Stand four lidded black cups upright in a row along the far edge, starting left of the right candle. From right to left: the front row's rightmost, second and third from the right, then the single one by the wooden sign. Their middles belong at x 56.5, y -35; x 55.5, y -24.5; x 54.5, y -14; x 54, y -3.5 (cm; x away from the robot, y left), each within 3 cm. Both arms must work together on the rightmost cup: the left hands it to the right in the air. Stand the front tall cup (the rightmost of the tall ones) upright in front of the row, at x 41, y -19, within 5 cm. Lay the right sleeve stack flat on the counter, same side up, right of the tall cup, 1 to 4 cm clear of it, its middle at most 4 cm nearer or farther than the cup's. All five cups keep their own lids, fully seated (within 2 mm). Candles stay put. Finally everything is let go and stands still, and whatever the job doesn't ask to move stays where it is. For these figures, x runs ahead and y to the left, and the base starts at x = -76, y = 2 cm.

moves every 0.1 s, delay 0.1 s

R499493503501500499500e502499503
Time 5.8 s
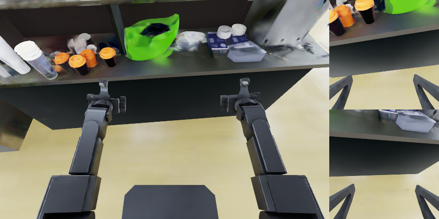C559 R576632347512555583599483496099e580607231 L439633349492554584599515500099e432608231

R495473513504501499500e506497513 L502499501
R491444525508500497500e514493526 L502499501
R486408536514500495500e521486541 L502499501
R479383537518500496500e526480552
R468374525519498498500e529473556
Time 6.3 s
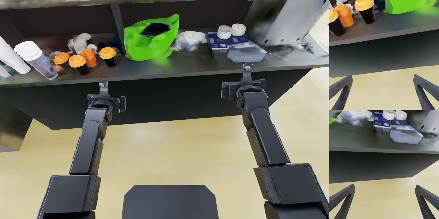C559 R575612354519548585597479490099e585603240 L439633349492554584599515500099e432608231

R461376509518497500500e531466557
R457383493517495503500e532459555
R456396479515492505500e531454552
R457415467511490506500e530451545
R461435460507488507500e527450539
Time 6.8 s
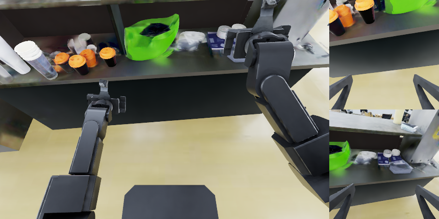C559 R560562353517530594598487487099e600586265 L439633349492554584599515500099e432608231

R466452457504487507500e524452531
R474467458500487506500e521456524
R480478463499489504500e517462518
R486485471498491503500e512471513
R491491481499494501500e507482507
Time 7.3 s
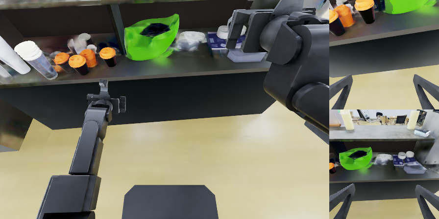C559 R548546335498531595600499502099e611566278 L439633349492554584599515500099e432608231

R496492491501497501500e503492503
R497496497
R498496499
R498496499
R498496499
R498496499
R498496499
R498496499
R498496500
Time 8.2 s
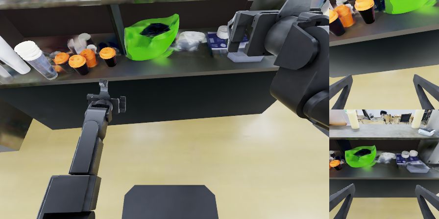C559 R547545332494532594600500506099e612562279 L439633349492554584599515500099e432608231

R499498500
hold
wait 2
L491496498501498500500e495499498
L466486494504493500500e483496492
L435469487508486501500e466490484
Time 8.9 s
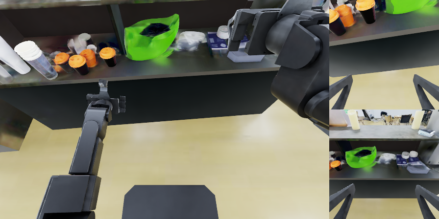C559 R546544332494532595600500506099e612562279 L437632349491553584599513502099e430607230

L402451476511481504500e446482474
L389432467514479505500e435473468
L394415462516479506500e432464467
L410404461517482505500e433456469
L430400462517486505500e436449472
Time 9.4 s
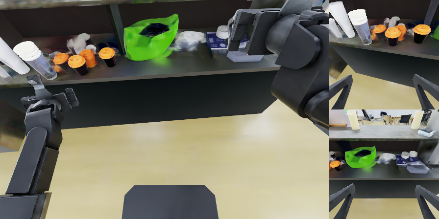C558 R547542332494532595600500506099e613560280 L396608338462538584593511536099e409596221

L449403465516490504500e442445477
L469413471513494503500e450445482
L485427478510497503500e461450488
L497446486507500502500e472460493
L502468491504501502500e484475496
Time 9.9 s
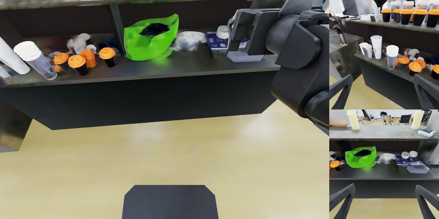C558 R547542332494532595600500506099e613560280 L370564321444517581583501556099e382571211

L503486496e493489497
L502497498
hold
hold
hold
B505499500
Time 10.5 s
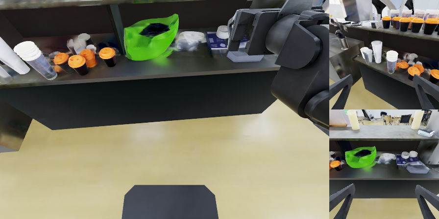C558 R547542332494532595600500506099e613560280 L370559320444514582583500556099e379565211

B510498500
B514496499
B518495499
B520495499
B521494500
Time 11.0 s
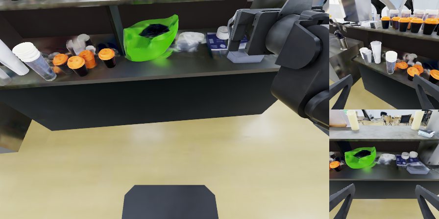C560 R546546335493532595600500507099e613564283 L370562320444514582582500557099e379569211

B521495500
B521494500
B521494499
B520494499
B520495499
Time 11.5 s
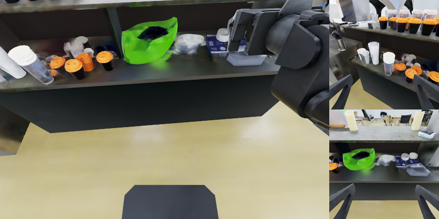C558 R549543332493532595600500507099e615561280 L372559317444514582582500557099e382566208

B520495500
B520495500
B520495499
B521494499
B521494499
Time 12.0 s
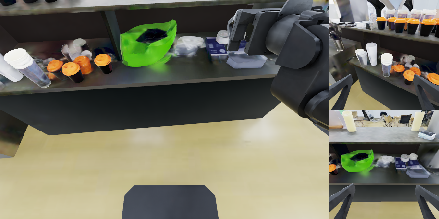C559 R548545334493532595600500508099e615563283 L371561319444514581582500557099e382568210

B521494499
B521494499
B520495499
B520495499
B520495499
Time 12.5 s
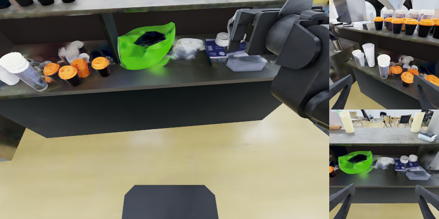C559 R550544334494532595600500506099e616562282 L374561322445514582583500556099e382567213

B520494499
B521494499
B521494500
B521494500
B521495499
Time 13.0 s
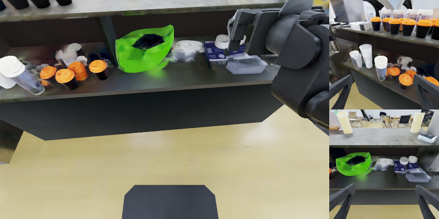C559 R551546332493532595600500508099e618564281 L374562317444514581582500557099e385569208

B520495499
B520495499
B520495499
B520494499
B520494499
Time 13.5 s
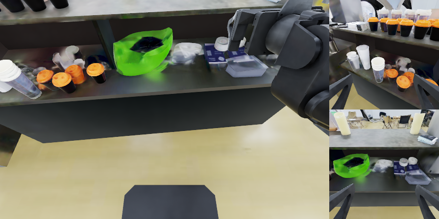C558 R544548333495532595600500505099e609566280 L367564322445514582583500555099e375571212

B521494499
B521494499
B521495499
B521495500
B520495500
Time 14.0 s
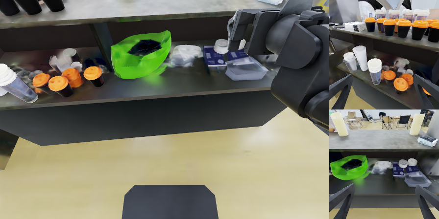C558 R547546332493532595600500507099e613564280 L370562319444514582583500556099e380569209

B520495499
B520494499
B520494499
B520494499
B521494499
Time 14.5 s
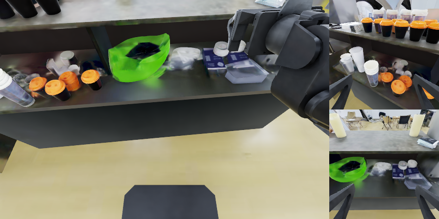C558 R548543332494532595600500507099e614561280 L371559319444514582583500556099e380566210

B521495499
B521495499
B521495500
B520494500
B520494499
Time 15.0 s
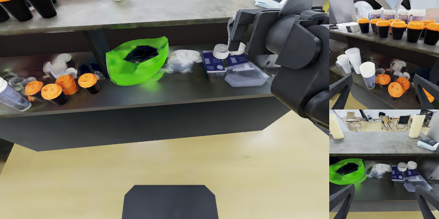C558 R548542333494532595600500506099e614560280 L371559320445514582583500556099e380566211

B520494499
B520494499
B521495499
B521495499
B521495499
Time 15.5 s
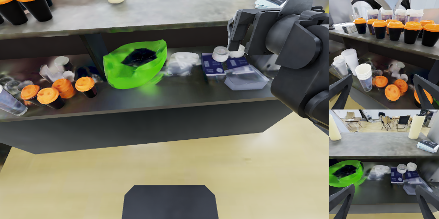C559 R547540330493532595600500507099e613558278 L370556316444514582582500557099e380563206

B521495499
B520494499
B520494499
B520494500
B520494499
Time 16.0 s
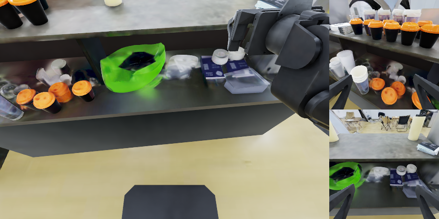C559 R547544331494532595600500507099e613561279 L370560318444514582583500556099e380567209

B520495499
B521495499
B521495499
B521495499
B521494500
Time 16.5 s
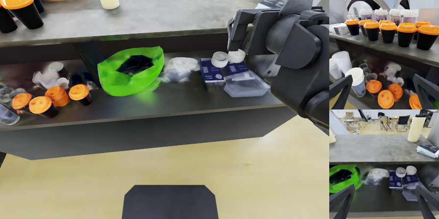C559 R547544332493532595600500507099e613562281 L370561318444514582582500557099e380567209

B520494500
B520494499
B520494499
B520495499
B521495499
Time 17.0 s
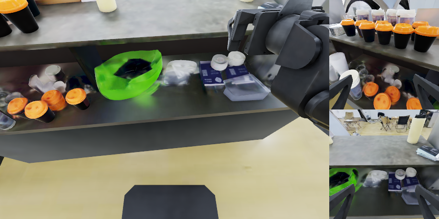C559 R548544332494532595600500507099e614562280 L371560318444514582583500556099e380567209

B521495499
B521495499
B520494500
B520494499
B520494499
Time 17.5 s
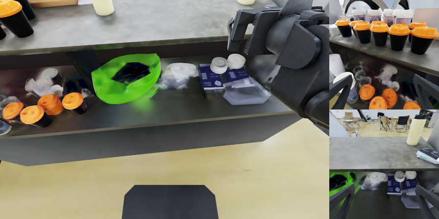C558 R546544334493532595600500507099e613562282 L370561319444514581582500557099e380568210

B520494499
B521495499
B521495499
B521495499
B521495499
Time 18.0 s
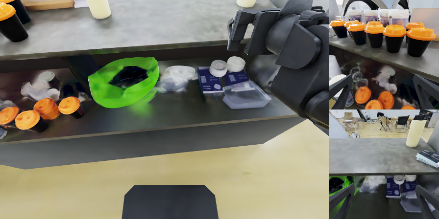C558 R544542334493532595600500508099e610560282 L367558319444514581582500557099e377565210

B520494500
B520494500
B520494499
B520494499
B520495499
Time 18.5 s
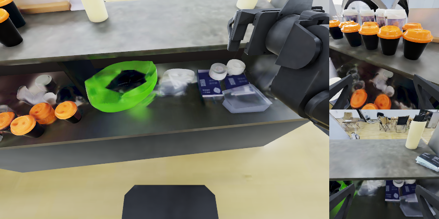C559 R548543333493532595600500508099e614561282 L371560318444514581582500557099e381566209

B521495499
B521495499
B521495499
B521494500
B520494499
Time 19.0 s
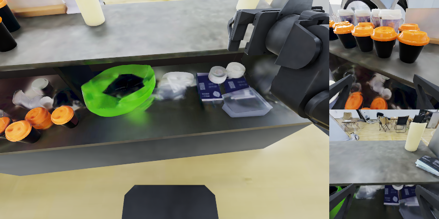C559 R549543332493532595600500507099e615561281 L372559319444514582583500556099e382566209

B520494499
B520494499
B520495499
B521495499
B521495499
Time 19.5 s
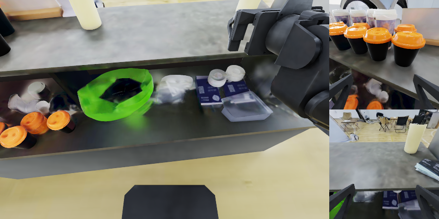C559 R547545333493532595600500507099e613563281 L370561318444514582582500557099e380568209

B521495499
B521494500
B520494499
B520494499
B520494499
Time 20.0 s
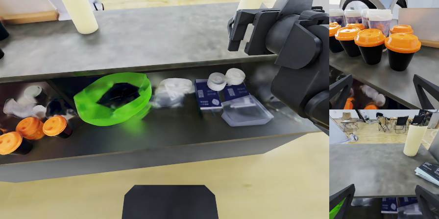C559 R545544331494532595600500507099e611562279 L368560318444514582583500556099e378567209

B520495499
B521495499
B516496500
B511497500
B506498500
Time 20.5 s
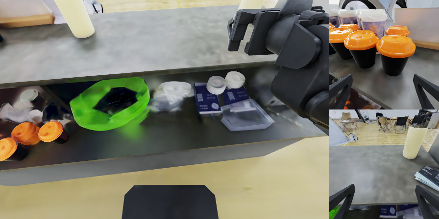C559 R546546334492532595600500508099e613564282 L369562318443514581582500557099e380569209

hold
hold
hold
L503502508500500500495
L506504516500501500495
L504504525500502500495
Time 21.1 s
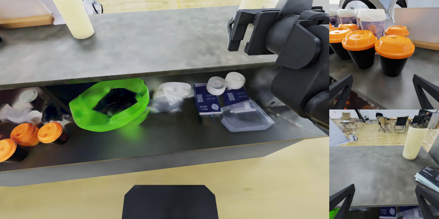C559 R546546333492532595600500508099e613564282 L370562319443514581582500557096e380569210

L496505527
L489507526
L486507525
L483508523
L483508523
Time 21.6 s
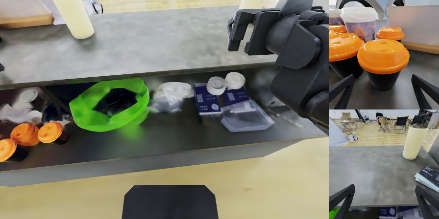C559 R546546333492532595600500508099e613564282 L368563330445513582583501556093e380570219

L485507519
L488507516
L494506509500499499495
L498505505500499499495
L501504503500500499492
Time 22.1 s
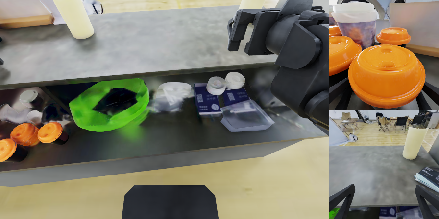C559 R546546333492532595600500508099e613564282 L362565336444513582582501557089e380570225

L501503503500500499492
L500502502500500499492
L500502502500500499492
L500503502500500499492
L500503502500500499492
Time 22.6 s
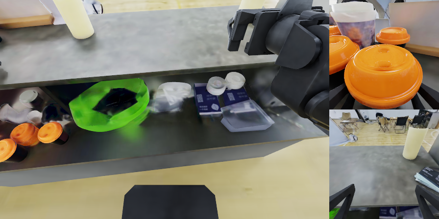C559 R546546333492532595600500508099e613564282 L363565337444513582583501556075e380570225

L500503502500500499492
L500504502500500499495
L500504502500499499495
L508499502500499499506
L518493502
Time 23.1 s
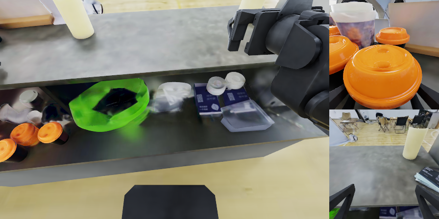C559 R546546333492532595600500508099e613564282 L363565337444513581582501557074e380570225

L529488504501503499500
L537484505502507499500
R496500502500496500495 L538485505502512500500
R492501503500493500495 L539488504502516500500
R491499503501490499493 L538492502501518499500
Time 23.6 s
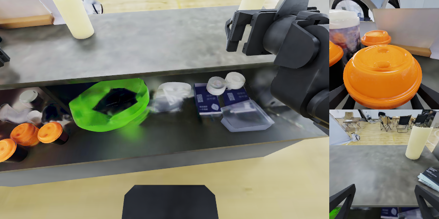C559 R544546334488532594599501512096e613563282 L376561338452515587588500548074e379570227

R487499503500486499500e515488494 L535493499501519501500
R487496504501484499500e516489490 L534491499501519501500
R486493505502483499500 L534492499500518501500
R486495506502483501500 L534491499501518501500
R486500508501484500500 L534492499501519500500
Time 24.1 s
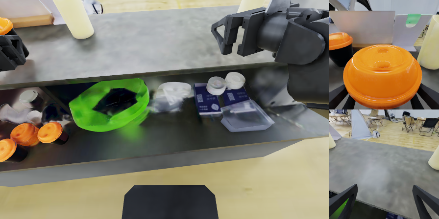C559 R533546335460532586590499543090e619560279 L394559339485515598599500516074e377566222

R490505512499486499500 L533494500500518500500
R489507513498485499500 L532493500501518501500
R490505515499485499500 L534493501501519501500
R491504516499486499500 L532495502500518500500
R490501517500486499500 L532495504500518500500
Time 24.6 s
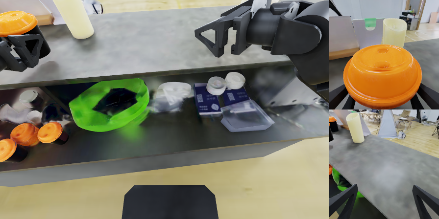C559 R523548336433534566570499571090e622558277 L413556339520514597598500480074e375561222

R489500517500485499500 L530495506501517500500
R487502517499485499500 L530496506500517500500
R486502517499485500500 L530497506500517500500
R481504515498483500500 L531497507501518500500
R482505516498484499500 L530498508500517500500
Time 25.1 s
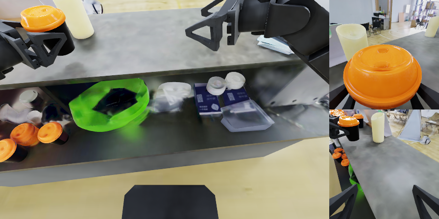C559 R514549339416534542544498590090e619553282 L432554339552513585585501448074e374559230

R483504518498484499500 L531499509499517499500
R483504516498484500500 L535499508500518498500
R483504517498485499500 L537500509500518498500
R482504516498484499500 L536500509499518498500
R481504517499484499500 L536498510500518498500
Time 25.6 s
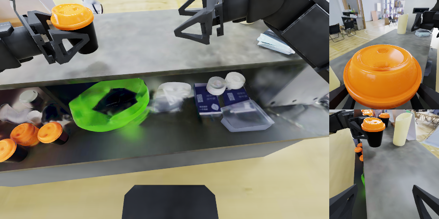C559 R505550342407535510510498599090e609549293 L449553340577515562563501422074e377560243

R482505518498485499500 L537498510500518498500
R490505515498493499500 L524499509499510497500
R493504514498496499500 L521499509499508498500
R495503507499493499500 L522499505499511499500
R492502511499495499500 L526496508500512498500
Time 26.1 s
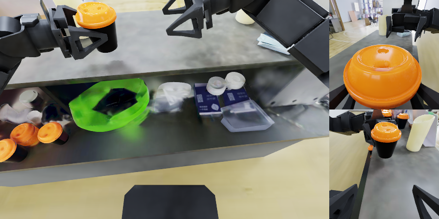C559 R498551345407536489488499599090e597545302 L461553341589515542542500409074e382562257

R492499507499497500500 L519497507500507498500
R496501505499498500500 L514500506499505499500
R498502505499498499500 L514499504500506499500
R496500504 L516496505501506498500
R495499502500498500500 L516497505500505498500
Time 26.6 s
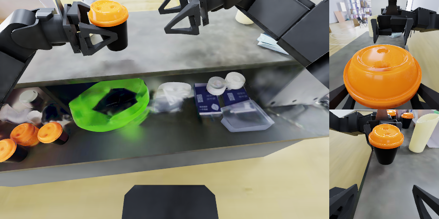C559 R496551347408536483482501598090e592542306 L468553342594515531531500405074e386562265

R497500502 L513498504499505499500
R498500504 L513497504500505499500
R499500502 L513496504501505499500
L513498503500505499500
L510498504500503499500
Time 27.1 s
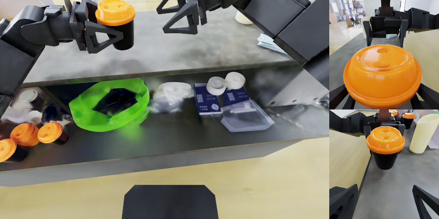C559 R495552347409536481480501598090e590541306 L472553343596514523523500403074e389562269

L507497504
L506498503
L506497502
L506497502
L506497502
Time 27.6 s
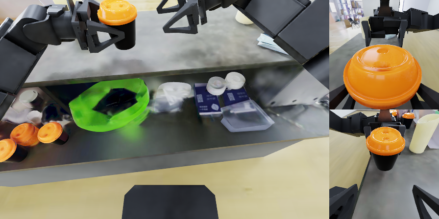C559 R495552348409536482480500598090e590541307 L472553343597514522522500403074e390562270

L506497502
L506497502
L506497502
L505498502
L503500501
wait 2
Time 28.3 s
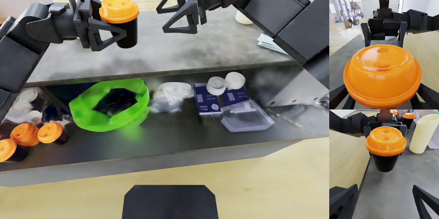C559 R495552348409536481480501598090e590541307 L474552343597513521522500402074e391562271

hold
R491503498
R481506497
R473509494
R471510492
R472514491
R472515491
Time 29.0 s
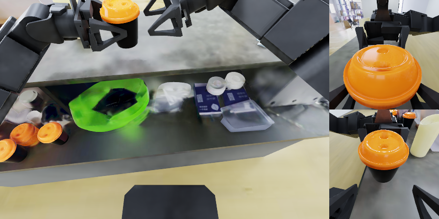C559 R485554347409537482481500598090e584543308 L474552344597513521522500402074e391562272

R471513490
R471511491
R476511492
R481510494
R492508497499500500495
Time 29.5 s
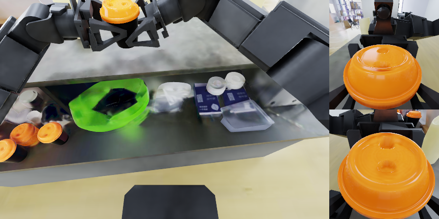C559 R473558343409537481479499598090e575547310 L474552344597513521522500402074e391562272

R498506500499501500495
R502505502499501500492
R502505501499501500492
R502504501498501501492
R502504500499501501492
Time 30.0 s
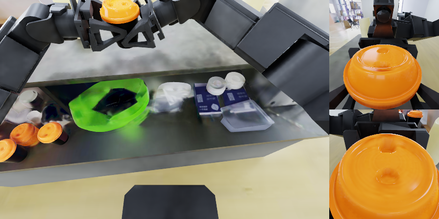C559 R470559343409537481479499598081e573548310 L474552344597513521521500402073e391562272

R502505501499501500495
R502504500499501500495
R502505500499501500506 L500500500500500500520
R502504500 L500500500500500500520
R502504500 L500500500500500500518
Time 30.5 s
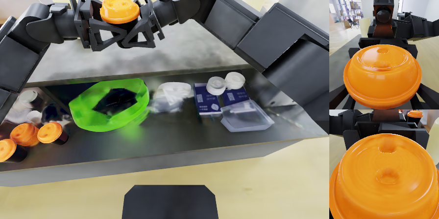C559 R470559343409537481479499598082e573548310 L474552344597513521521500402074e391562272

R502504500499501501506 L500500500500500500516
R502504500 L500500500500500500516
R502504500 L500500500500500500516
R512504502499501500506 L489498498500500500515
R523504504 L479497496500500500515
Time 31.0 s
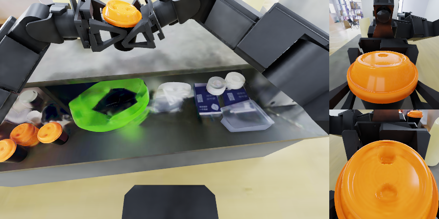C559 R470559343409537481479499598084e574548310 L474552344597513521521500402077e390561271

R533504508499503500500 L466495494500498500514
R542505514499507500506 L454497496499494501507
R536503509500507500500 L455497496499494501500
R526502505500511501500 L458503496498489501500
R522501506500515501500 L458505496497483501500
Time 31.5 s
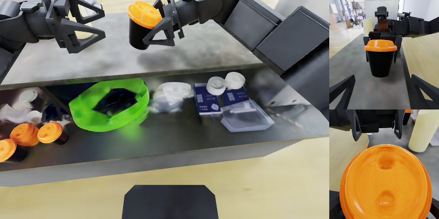C559 R484560349408537490489501599081e584549306 L461550342596513525525500403091e384557264

R515501499501509501500 L470506491499488502500
R516501500501510500500 L475502489500489503500
R518500506501516500500 L474501493500484502500
R523500503501517501500 L467505488499481503500
R526502504501518500500 L465504488498481503500
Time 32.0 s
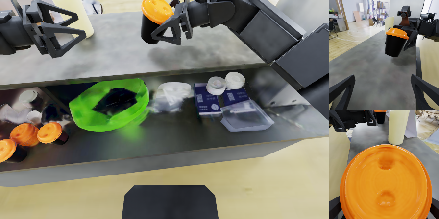C559 R492560354408537515516501599081e594555300 L445552342585515551552497415091e377556249

R523500504501517500500 L469501489499482503500
R520498502502516501500 L471502489500482503500
R522500504501518500500 L471503488499482503500
R523501504501518500500 L472503488498483503500
R522500504501517500500 L473501489499483504500
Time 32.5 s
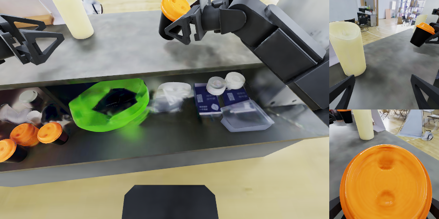C559 R503561361418537543547501588081e602561293 L429554341563517576578496437091e371551233

R521499504501517501500 L473501491499483504500
R522500505501518500500 L473501489499483503500
R522501504501518500500 L472500489499483503500
R520500505501517500500 L471501486498483503500
R519500505500516501500 L470500486498484502500
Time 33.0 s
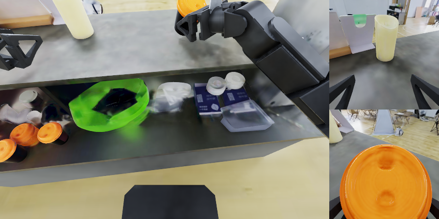C559 R517562367441537572577500564081e604566288 L409556338528521594596497472091e369546220

R510499502500510501500 L484499489499491502500
R506500502500509501500 L483499489499491502500
R508500505501513501500 L476500487498487501500
R506503503500510501500 L479502487498489501500
R503504503499509501500 L481503487498491500500
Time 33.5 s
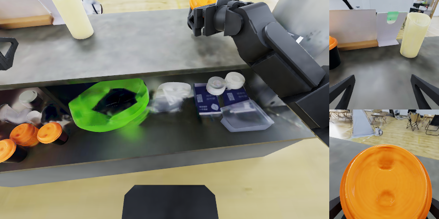C559 R525561372460536584590499544081e602569287 L396556333506524597600499494091e369545213

R507503508500512500500 L475504484498488500500
R505504508500510500500 L473504485498488500500
R504506510499511500500 L476504484498489499500
R509506513499513499500e483505506 L473503483498488500500
R505506513499512500500 L471503482498488499500
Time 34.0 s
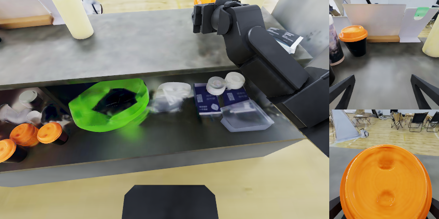C559 R529562376477535591597500525081e597571289 L382557327485527595599499515091e371548207

R506504514499512501500 L471504481497489499500
R508503515499513500500 L469503481497488500500
R509500517500513499500 L467504481497487500500
R502499511500507499500 L479504488498492500500
R504501513500510500500 L477505487498492499500
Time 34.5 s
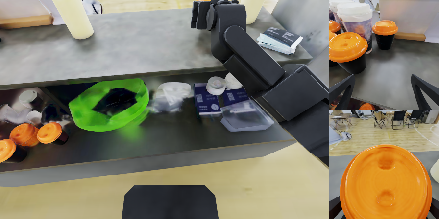C559 R533564383498536593600500502081e587572294 L366558318465531588593500537091e373550201

R511501517500515500500 L470506483497489499500
R505502515499511500500 L473505485498490500500
R506501516499513499500 L481505489498493500500
R512502520500518499500 L484504490498494500500
R510503525499519499500 L488503493499496500500
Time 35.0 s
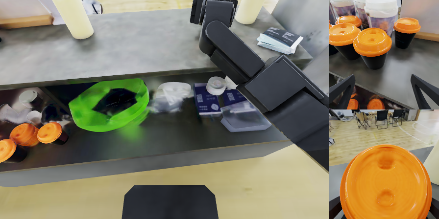C559 R538565390520536591598501478081e578569298 L356559313453533582587500549091e374551198

R511503524499520499500 L494503495
R515504524499521499500 L498503497
R517504524499521499500 L499502497
R522506525498518500500 L499502498
R524508524498514500500 L499502498
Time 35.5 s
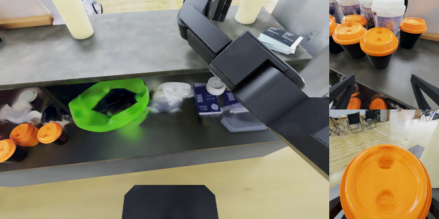C559 R543565401549534581586501448081e560561306 L354560312451533581586500552091e374551198

R523508515498509500500 L500502498
R520510511497505500500 L499502498
R516508510498503500500 L500502498
R517508509498503501500 L499502498
R514508507498502501506 L500502498
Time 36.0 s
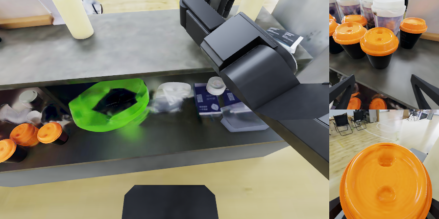C559 R551567409557534575580500439078e553554309 L354560312452533581586500552091e374551198

R511505505499502501506 L499502498
R508500505 L500502498
R506499506500500501506 L500502498
R500500500 L500500500
R500500500500500500506
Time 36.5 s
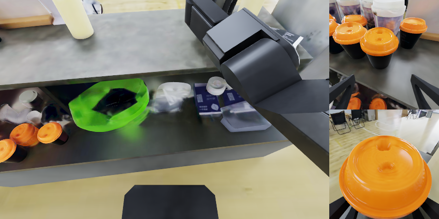C559 R555570411558536573579500438071e553552310 L354560312451533581586500552091e374551198

hold
R499498501501499500506
hold
hold
R500498501500500500514
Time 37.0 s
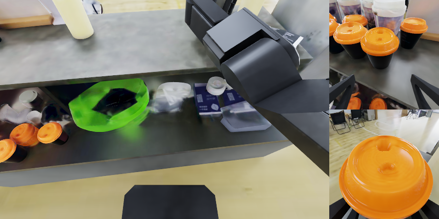C559 R555570412558536573579500438068e553552310 L354560311451533581586500552091e374551198

R500498501500500500508
hold
hold
hold
hold
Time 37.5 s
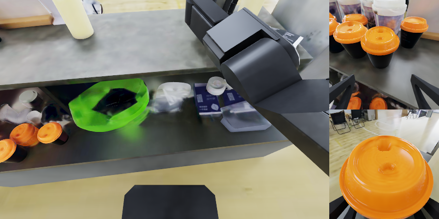C559 R555570412558536573579500438075e553552310 L354560311451534581585500552091e374551198

hold
R501503502
R502507503
R503509503
R504509503
R503505502
R502502500
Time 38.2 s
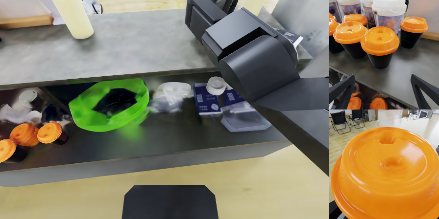C559 R556573413558535574579499439076e552551310 L354560311451533581586500552091e374551198

R501499500500501501495
R500499500500501501495
R500499500500501501492
R500499500500500500492
R501499500500500500492
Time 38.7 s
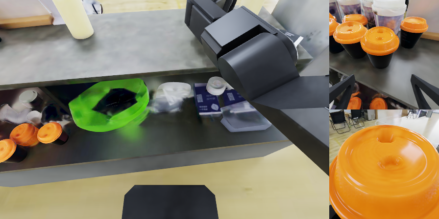C559 R555573413558536573579499438067e551550311 L354560311451533581586500552091e374551198

R502499500500500500492
R502500500500500501495
R502500500500501501495
R504497499500501500506
R506494499
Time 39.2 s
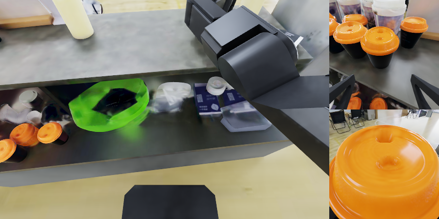C559 R555573413558536573579499438064e551550311 L354560311451533581586500552091e374551198

R509495499
R511495499
R513497499
R509502498
R505505498
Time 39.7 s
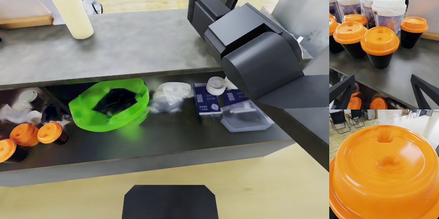C559 R557570413557536573579500438064e553550311 L354560311451533581586500552091e374551198

R503504498
R504503498
R504502498
R504503498
R505503499
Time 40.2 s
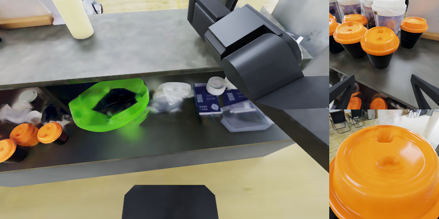C559 R557570413557537573579500439064e553550311 L354560311451533581586500552091e374551198

R505503498
R505503498
R505503498
R505503499
R505503499
R505504498
R505504498
R505504498
R505504498
R505503499
R505503499
R505504498
R505503498
R505504498
R505503499
R505503499
R505504498
R505503498
R505504498
R505503499
R506504498
R506506497
R506507497
R506508498
R505506498
R505505498
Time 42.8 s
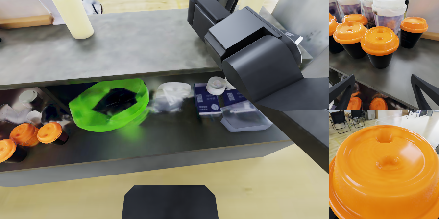C559 R557571413557536574579500439064e553551310 L354560311451533581586500552091e374551198

R504505498
R505506498
R505506498
R505506498
R505506498
R505506498
R505506498
R505506498
R504504498
R503501499
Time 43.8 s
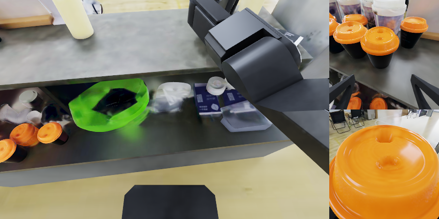C559 R558572413558536573579499438064e554552310 L354560311451533581586500552091e374551198

hold
hold
hold
hold
hold
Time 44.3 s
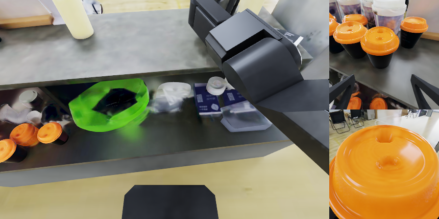C559 R558572413558536573579500438064e554552310 L354560311451533581586500552091e374550198

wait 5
R500501500 L495503506
R500502500 L490506512
R500503500 L482511519
R500502500 L478512524
R500502500 L478513525
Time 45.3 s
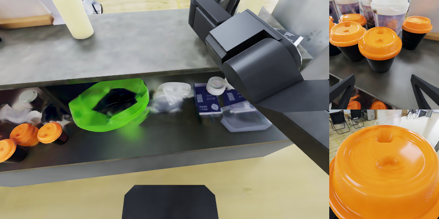C559 R558572413558536573579500438064e554552310 L350562316452533581586500551091e373549202

R500502500 L479512524
R500502500 L481511523
R500502500 L482511523
R500502500 L485509518
L488506514
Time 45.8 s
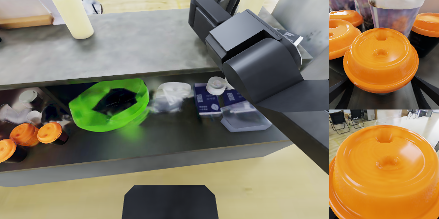C559 R558572413558535573579500438064e554552310 L343568327451534581586501552091e370548212

R499501500500500500514 L493503507500499499495
R499501500500500500509 L496500504501500499495
R499501500500500500505 L498499502501500499492
L498499501501499500492
L498499501501500500492
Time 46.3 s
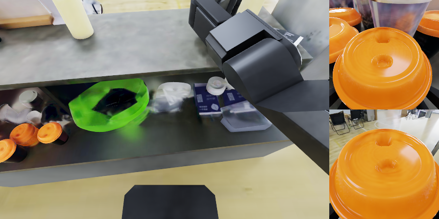C559 R559572413558535573578500438073e554552310 L341569330451534581586500552082e370548215

L500499501501500500492
L499499501500499499492
L499500501500500499492
L500498502501500500492
L499498501501500500492
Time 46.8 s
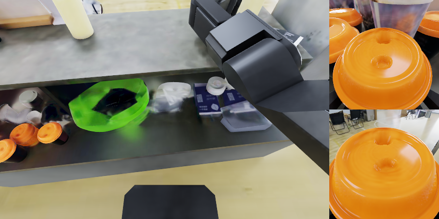C559 R559572413558535573578499438073e554552310 L340569330451534581586500552070e370548215

L500499501501500500495
L499499501500500499495
R495495493 L509495501500500499506
R489489486 L517489500
R479478481503497499500e514510496 L527486503
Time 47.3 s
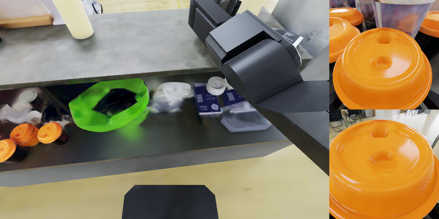C559 R558573410559538571577499437073e555553310 L341569329450535579585500553069e370548215

R477473479503497499500e516505498 L531485505502505501500
R479470483504497497500 L528488505502505501500
R479476480500495501500 L531490506501506501500
R481478475496493501500 L539493507501509501500
R489476477497494500500 L540492508501510501500
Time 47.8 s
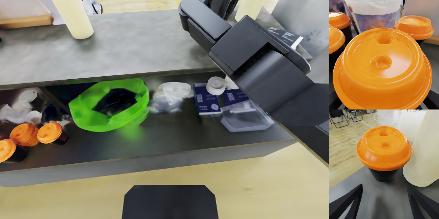C559 R549566399556543571579498439073e561554309 L353565330454534582587500549069e370548216

R494480485496493501500 L540491508502510500500
R495479491495492502500 L541492509501510500500
R500479492494492502500 L543492509502511500500
R502483495497495501500e515494499 L532493507502508501500
R501486495497495501500e514496498 L531494506501508500500
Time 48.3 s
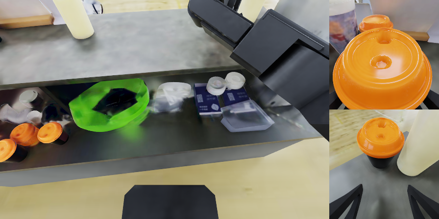C559 R549563392548555568584493447073e573550309 L370564334467534588594500535069e370548218

R499492492493494504500 L537495508501510500500
R501490490492493504500 L544493509502511500500
R504487494496495502500 L532495506502508500500
R502484494497495501500 L533494506502508499500
R499488491493493503500e521455504 L536497506501509499500
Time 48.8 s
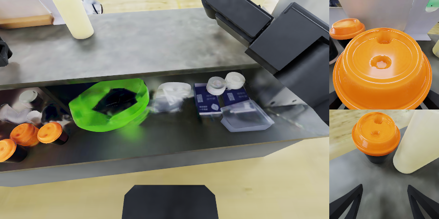C559 R551562388541565564588491453073e579548309 L383562336478534591597501523069e370549221

R507478493495493498500 L545495508502511499500
R504482495498496500500 L534497506502508498500
R500490493496495501500 L535497506502508498500
R498494489492493502500e514474498 L538497506501509498500
R504486490493493501500 L547495508502511498500
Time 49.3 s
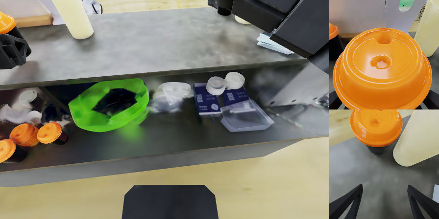C559 R551561384531577556592491462073e586534310 L396562339488534593599502512069e370551225

R506483495497495500500 L534496506502508498500
R503489493496495501500 L534496507502508498500
R500494490492493502500e511478496 L538497508501508499500
R504488490492493502500 L547495510502510498500
R505485495497496500500 L537495507502508497500
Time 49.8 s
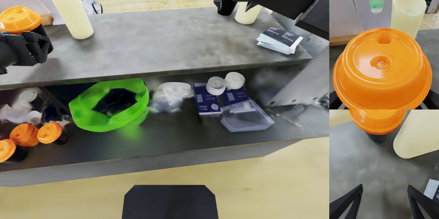C559 R552559379521587544596490474073e593523308 L413561342502535594600502497069e373556233

R504491493495496501500 L533495507502507498500
R501494489492493502500e509479495 L537495509501508499500
R505488490493493502500 L546495512501509498500
R506487495496496500500 L534495509502506498500
R504492493494496502500e506481495 L533495510502506498500
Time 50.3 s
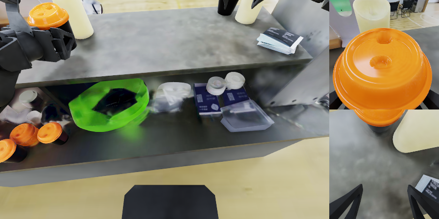C559 R554556376514593534598491483073e597515306 L429561346513535593599501486069e377562243

R503493491492495502500e506478494 L536496512501506500500
R511488492493495500500 L544495515502507498500
R509491495495497501500 L532497511501505498500
R510494495495498501500 L529499512500504499500
R508496492491496502500e504478494 L533497515501505500500
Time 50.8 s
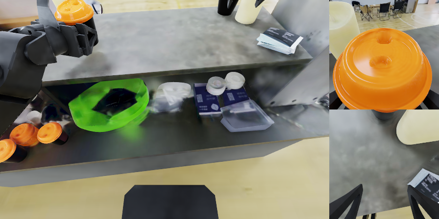C559 R554555371506597522600495493073e599508304 L443560350521534592597501478069e384567253

R511491492492495501500e503473493 L543496518501506498500
R513489498497498499500 L532498512501504498500
R514493497496496499525 L530497513501503499500
R512497494493493500525 L533497516501503500500
R515495494493493500515 L543496520501505498500
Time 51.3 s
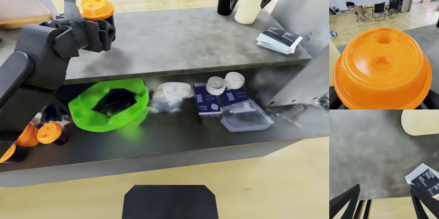C559 R556554367501600508600498505089e601501301 L456560356526534590596501472069e391570263

R514492498497496499500 L533497514500504498500
R516494498498495498500 L529498514500502499500
R516497496497491498500e502483493 L532496517501502500500
R519497496497490498500e502482492 L543496520501504499500
R517494500499495497500 L532496514501503499500
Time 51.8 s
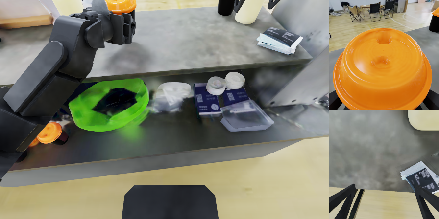C559 R560553364501600499598500521097e602495299 L470560363530534589595500468069e401572274

R516496500499495498500 L530497514500503499500
R516498498498491498500 L533497516501503500500
R519498497498490498500e500486494 L543495520501504500500
R517497499499494497500e497482494 L534496513501503499500
R518494500500495496500 L531496514501503500500
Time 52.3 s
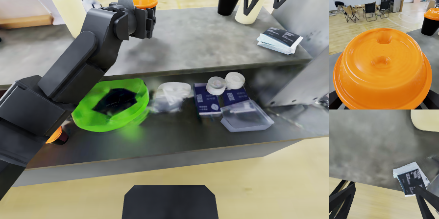C559 R566554363502600495593500537097e603492297 L484561370534534588593500464069e412573284

R515496499499491498500 L533497516
R517499497498489498500 L542494519501503500500
R516499499498494498500e497489497 L535494513501504499500
R517500499498495498500e496488497 L532496513500503500500
R519497499499491495500 L533497516500502500500
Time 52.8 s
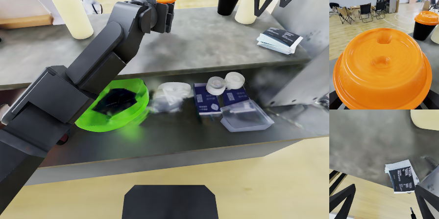C559 R572553362504600492586500551097e603489296 L497561377537534586592500461069e423572291

R515495499499489497500 L543494518501504499500
R512496499499494498500 L536493511501504499500
R514498499499494498500 L531497514
R517499497498491497500 L532498518500502500500
R520500497498490497500 L542497521500504501500
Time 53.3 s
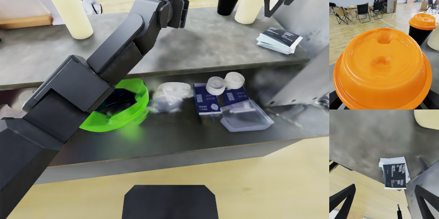C559 R575553361508599491575500566097e603487295 L508562384539534585591499458069e433569297

R516498499499494498500 L534494513501503500500
R514495500500496498500 L529497517
R514495499499494498500 L529501522500502500500
R515496498499494498500 L534502525
R512496500500497498500 L528498518
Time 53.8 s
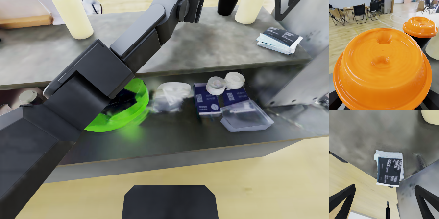C559 R580553360511599489565501576097e602487295 L520562393542533585590500456069e444565302

R508496500500498498500 L522500515
R508496499500498498500 L518501515
R508496499500498498500 L518499515500502500500
R506496500 L518497512
R507496500500499498500 L516495510
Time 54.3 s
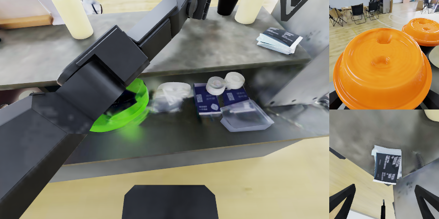C559 R583553360513599489561501580097e602486295 L528565402543534584589500454069e454558306

R505496500 L513496506e511484506
R503496500 L513494504e509484506
R503496500 L512493504
R503496500 L511494506
R502496500 L515496505
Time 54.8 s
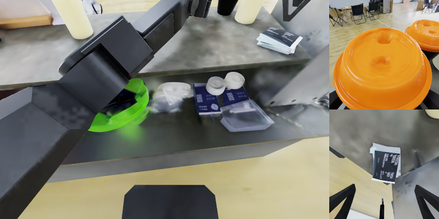C559 R584553360514598489560501580097e602486295 L529565406542534584589500455069e456554308

R502496500 L517494503
R502496500 L514493501
R503496500 L511492500
R503496500 L510492499
R501497500 L511491498
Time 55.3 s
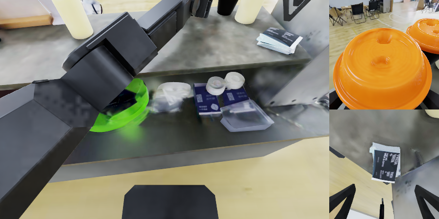C559 R584553360514598489560500580097e602486295 L530567407542534584589500455069e459552309

R501498500 L512490498
R502498500 L512491498
R502498500 L512490498
R502498500 L512491497
R501498500 L512491497
R501498500 L512491497
R501498500 L512491497
R501498500 L512491497
R501498500 L511492498
L507495498
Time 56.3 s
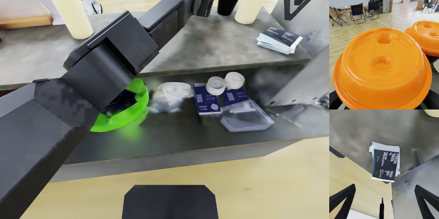C559 R585553360514598489560500580097e602486295 L532565407543534584589500454069e460552309

L502499500
hold
hold
L499506500
L499512501
L499516500
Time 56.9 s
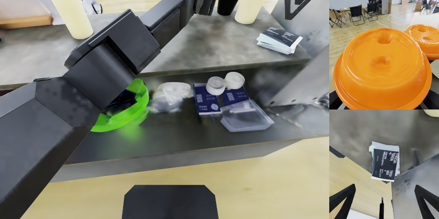C559 R585552360515598489560500580097e602485295 L533564407544533584588500453069e460551309

L499519500
L501516498498500501520
L501514497498500501520
L501509498499500500514
L501509498
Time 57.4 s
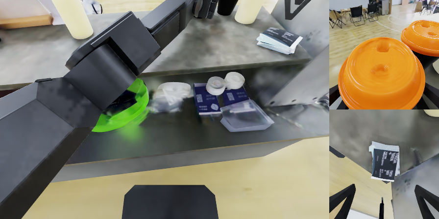C559 R585552360515598489560500580097e602485295 L533566408544532584589501454087e461552309

L501509498
L501509498
L500509498
L495506489
L491502481
L487495471
L475491471e460517492
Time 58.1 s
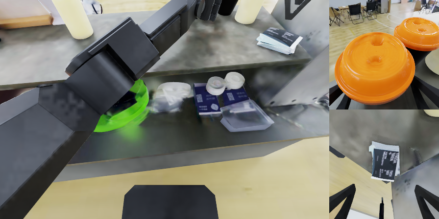C559 R585552360515598489560500580097e602485295 L533566402544534583588499453087e458555308

L477490474e464513493
L479492473501501501505
L477494472501500500505
L471495470
L475499481
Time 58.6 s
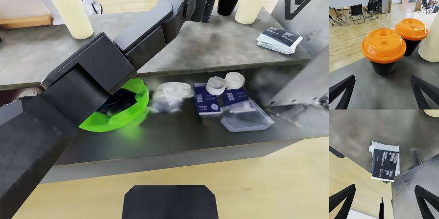C559 R585552360515598489560500580097e602485295 L524561390544534583589499454091e444561304

L473499485501498500500
L469499484501497500500
L461501479501497500500
L467503488500497501500
L470500488501497500500
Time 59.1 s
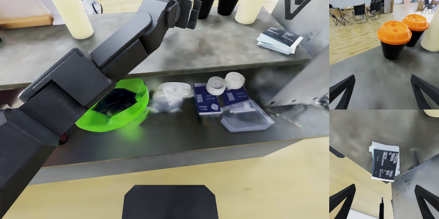C559 R585552360515598489560500580097e602485295 L512561382542534585590500456091e431565299

L467498485501497500500
L460500480501497500500
L466503488501496501500
L469501487501497500500
L468499483500498500500
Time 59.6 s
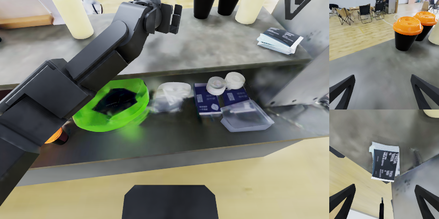C559 R585552360515598489560500580097e602485295 L499560376538533586591500460091e420567293

L459500480500497500500
L467501488500496500500
L471502486
L469501483501498500500
L459501479501496500500e470506471
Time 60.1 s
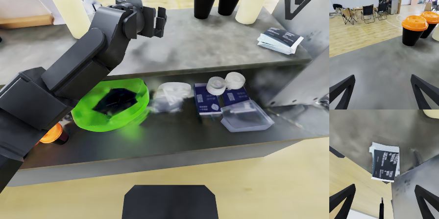C559 R585552360515598489560500580097e602485295 L487559369536532588593500462091e411569286

L468502486500496501500
L472500486
L468498483501498500500
L457501480500496501500
L469501486500497501500
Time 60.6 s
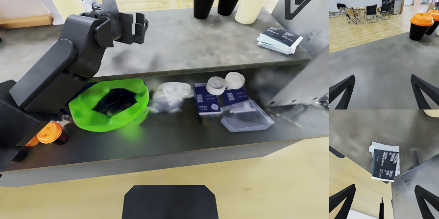C559 R585552360515598489560500580097e602485295 L473560361532533589594500466091e400569276

L473499485500497500500
L469499483500497500500
L459501479500496501500
L469500486501497502500
L473500485501497501500
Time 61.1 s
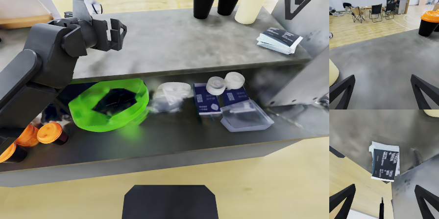C559 R585552360515598489560500580097e602485295 L459559355528533590596500471091e390567265

L469500484500496500500
L459501480499495501500
L469499487500496502500
L472498486500496502500
L469499484500495500500
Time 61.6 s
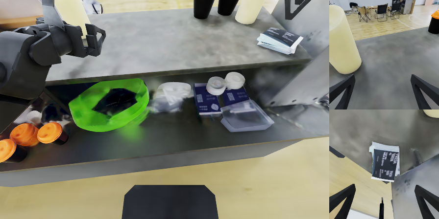C559 R585552360515598489560500580097e602485295 L447559349523533591597500475091e382564255

L460501481500493501500e481488464
L470500487500495502500e487492475
L474499488500496501500
L468498486500494501500
L458499483499492503500
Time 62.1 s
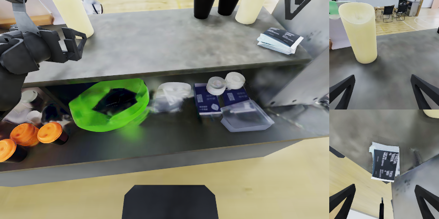C559 R585552360515598489560500580097e602485295 L435559344518532593598497482091e377561244

L473499488499495502500
L474499488499495502500
L470499487500494501500
L460500484499491502500
L472498489499494502500
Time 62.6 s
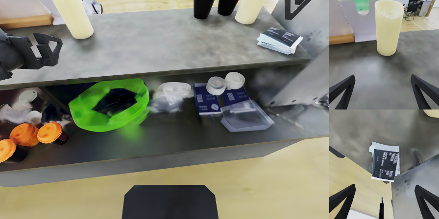C559 R585552360515598489560500580097e602485295 L418559337506533594600498495091e371553232

L475498490499495502500
L469498489499493501500
L461499486499490502500
L473498491499493502500
L474499492499494502500
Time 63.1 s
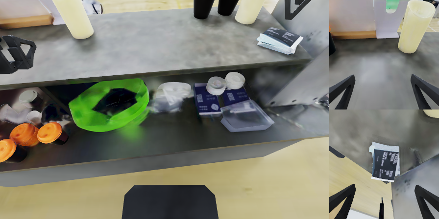C559 R585552360515598489560500580097e602485295 L403559332494534594600497507091e369545222

L467498491499492502500
L458500488498490502500
L470499493499493502500e500495486
L470499493499493502500
L466498492499491501500
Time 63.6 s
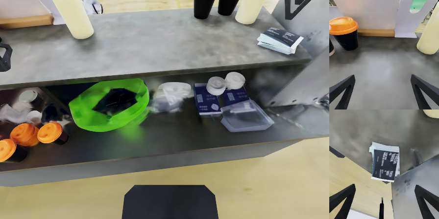C559 R585552360515598489560500580097e602485295 L390559328483535592598498519091e368542215

L458501489498489501500
L471503492499493501500
L471504491499492500500
L466503489499491500500
L459502488499489500500
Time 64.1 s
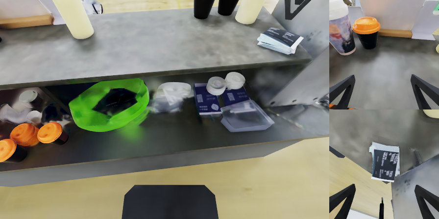C559 R585552360515598489560500580097e602485295 L378558325473536589596498529091e369542210

L469503491499492500500
L471503491499492501500
L466502489498491501500
L459504487498489500500
L469503491499492500500
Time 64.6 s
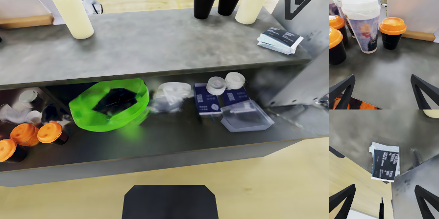C559 R585552360515598489560500580097e602485295 L362558320460537584590498544091e370543206

L470503490499492501500
L465503488498491501500
L461503487498489500500
L470504490498492500500
L476503491499494501500
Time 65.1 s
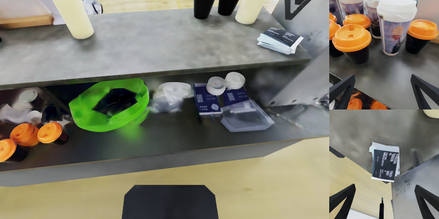C559 R585552360515598489560500580097e602485295 L348558316450538578584498554091e370544204

L478502491499494501500
L478502491499494500500
L481502493499495500500
L484502494499495501500
L489502495499497501500
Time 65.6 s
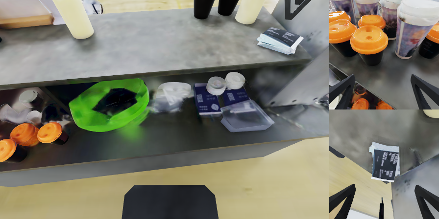C559 R585552360515598489560500580097e602485295 L339559313444539573579498562091e370544203

L491501496499498501500
L490500496
L489500496499497501500
L488500495499496501500
L490500496499497501500
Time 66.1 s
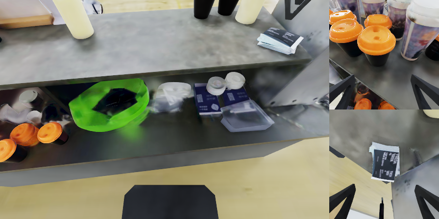C559 R585552360515598489560500580097e602485295 L335559312442539571577498564091e370544203

L493499498
L496498499
L497498499
L498498499
L498498499
L498498500
L498498500
L498498499
L497497499
L497497499
L498498499
L498498499
L498498500
L498498500
L498498499
L497497499
L498497499
L498498499
L498498500
L498498500
L498498500
L497497499
L497497499
L498499499
L498499499
R502510499 L493502506
R503520498 L487505512
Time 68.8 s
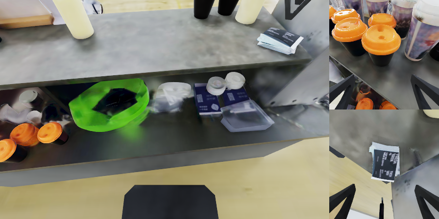C559 R585552360514598489560500580097e602486295 L333560311440540570575498566091e370544204

R503529496 L482510518
R504536493 L479506521
R504540491497499500500e511525504 L477507522
R504536492497499500500e512525503 L477507519
R498525493497500503500 L483504512
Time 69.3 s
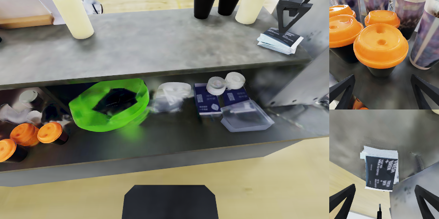C559 R587563360516598491560498580097e603490296 L326566320440540570576498566091e368542212

R498520496 L486502509
R498518497 L488502511
R500521496 L487501510
R501520495 L488499508
R501515495 L491497505
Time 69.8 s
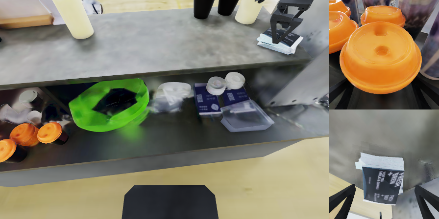C559 R587570360514598490560499580097e605495297 L321569325440540569575499566091e368541218

R501514495 L493496504
R501515495e506511500 L493497503
R501517494e506513500 L493498504
R499517494 L493498504
R499514495 L494499504
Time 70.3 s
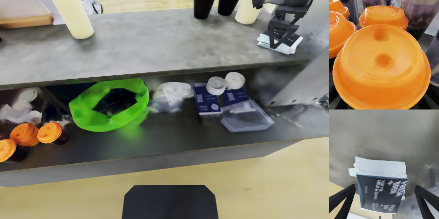C559 R588573359515598490560499580097e606498297 L319570327440541569575498566091e368541221

R498510496 L495498502
R499509496 L497498500
R498508496 L498499499
R498508496
R499508496
R498507496
R498507496
R498507496
R498508496
R499507496
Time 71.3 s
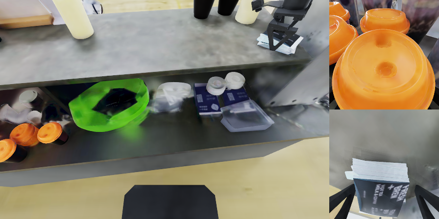C559 R588575359515598490560499580097e606498297 L317569328440540569575499566091e368541222

R499506496
R500504497
R499504497
R499504498
R500504498
R500504498
R500504498
R500504498
R500504498
R499504498
R499502498
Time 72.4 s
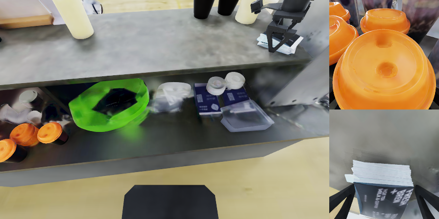C559 R588576358514598489560500580097e606499297 L317569328440540569575499566091e368541222

hold
hold
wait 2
R500500500500500500495 L500500500500500500495
R500500500500500500495 L500500500500500500495
R500500500500500500492 L500500500500500500492
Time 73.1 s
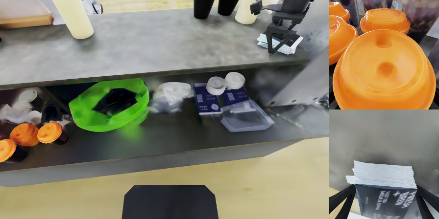C559 R588576358514598489560500580094e607499297 L317569328440540569575499566088e368541222

R500500500500500500492 L500500500500500500492
R500500500500500500492 L500500500500500500492
R500500500500500500492 L500500500500500500492
R500500500500500500492 L500500500500500500492
R500500500500500500492 L500500500500500500492
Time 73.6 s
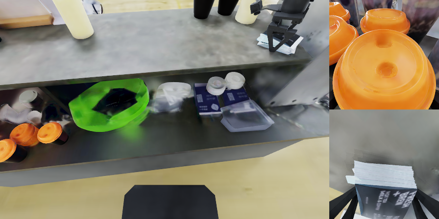C559 R588576358514598489560500580078e607499297 L317569328440540569575499566073e368541222

R500500500500500500492 L500500500500500500492
R500501500500500500492 L500500500500500500492
R500501500500500500495 L500500500500500500495
R500501500500500500495 L500500500500500500506
R495492500500500500506 L508495497
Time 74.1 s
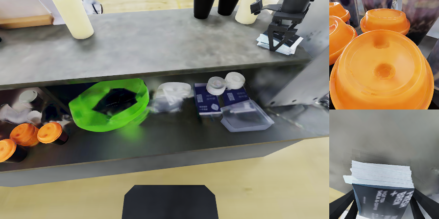C559 R588576358514598489560500580073e607499297 L317569328440540569575499566070e368541222

R491484500 L517490493
R483481501501503500500 L530487495499504500500
R477478505502507500500 L538483499500506500500
R476483505502508500500 L542483504501508501500
R475489506502507500500 L546488508501511501500
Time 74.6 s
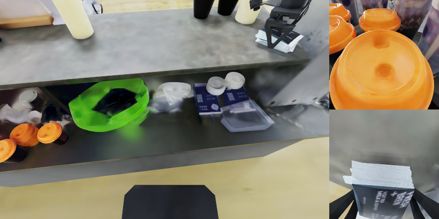C559 R584573358514598487568500573073e606498297 L326567325440541569575500566070e367540218

R478493504501506501500 L542493508501511500500
R481493504501507501500 L541493508501510500500
R481493504501507500500 L542495508501510500500
R480493504500507500500 L546497508500511500500
R483493503500504500500 L533500505499508500500
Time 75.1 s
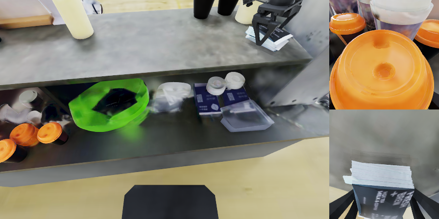C559 R577573359512598485579500562073e603497299 L343563329451539578585499553070e367539216

R484493504501504500500 L533500505499508500500
R484494504501507500500 L537501505499509500500
R481494504501507500500 L546498508500512500500
R483494503501503500500 L535497506501509500500
R483495503501504501500 L533494506501508500500
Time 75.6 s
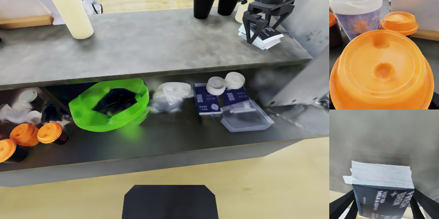C559 R571572360510598484586499552073e599496301 L358564331462541583591500542070e367539217

R483495503501507501500 L537494507501509500500
R481495503501507500500 L546494508501511500500
R483496502500503500500 L534494506501508500500
R483496503500504501500 L534494506501508500500
R483496504501507501500 L537495506501509500500
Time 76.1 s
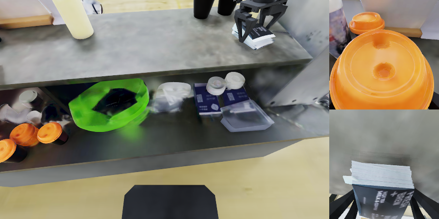C559 R566572360508598483591499541073e596496303 L373563334472540587595500530070e367540219

R482495504501508500500 L545495507501512500500
R485495503500505500500 L533496505501509500500
R484496503500504501500 L533497505501508499500e503512509
R484496504501507501500 L539498505500509499500e504516511
R482497504501508500500 L549497507501511497500
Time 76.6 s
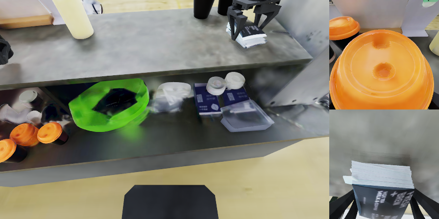C559 R560571361506598482596499529073e592496304 L387562337483540590598502518070e368541223

R485498503500505500500 L536497504501508498500
R485499503500504501500 L534497504501508499500
R486499504500507501500 L538497505501509500500
R485499505501508500500 L548496507501511498500
R487498505501505500500 L537497504501509498500
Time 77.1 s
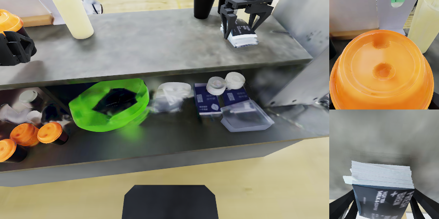C559 R555572361504598482598499519073e589496306 L400561340493540591600502507070e369546229

R490498504500503501500 L534496505501508498500
R493498504500504501500 L536497507501508499500
R493498504501505500500 L546495510502510498500
R493498504501503500500 L536498505501508498500
R494498503 L534496506501507499500
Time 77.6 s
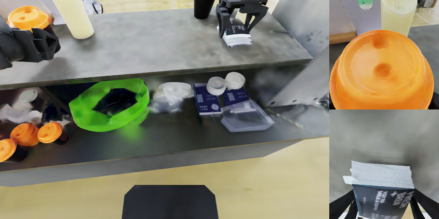C559 R552572362503598482599499511073e586496307 L418561344506540591600501493070e373553238

R496498503 L536496508500507500500
R496498503 L546495512501508498500
R496498503 L534497508501506498500
R496498503 L532498508501506498500
R497498503 L533498511500505499500
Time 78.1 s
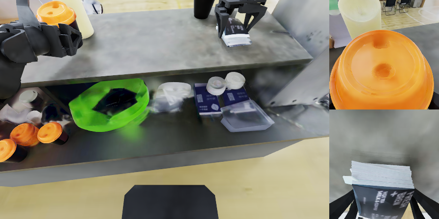C559 R551572362503598482599499511073e585496307 L433561348515540590599501483070e378559249

R497498503 L541497515500506499500
R498498502 L531498511500505498500
R498498502 L527499512500504499500
R498498502 L530500515500503500500
R498498502 L541498518501505499500
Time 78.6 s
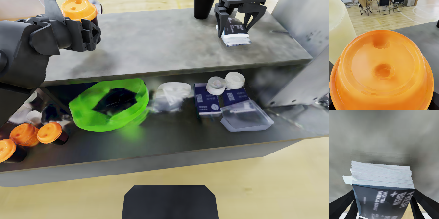C559 R551571362503598482599499511073e585496307 L446560354520540589597501477070e384563259

R498498502 L532499512500504498500
R498498502 L525499513500503499500
R499499502 L528499517
L538498520500503499500
L531499513499503499500
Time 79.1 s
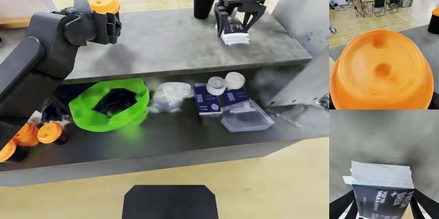C559 R550571362503598482599499510073e585496307 L460560361525539588596501472070e394566271

L526499514500502500500
L528499518500502500500
L538499521500503499500
L530498514e525505519
L527499514499502499500
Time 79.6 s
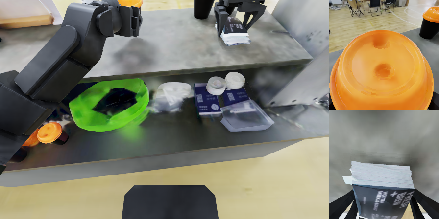C559 R550571362503598483599499510073e584496307 L472561369528540587595501469070e404568281

L528499517
L536497521500502499500
L529497514500503500500
L526500515
L527500520500502500500
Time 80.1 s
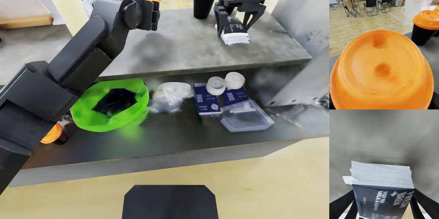C559 R550571363503598483599499510073e584496307 L486561377530541586594500467070e416568290

L536499524
L528499515
L523502518
L523503524500502500500
L527503528
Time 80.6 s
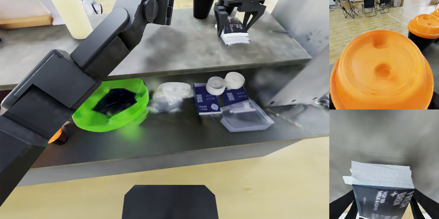C559 R550571363503598483599499510073e584496307 L496562386532540586594501465070e426565297

L521502519
L516504517
L513503517
L513502517
L513500513
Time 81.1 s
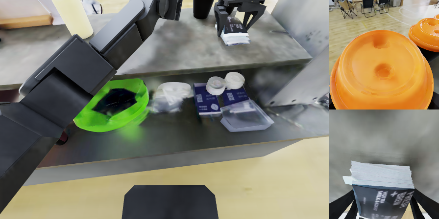C559 R550571363503598483599499510073e584496307 L503564397532540586593501464070e435562302

L511500510
L509500506
L509499505
L510498505
L511498505
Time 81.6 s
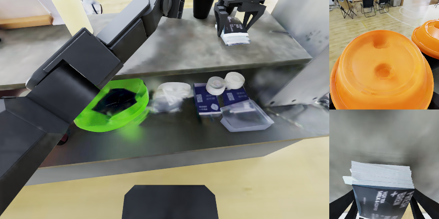C559 R550571363503598483599499510073e584496307 L505565401532540586594501465070e438559304

L511497505
L510497505
L509497503
L507496501
L508496499
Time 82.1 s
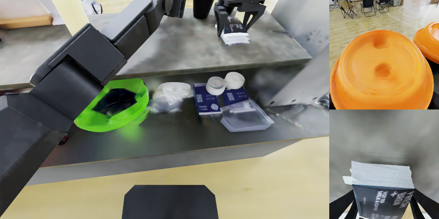C559 R550571363503598483599499510073e584496307 L506566404532541586594501465070e441558305

L508496499
L508495499
L508495498
L508495498
L508495498
L508495498
L508495498
L507495499
L505496499
L502498499
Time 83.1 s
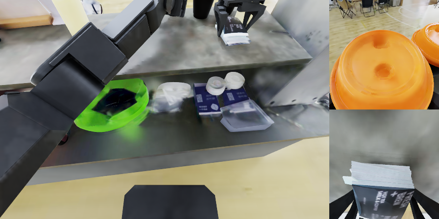C559 R550571363503598483599499510073e584496307 L507565404533540585593500464070e441558305

hold
hold
R500506499 L501504500
R500511500 L501509500
R500515499 L501512499
R500516499 L500516499
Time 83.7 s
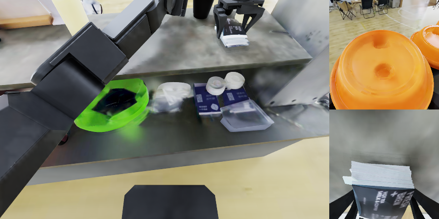C559 R550574362503598483599499510073e584497307 L508565404533539586593501464070e442557305

R500509500500500500522 L499514499499500500519
R500503500500500500522 L500514498498500500519
R500501500500500500515 L500512498498500500514
L500510499
L499510499
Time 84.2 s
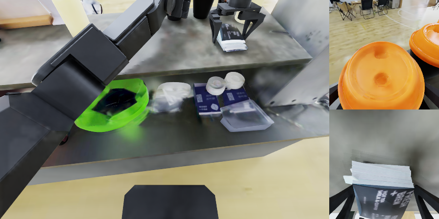C559 R550576362502598482600499510094e584499308 L508566404534538586593501463087e442558305

L500510499
L500509498
R500490502 L496505489
R500480504 L492501481
R500469507e500487496 L489493471
R499460509503500500500 L478490469
R499462510504500501500 L478489472
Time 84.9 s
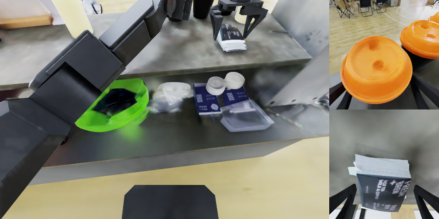C559 R550572362502598480600500510094e585497308 L508564396535540585593499463087e438561303

R501471504507499501500 L478491472502500500505
R502479499510499501500 L475493471502499500505
R503481492510497502500 L469495470
R504485493507498501500 L475498480
R504490491508498501500 L473497483
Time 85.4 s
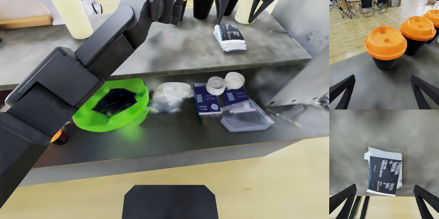C559 R550562364499600492599501510094e589491304 L499560383534540585593500463091e426565297

R502494490511497502500 L468500481501497500500
R504493484512496502500 L458503478501496500500
R505493488508498501500 L468504485501497500500
R501493488508497502500 L471501484
R501493490512497502500 L469500481502498500500
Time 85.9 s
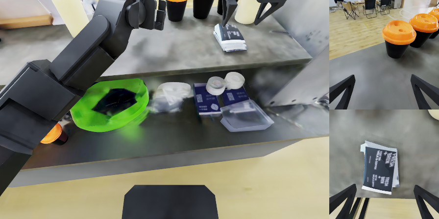C559 R552561360497600508599502512094e599491298 L487559375532538587594500465091e415568289

R503494484512496502500 L460502477502497500500
R505495487508497501500 L467504484500497500500
R501494488508497502500e520506488 L472502483500498500500
R501493490512497502500e522508486 L469500481501498500500
R501496484512497503500 L460503476501497500500e471506467
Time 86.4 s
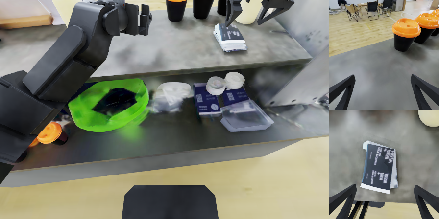C559 R553559358493596527599503515094e608492294 L476558367531536588594500467091e406569281

R504505484506498501500 L467503484500496501500e479505474
R501504484506496501500 L472501483501497500500
R501499487510497502500 L470499481
R504500483511497503500 L459502476501497501500
R503503486507498502500 L467502484501496502500
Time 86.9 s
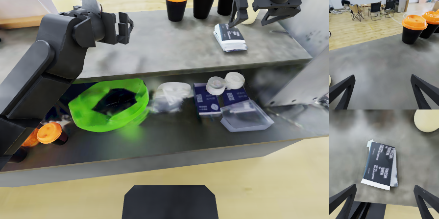C559 R555558354489589544598503519094e616495288 L462559359528535589596499470091e396571270

R501503485506498501500 L472500485501496500500
R501500487510497502500 L469500483501496500500
R502500482511496503500 L460502480500494501500
R505503485507498502500 L467501486500495501500
R502502485507498501500 L472499487500495500500
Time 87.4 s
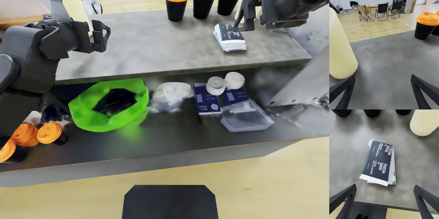C559 R557558350484580557598504521094e624500282 L448559352522534592597500477091e386568257

R501499487510498501500 L467500486500493500500
R501501482511497502500 L458501484500491502500
R503502485507498502500e513514487 L469501489500494502500
R502502485506497502500e513514487 L471500491499493501500
R501499487510497502500 L465501491499490500500
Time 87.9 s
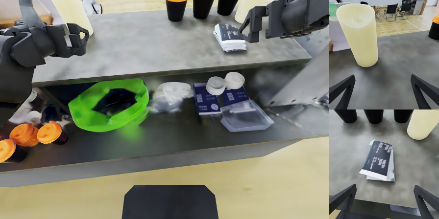C559 R558558346481569570597503524094e629505277 L435559347512533594599499487091e381565248

R504501483511498502500 L457500490500488501500
R501503485506498502500 L470501492499492502500
R501502484507497502500 L472500496499491501500
R502497486513497503500 L465500498499487501500
R504502482510498503500 L462500498499486501500
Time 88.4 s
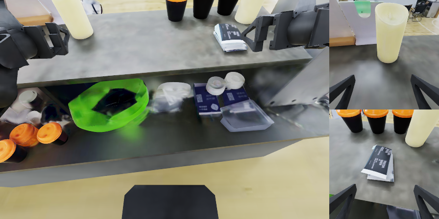C559 R559557342476553581596501527094e633510272 L420558345497533594600497504091e378563243

R503504482508498502500 L460502500498485501500
R501500484510497502500 L456503501498483502500
R501502485507498501500 L464502502498486502500
R502505487503499501500 L464499503498486502500
R499502490504498501500 L459496504499484502500
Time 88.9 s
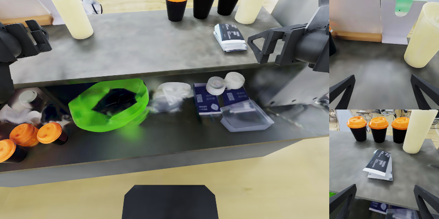C559 R561556338473538588596500529094e637515266 L405559345475536590596497528091e378562243

R501502492503499500500 L466498503499487501500e500498504
R501504493 L465500503499486501500e501498505
R499502494 L460500503499483500500
R499501495 L467499504499487501500
R499501495 L470503504498488501500
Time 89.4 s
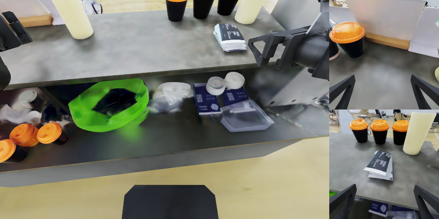C559 R561557336472535590595500530094e638516265 L388558346454537581586498550091e378561246

R499501495 L469503502498486500500
R499501495 L469501503499486500500
R499501495 L482502503499492500500
R499501495 L486504502499494500500
R500501496 L485502501499494500500
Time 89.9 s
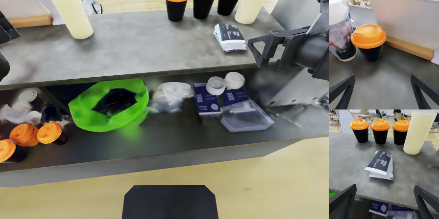C559 R561557336472535589595500530094e638516265 L376559347441539571576499565091e378559250

R501500498 L484501501499493500500
L486500501500494501500
L489501502500495501500
L493502501499497500500
L493501501499497500500
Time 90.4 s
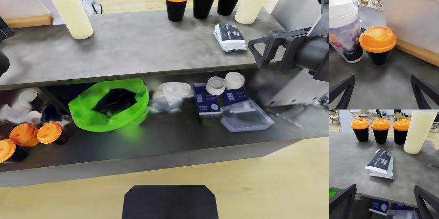C559 R561557335472535589595500530094e638516265 L371559347435539565571499571091e378559252

L491500500500496500500
L489500500500495501500
L491501500500496500500
L495502501
L498502500
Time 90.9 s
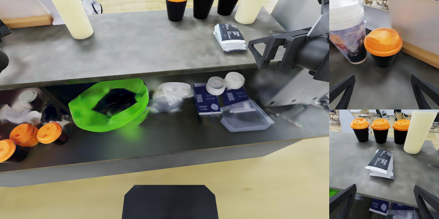C559 R561557335472535589595500530094e638516265 L368559347432539562567499574091e379558253

hold
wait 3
L496502505500496500495
L494504510499493501495
L491510519499490500500
L486514522499488500500
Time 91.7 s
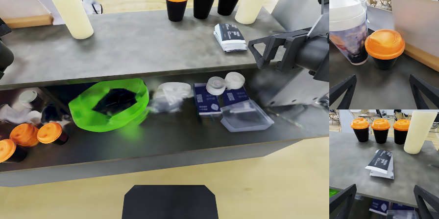C559 R561557335472535589595500530094e638516265 L366559350428539557562499579086e381559257

L479517522499490499500
L475518519498494499500
L471519514498496498500
L469515513500497499500
L474512510
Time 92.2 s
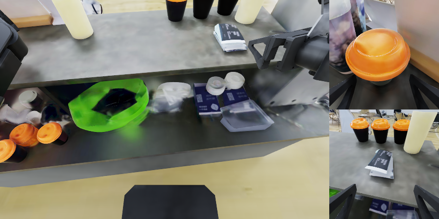C559 R561557335472535589595500530094e638516265 L357566360422539550554500584086e388561267

L480512507
L489506503499499499495
L495503500500499499495
L498500500500500499492
L499500500500500499492
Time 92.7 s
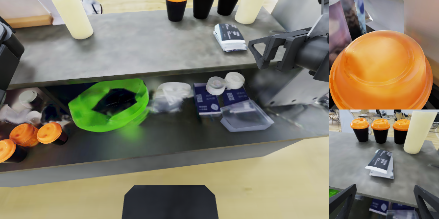C559 R561557335472535589595500530094e638516265 L351569363422539548553501585080e389562269

L499500500500500499492
L499500500500500499492
L499500500500499500492
L498500500501499500492
L499500500501500499495
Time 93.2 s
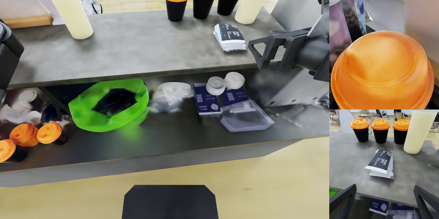C559 R561557335472535589595500530094e638516265 L351569363422540548553501585069e389562269

L500501500500500499495
L508496497500500499506
L517490495
L527486495500504501500
L531482495501507502500
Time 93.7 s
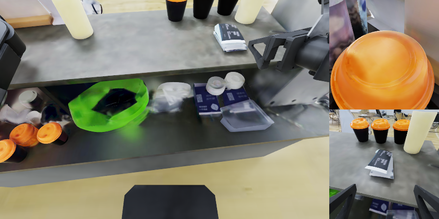C559 R561557335472535589595500530094e638516265 L355569362422542547552499586069e389562269

L534485492502511502500
L531489488501515503500
L521497488500512503500
L523497489500512502500
L529495490500515501500
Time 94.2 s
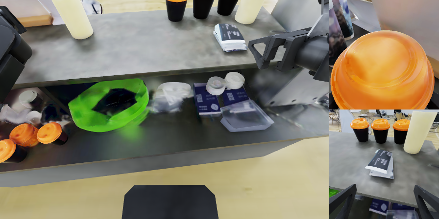C559 R561557335472535589595500530094e638516265 L371564360432540561566499575069e386563264

L524495489500513501500
L525495488501513501500
L529494488501516501500
L524495488500513502500
L524494488501513501500
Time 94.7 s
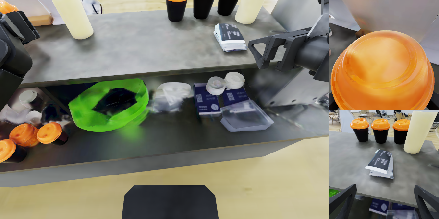C559 R561557335472535589595500530094e638516265 L387564357449541576583499556069e384564257

L528493489501515501500
L523496487500512502500
L524495488500513501500
L529494488501516501500
L523495488501512502500e495501486
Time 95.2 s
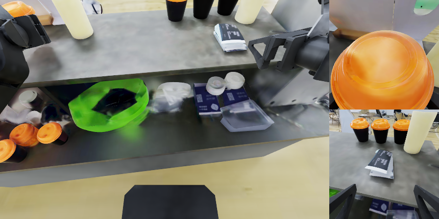C559 R561557335472535589595500530094e638516265 L401563355469541586594499535069e382564252

L524496488500513501500
L529495489501515501500
L524496489500512501500
L524495490500512501500
L529495491501514501500
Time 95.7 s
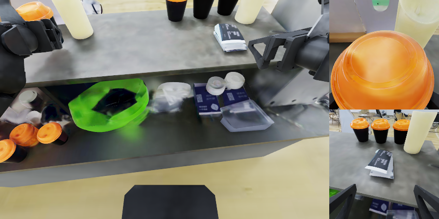C559 R561557335472535589595500530094e638516265 L415562352490541591599499512069e381565249

L527496491501513502500
L529498495500511501500
L532499499500511501500
L539498502500512501500
L530497502500509499500
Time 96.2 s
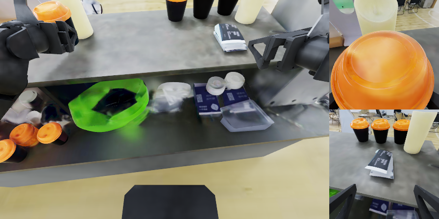C559 R561557335472535589595500530094e638516265 L429561351507540591600501492069e381565250

L529497506501507499500
L531498510500506500500
L539498515501507500500
L526500511500504500500
L521502513
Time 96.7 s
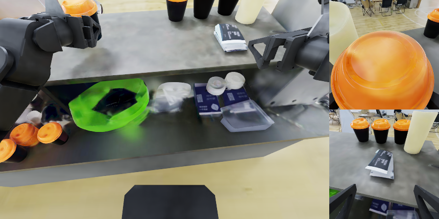C559 R561557335472535589595500530094e638516265 L445560355519539590598500480069e388568260

L524500518500501501500
L534499523
L523502516
L520503517
L520502521
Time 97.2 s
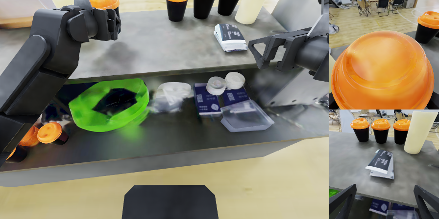C559 R561557335472535589595500530094e638516265 L457560363520539590598500478069e397570272

L529501526
L522501518
L518504519
L517503524
L525503529
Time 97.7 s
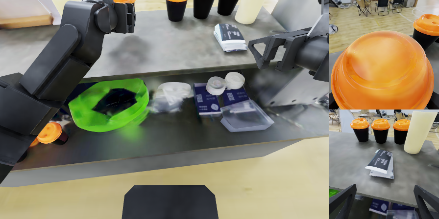C559 R561557335472535589595500530094e638516265 L467560372520540589598500478069e406570281

L520503520e524502516
L514506522499499500500e522501513
L513507527
L514505533
L511502524
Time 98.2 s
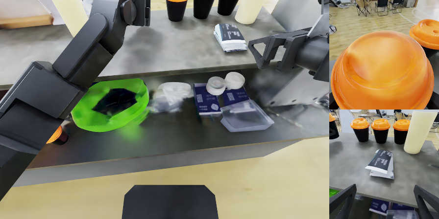C559 R561557335472535589595500530094e638516265 L478562385520540590598500479069e418570290

L506506520
L504508519
L505508519
L505504515
L504505512
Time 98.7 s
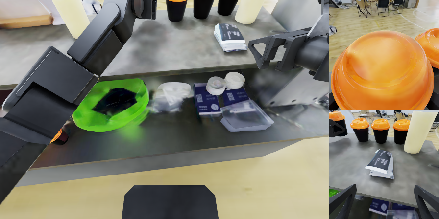C559 R561557335472535589595500530094e638516265 L481563395519540590598500480069e425566296

L502504508
L502504507
L503502506
L503502507
L503502507
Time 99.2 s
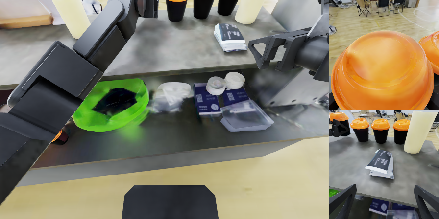C559 R561557335472535589595500530094e638516265 L482564399519540590598500480069e428565298

L502503508
L502502505
L501502502
hold
hold
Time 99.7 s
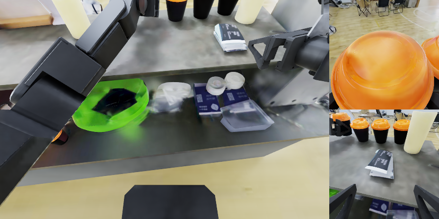C559 R561557335472535589595500530095e638516265 L482565401518540590598500480069e429564299

L501505499
L501510500
L500515499
L500517499
L501516498498500500520
L501514497498499500520
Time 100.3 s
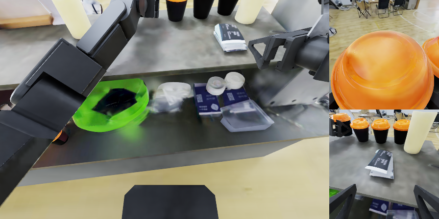C559 R561557335472535589595500530095e638516265 L482566402519539590598500480072e429564299

L501509497499500500514
L502508497
L501508497
L501508497
L501508498
L499504489
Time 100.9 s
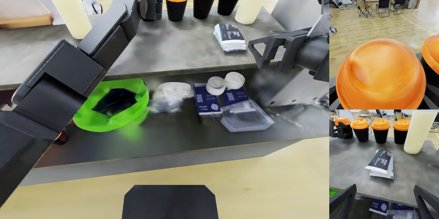C559 R561557335472535589595500530095e638516265 L483567402518539590598500480087e429565298

L496499480
L493490470
L486484466
L485485471
L484487471502500500513
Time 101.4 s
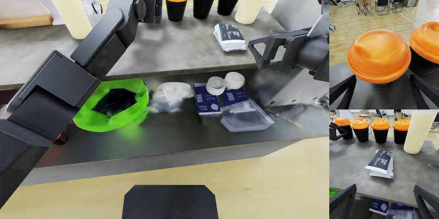C559 R561557335472535589595500530095e638516265 L482565391519541589598499479087e425568294

L480489468502500500513
L474489465503500501508
L479492478
L478493481
L473495477502500500500
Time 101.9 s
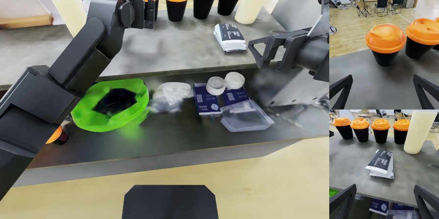C559 R561557335472535589595500530095e638516265 L477561379520539590598500478099e415571287

L463497471
L471499480
L476496481502500499500
L474496477
L465499471502500500500
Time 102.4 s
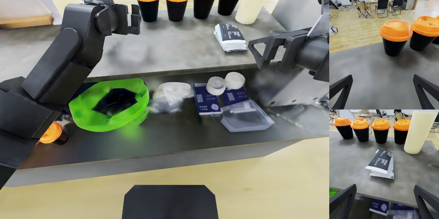C559 R561557335472535589595500530095e638516265 L467560369521538590597499477099e405572278

L472498481
L475496481502499501500
L474495478
L465498472502499501500
L472497481
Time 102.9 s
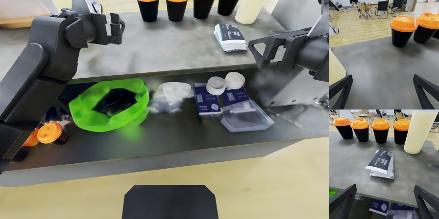C559 R561557335472535589595500530095e638516265 L455560359521536591597499478099e395572266

L475497482502498501500
L472495480
L463498476502497501500
L470496484502496502500e483494473
L475496485501497501500
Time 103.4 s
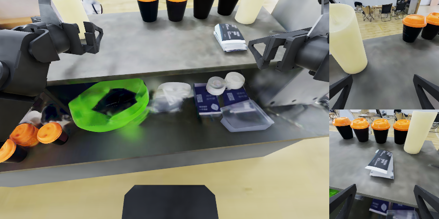C559 R561557335472535589595500530095e638516265 L441559351518533593598500481099e385570253

L471495484502496500500
L462497480502495502500
L472496486501496502500
L473495488501495502500
L470494488503495501500
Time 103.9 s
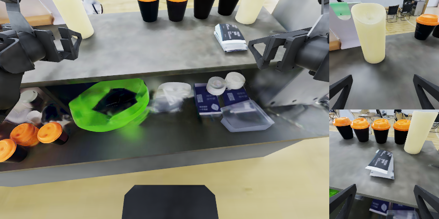C559 R561557335472535589595500530095e638516265 L429559345512531594599500487099e379566241

L460497485502493502500
L471497490500494502500
L473495492501494502500
L469493492503493501500
L459495490502490502500
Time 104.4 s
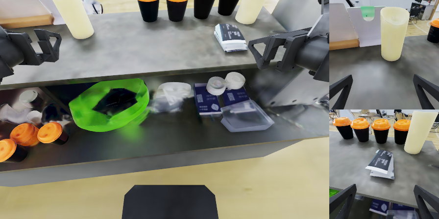C559 R561557335472535589595500530095e638516265 L416558340503528596600500497099e376563232

L472496494501493502500
L472497495500493502500
L464496496501491501500
L455497495501489502500
L468497496500492502500
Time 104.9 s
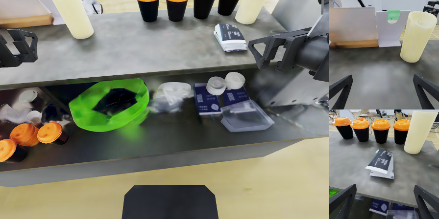C559 R561557335472535589595500530095e638516265 L401556337490525596599500511099e374560225

L469498496500492502500
L465495496502491502500
L455496495501488502500
L469497496500492502500
L470495496501492502500
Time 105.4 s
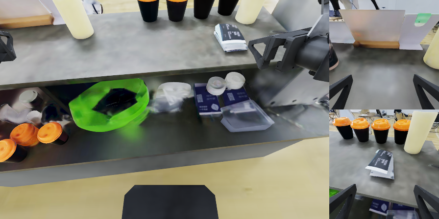C559 R561557335472535589595500530095e638516265 L386556336476523594597500525099e374559220

L464495495501491502500
L455495495501488502500
L468496496501492502500
L470494496501492502500
L464495495501490502500
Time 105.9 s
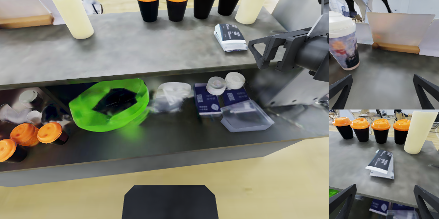C559 R561557335472535589595500530095e638516265 L373555334464521591593499537099e373558218

L459494495501489502500
L470495496501493502500
L476494496501494502500
L477494496501494502500
L477495496501494502500
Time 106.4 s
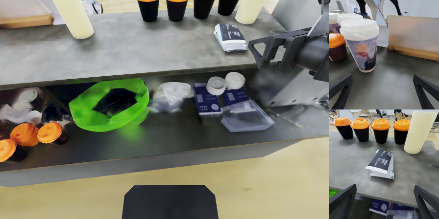C559 R561557335472535589595500530095e638516265 L360555332452519586587499549099e373558218

L479494497501495502500
L483493497500496502500
L488493498500497502500
L489491498501497502500
L488491498501497502500
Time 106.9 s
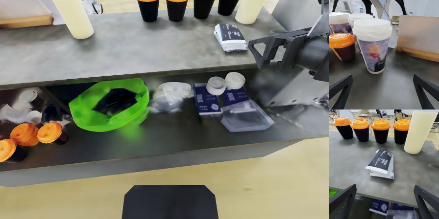C559 R561557335472535589595500530095e638516265 L354555331448519583584499554099e374558218

L487491498501497502500
L487490499501497502500
L488490499501497502500
L491489499501498502500
L494489500501499502500
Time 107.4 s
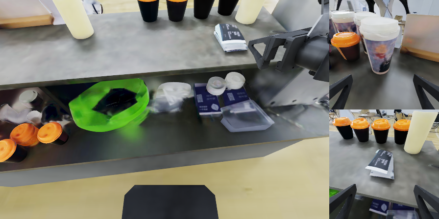C559 R561557335472535589595500530095e638516265 L351556331445520581583499556099e374559218

L495489500
L495489500
L496489500
L496489500501499502500
L496488500502499502500
L496488500502499503500
L496490500
L497491500
L497491500
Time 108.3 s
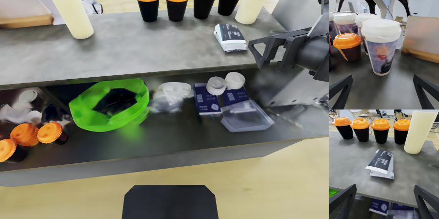C559 R561557335472535589595500530095e638516265 L350555330444518581582499557099e374559218

L497491500
L497491500
L497491500
L497492500
L498494500
L498496500
L499497500
L499498500
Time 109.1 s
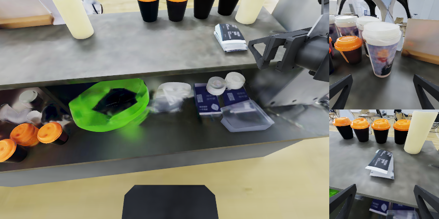C559 R561557335472535589595500530095e638516265 L350554330444517581582500557099e373558218

L499498500
hold
L499498500
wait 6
L494501507
L489503514
L484506520
L484512523
L482513524
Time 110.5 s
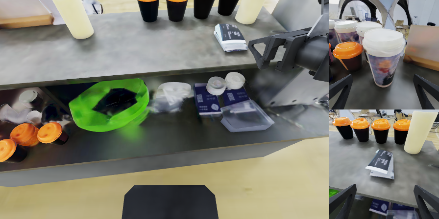C559 R561557335472535589595500530095e638516265 L345552336443514581582500558099e373557223

L481514525
L482516524498500497500
L482516524498499497500
L487517520498499497500
L493518517499500497500
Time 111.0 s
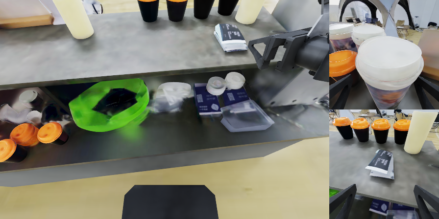C559 R561557335472535589595500530095e638516265 L335552347442514580581501558099e373556233

L500517510499501498495
L504515505499501498495
L507512504499501498492
L508511504499501498492
L508511504499501498492
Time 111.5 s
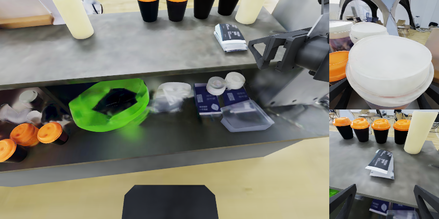C559 R561557335472535589595500530095e638516265 L332554349442515580581500559090e373556236

L508511504499502498492
L508510504499502499492
L508510504499501498492
L508511504499501498492
L508510504499502499495
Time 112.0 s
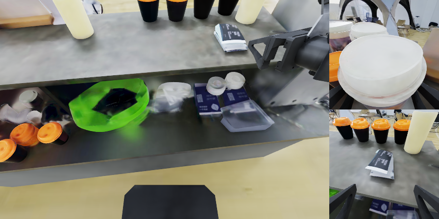C559 R561557335472535589595500530095e638516265 L332554349442515580581500559079e373556236

L508511504499502499495
L516506503499501498506
L525502502
L538497504500504499500
L546495505500507500500
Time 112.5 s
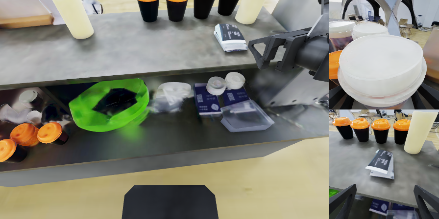C559 R561557335472535589595500530095e638516265 L334552348440516579579500561079e373556236

L550501504499510499500
L552507502499512499500
L545507501499510499500
L545507500499511499500
L547505500500512499500
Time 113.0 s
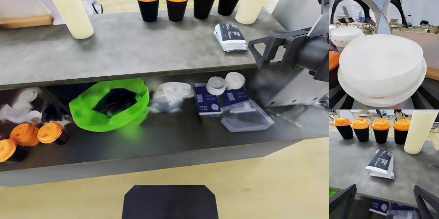C559 R561557335472535589595500530095e638516265 L352549349450515585586501551079e373557234

L550507498499513498500
L536505499500509498500
L536503499500509499500
L541506498499510498500
L550506498499513498500
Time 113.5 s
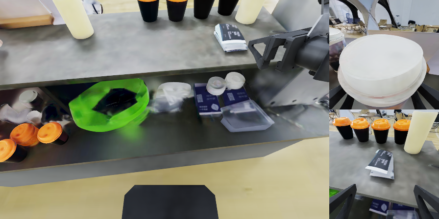C559 R561557335472535589595500530095e638516265 L367548349462515591592502538079e373558232

L538507498499510498500
L537508498499509498500
L543510498499511498500
L552509497499513498500
L540512498498510497500
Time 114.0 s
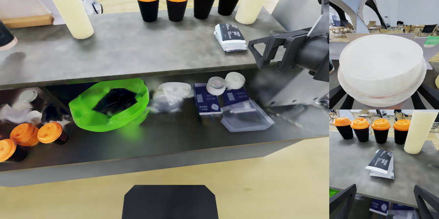C559 R561557335472535589595500530095e638516265 L382546348475514596597502525079e374558232

L539510498498510497500
L542509497499511498500
L552507496499513498500
L540507497499509497500
L539504498500509497500
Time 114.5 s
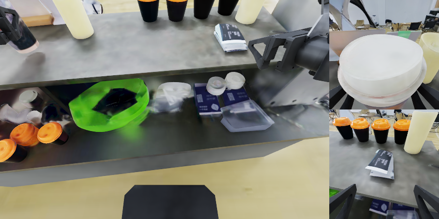C559 R561557335472535589595500530095e638516265 L397548348488516598599502511079e374560233

L543501498500511498500
L551501497500513498500
L539501497500509498500
L539501497500508498500
L543501497500509498500
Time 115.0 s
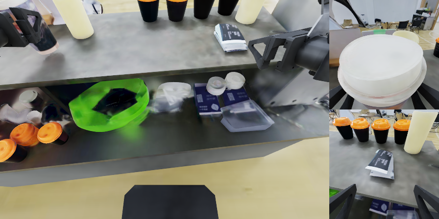C559 R561557335472535589595500530095e638516265 L411548347500517599600501499079e376562236

L551500497501512498500
L539501497501509498500
L537501497500507498500
L542500498500508499500
L552499497501511498500
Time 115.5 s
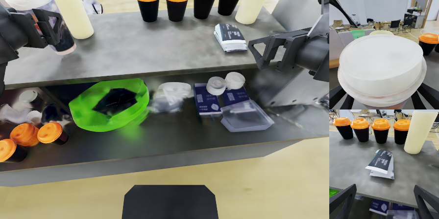C559 R561557335472535589595500530095e638516265 L426548347511517598599502489079e379565242

L538500497501508498500
L537501497500507498500
L542500497500507498500
L553498497500510497500
L540499496500508498500
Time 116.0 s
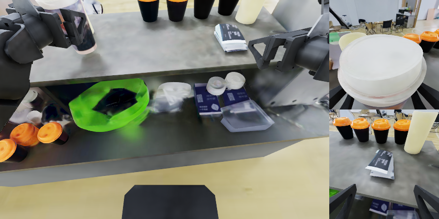C559 R561557335472535589595500530095e638516265 L439548348519517597598502481079e383569249

L536498497501506498500
L541500497500506499500
L553500497500508498500
L540499495501507497500
L537499496500506497500
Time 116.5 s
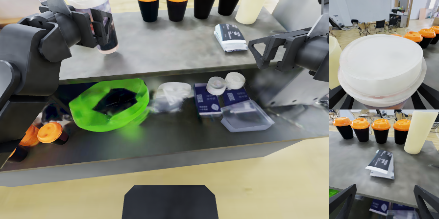C559 R561557335472535589595500530095e638516265 L458548349527517595596502472079e392574260

L541500497500506499500
L553499498500507498500
L538501498499506498500
L536501498500505498500
L537503500499504499500
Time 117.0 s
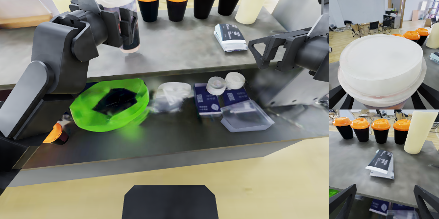C559 R561557335472535589595500530095e638516265 L472547348533516593594502467079e401578269

L549503500499506498500
L538501499499505498500
L534502499499505499500
L537501500500504499500
L548501499499506498500e539510518
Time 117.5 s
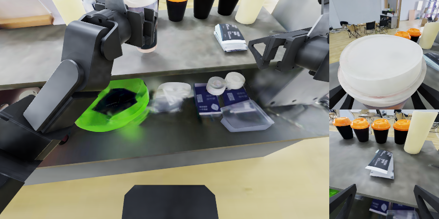C559 R561557335472535589595500530095e638516265 L484548349536516592593502463079e410579275

L539502497499505498500
L535502501499504499500
L538503503499504500500
L547501505499505499500
L537501500499505498500
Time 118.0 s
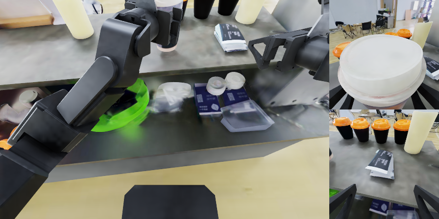C559 R561557335472535589595500530095e638516265 L502548352541516590591501459079e423582283

L531503507499504499500
L532504514
L539505517499503500500
L534505508499504499500
L524505509499503499500
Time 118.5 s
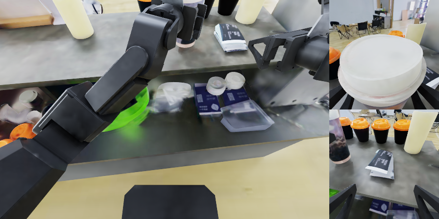C559 R561557335472535589595500530095e638516265 L514549358543516589590501456079e434581288

L519506510
L521504511
L521502507499503499500
L518502505
L515502501
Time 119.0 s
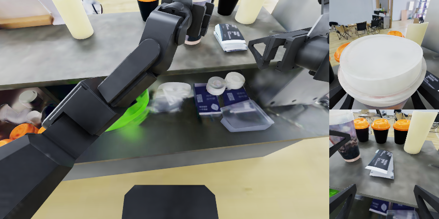C559 R561557335472535589595500530095e638516265 L519551364544516589590501456079e438579291

L515502500
L516500500499503499500
L516500501499503499500
L515500502
L515501501
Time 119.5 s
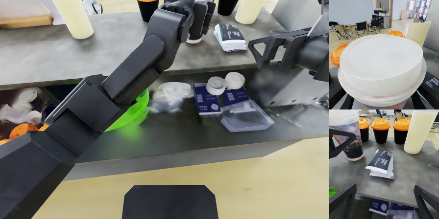C559 R561557335472535589595500530095e638516265 L521552367544516588590502456079e440579292

L514500498
L513498496
L512498494
L512498495
L512498494
L512499494
L512498494
L512498494
L512498494
L512498494
L512498494
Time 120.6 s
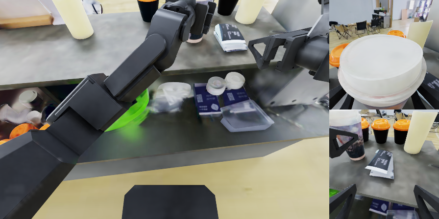C559 R561557335472535589595500530095e638516265 L521553369544517588590501456079e441578293

L509499495
L505500497
L502499499
hold
hold
hold
L502500499
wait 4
L501505498
L502510498
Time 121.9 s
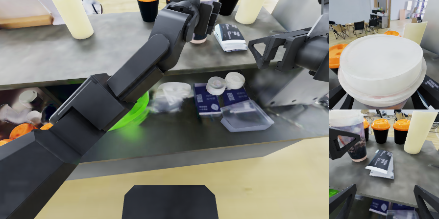C559 R561557335472535589595500530095e638516265 L524552367546516587589500454079e442578293

L501511498499500500521
L500510499498499500521
L499509500498499501514
L499508500
L498508500
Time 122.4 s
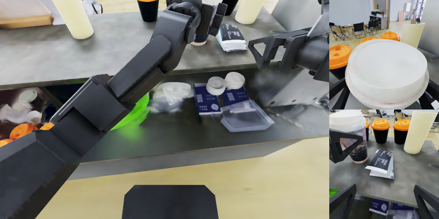C559 R561557335472535589595500530095e638516265 L525552367546515587588500453098e443579292

L498508500
L494506493
L490505486
L483500474
L478499467
L480500479
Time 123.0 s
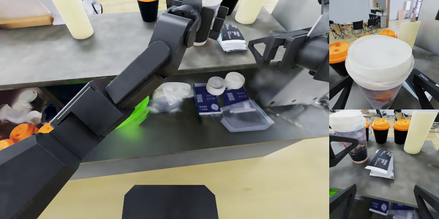C559 R561557335472535589595500530095e638516265 L524552361547517587588499453098e441580291

L482500478
L481500476
L480499472
L484501483
L488501486
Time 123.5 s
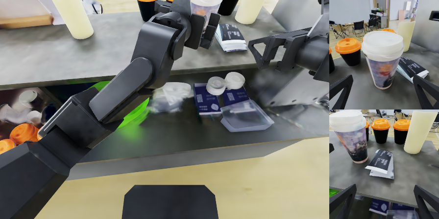C559 R561557335472535589595500530095e638516265 L518550350547516587588500453098e435583287

L487503487
L485504487
L487504489
L488504491
L490504494
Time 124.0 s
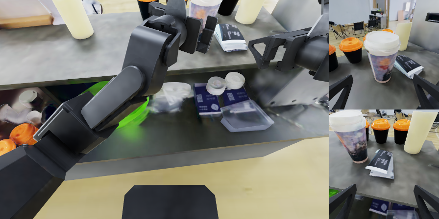C559 R561557335472535589595500530095e638516265 L515548345547516587588500452098e433584285

L490505494
L489505494
L489505492
L489505493
L491505496
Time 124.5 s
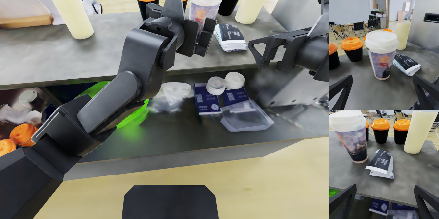C559 R561557335472535589595500530095e638516265 L514548342547516587588500452098e432585284

L492505498
L492506499
L492506500
L492506500
L492507500
L492506500
L492507500
L492506500
L492507500
L493506500
L492507500
L493506500
L493507500
L493506500
L493506500
L493507500
L493506500
L493506500
L493506500
L493506500
L492506500
L494505499
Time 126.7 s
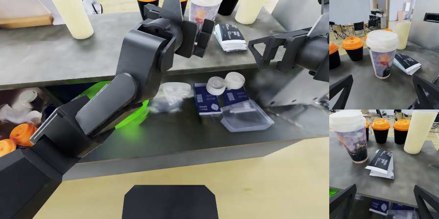C559 R561557335472535589595500530095e638516265 L513548341547516587588500453098e431585283

L497502500
L498501499
L498501499
L498501499
L498501500
L498501500
L498501500
L498501500
L498501500
L498501500
L498501500
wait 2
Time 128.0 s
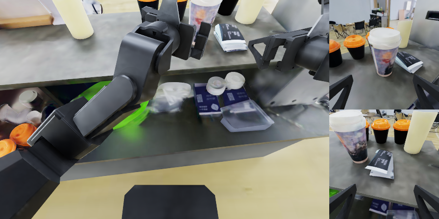C559 R561557335472535589595500530095e638516265 L511549341546517587588500453098e430585282

done
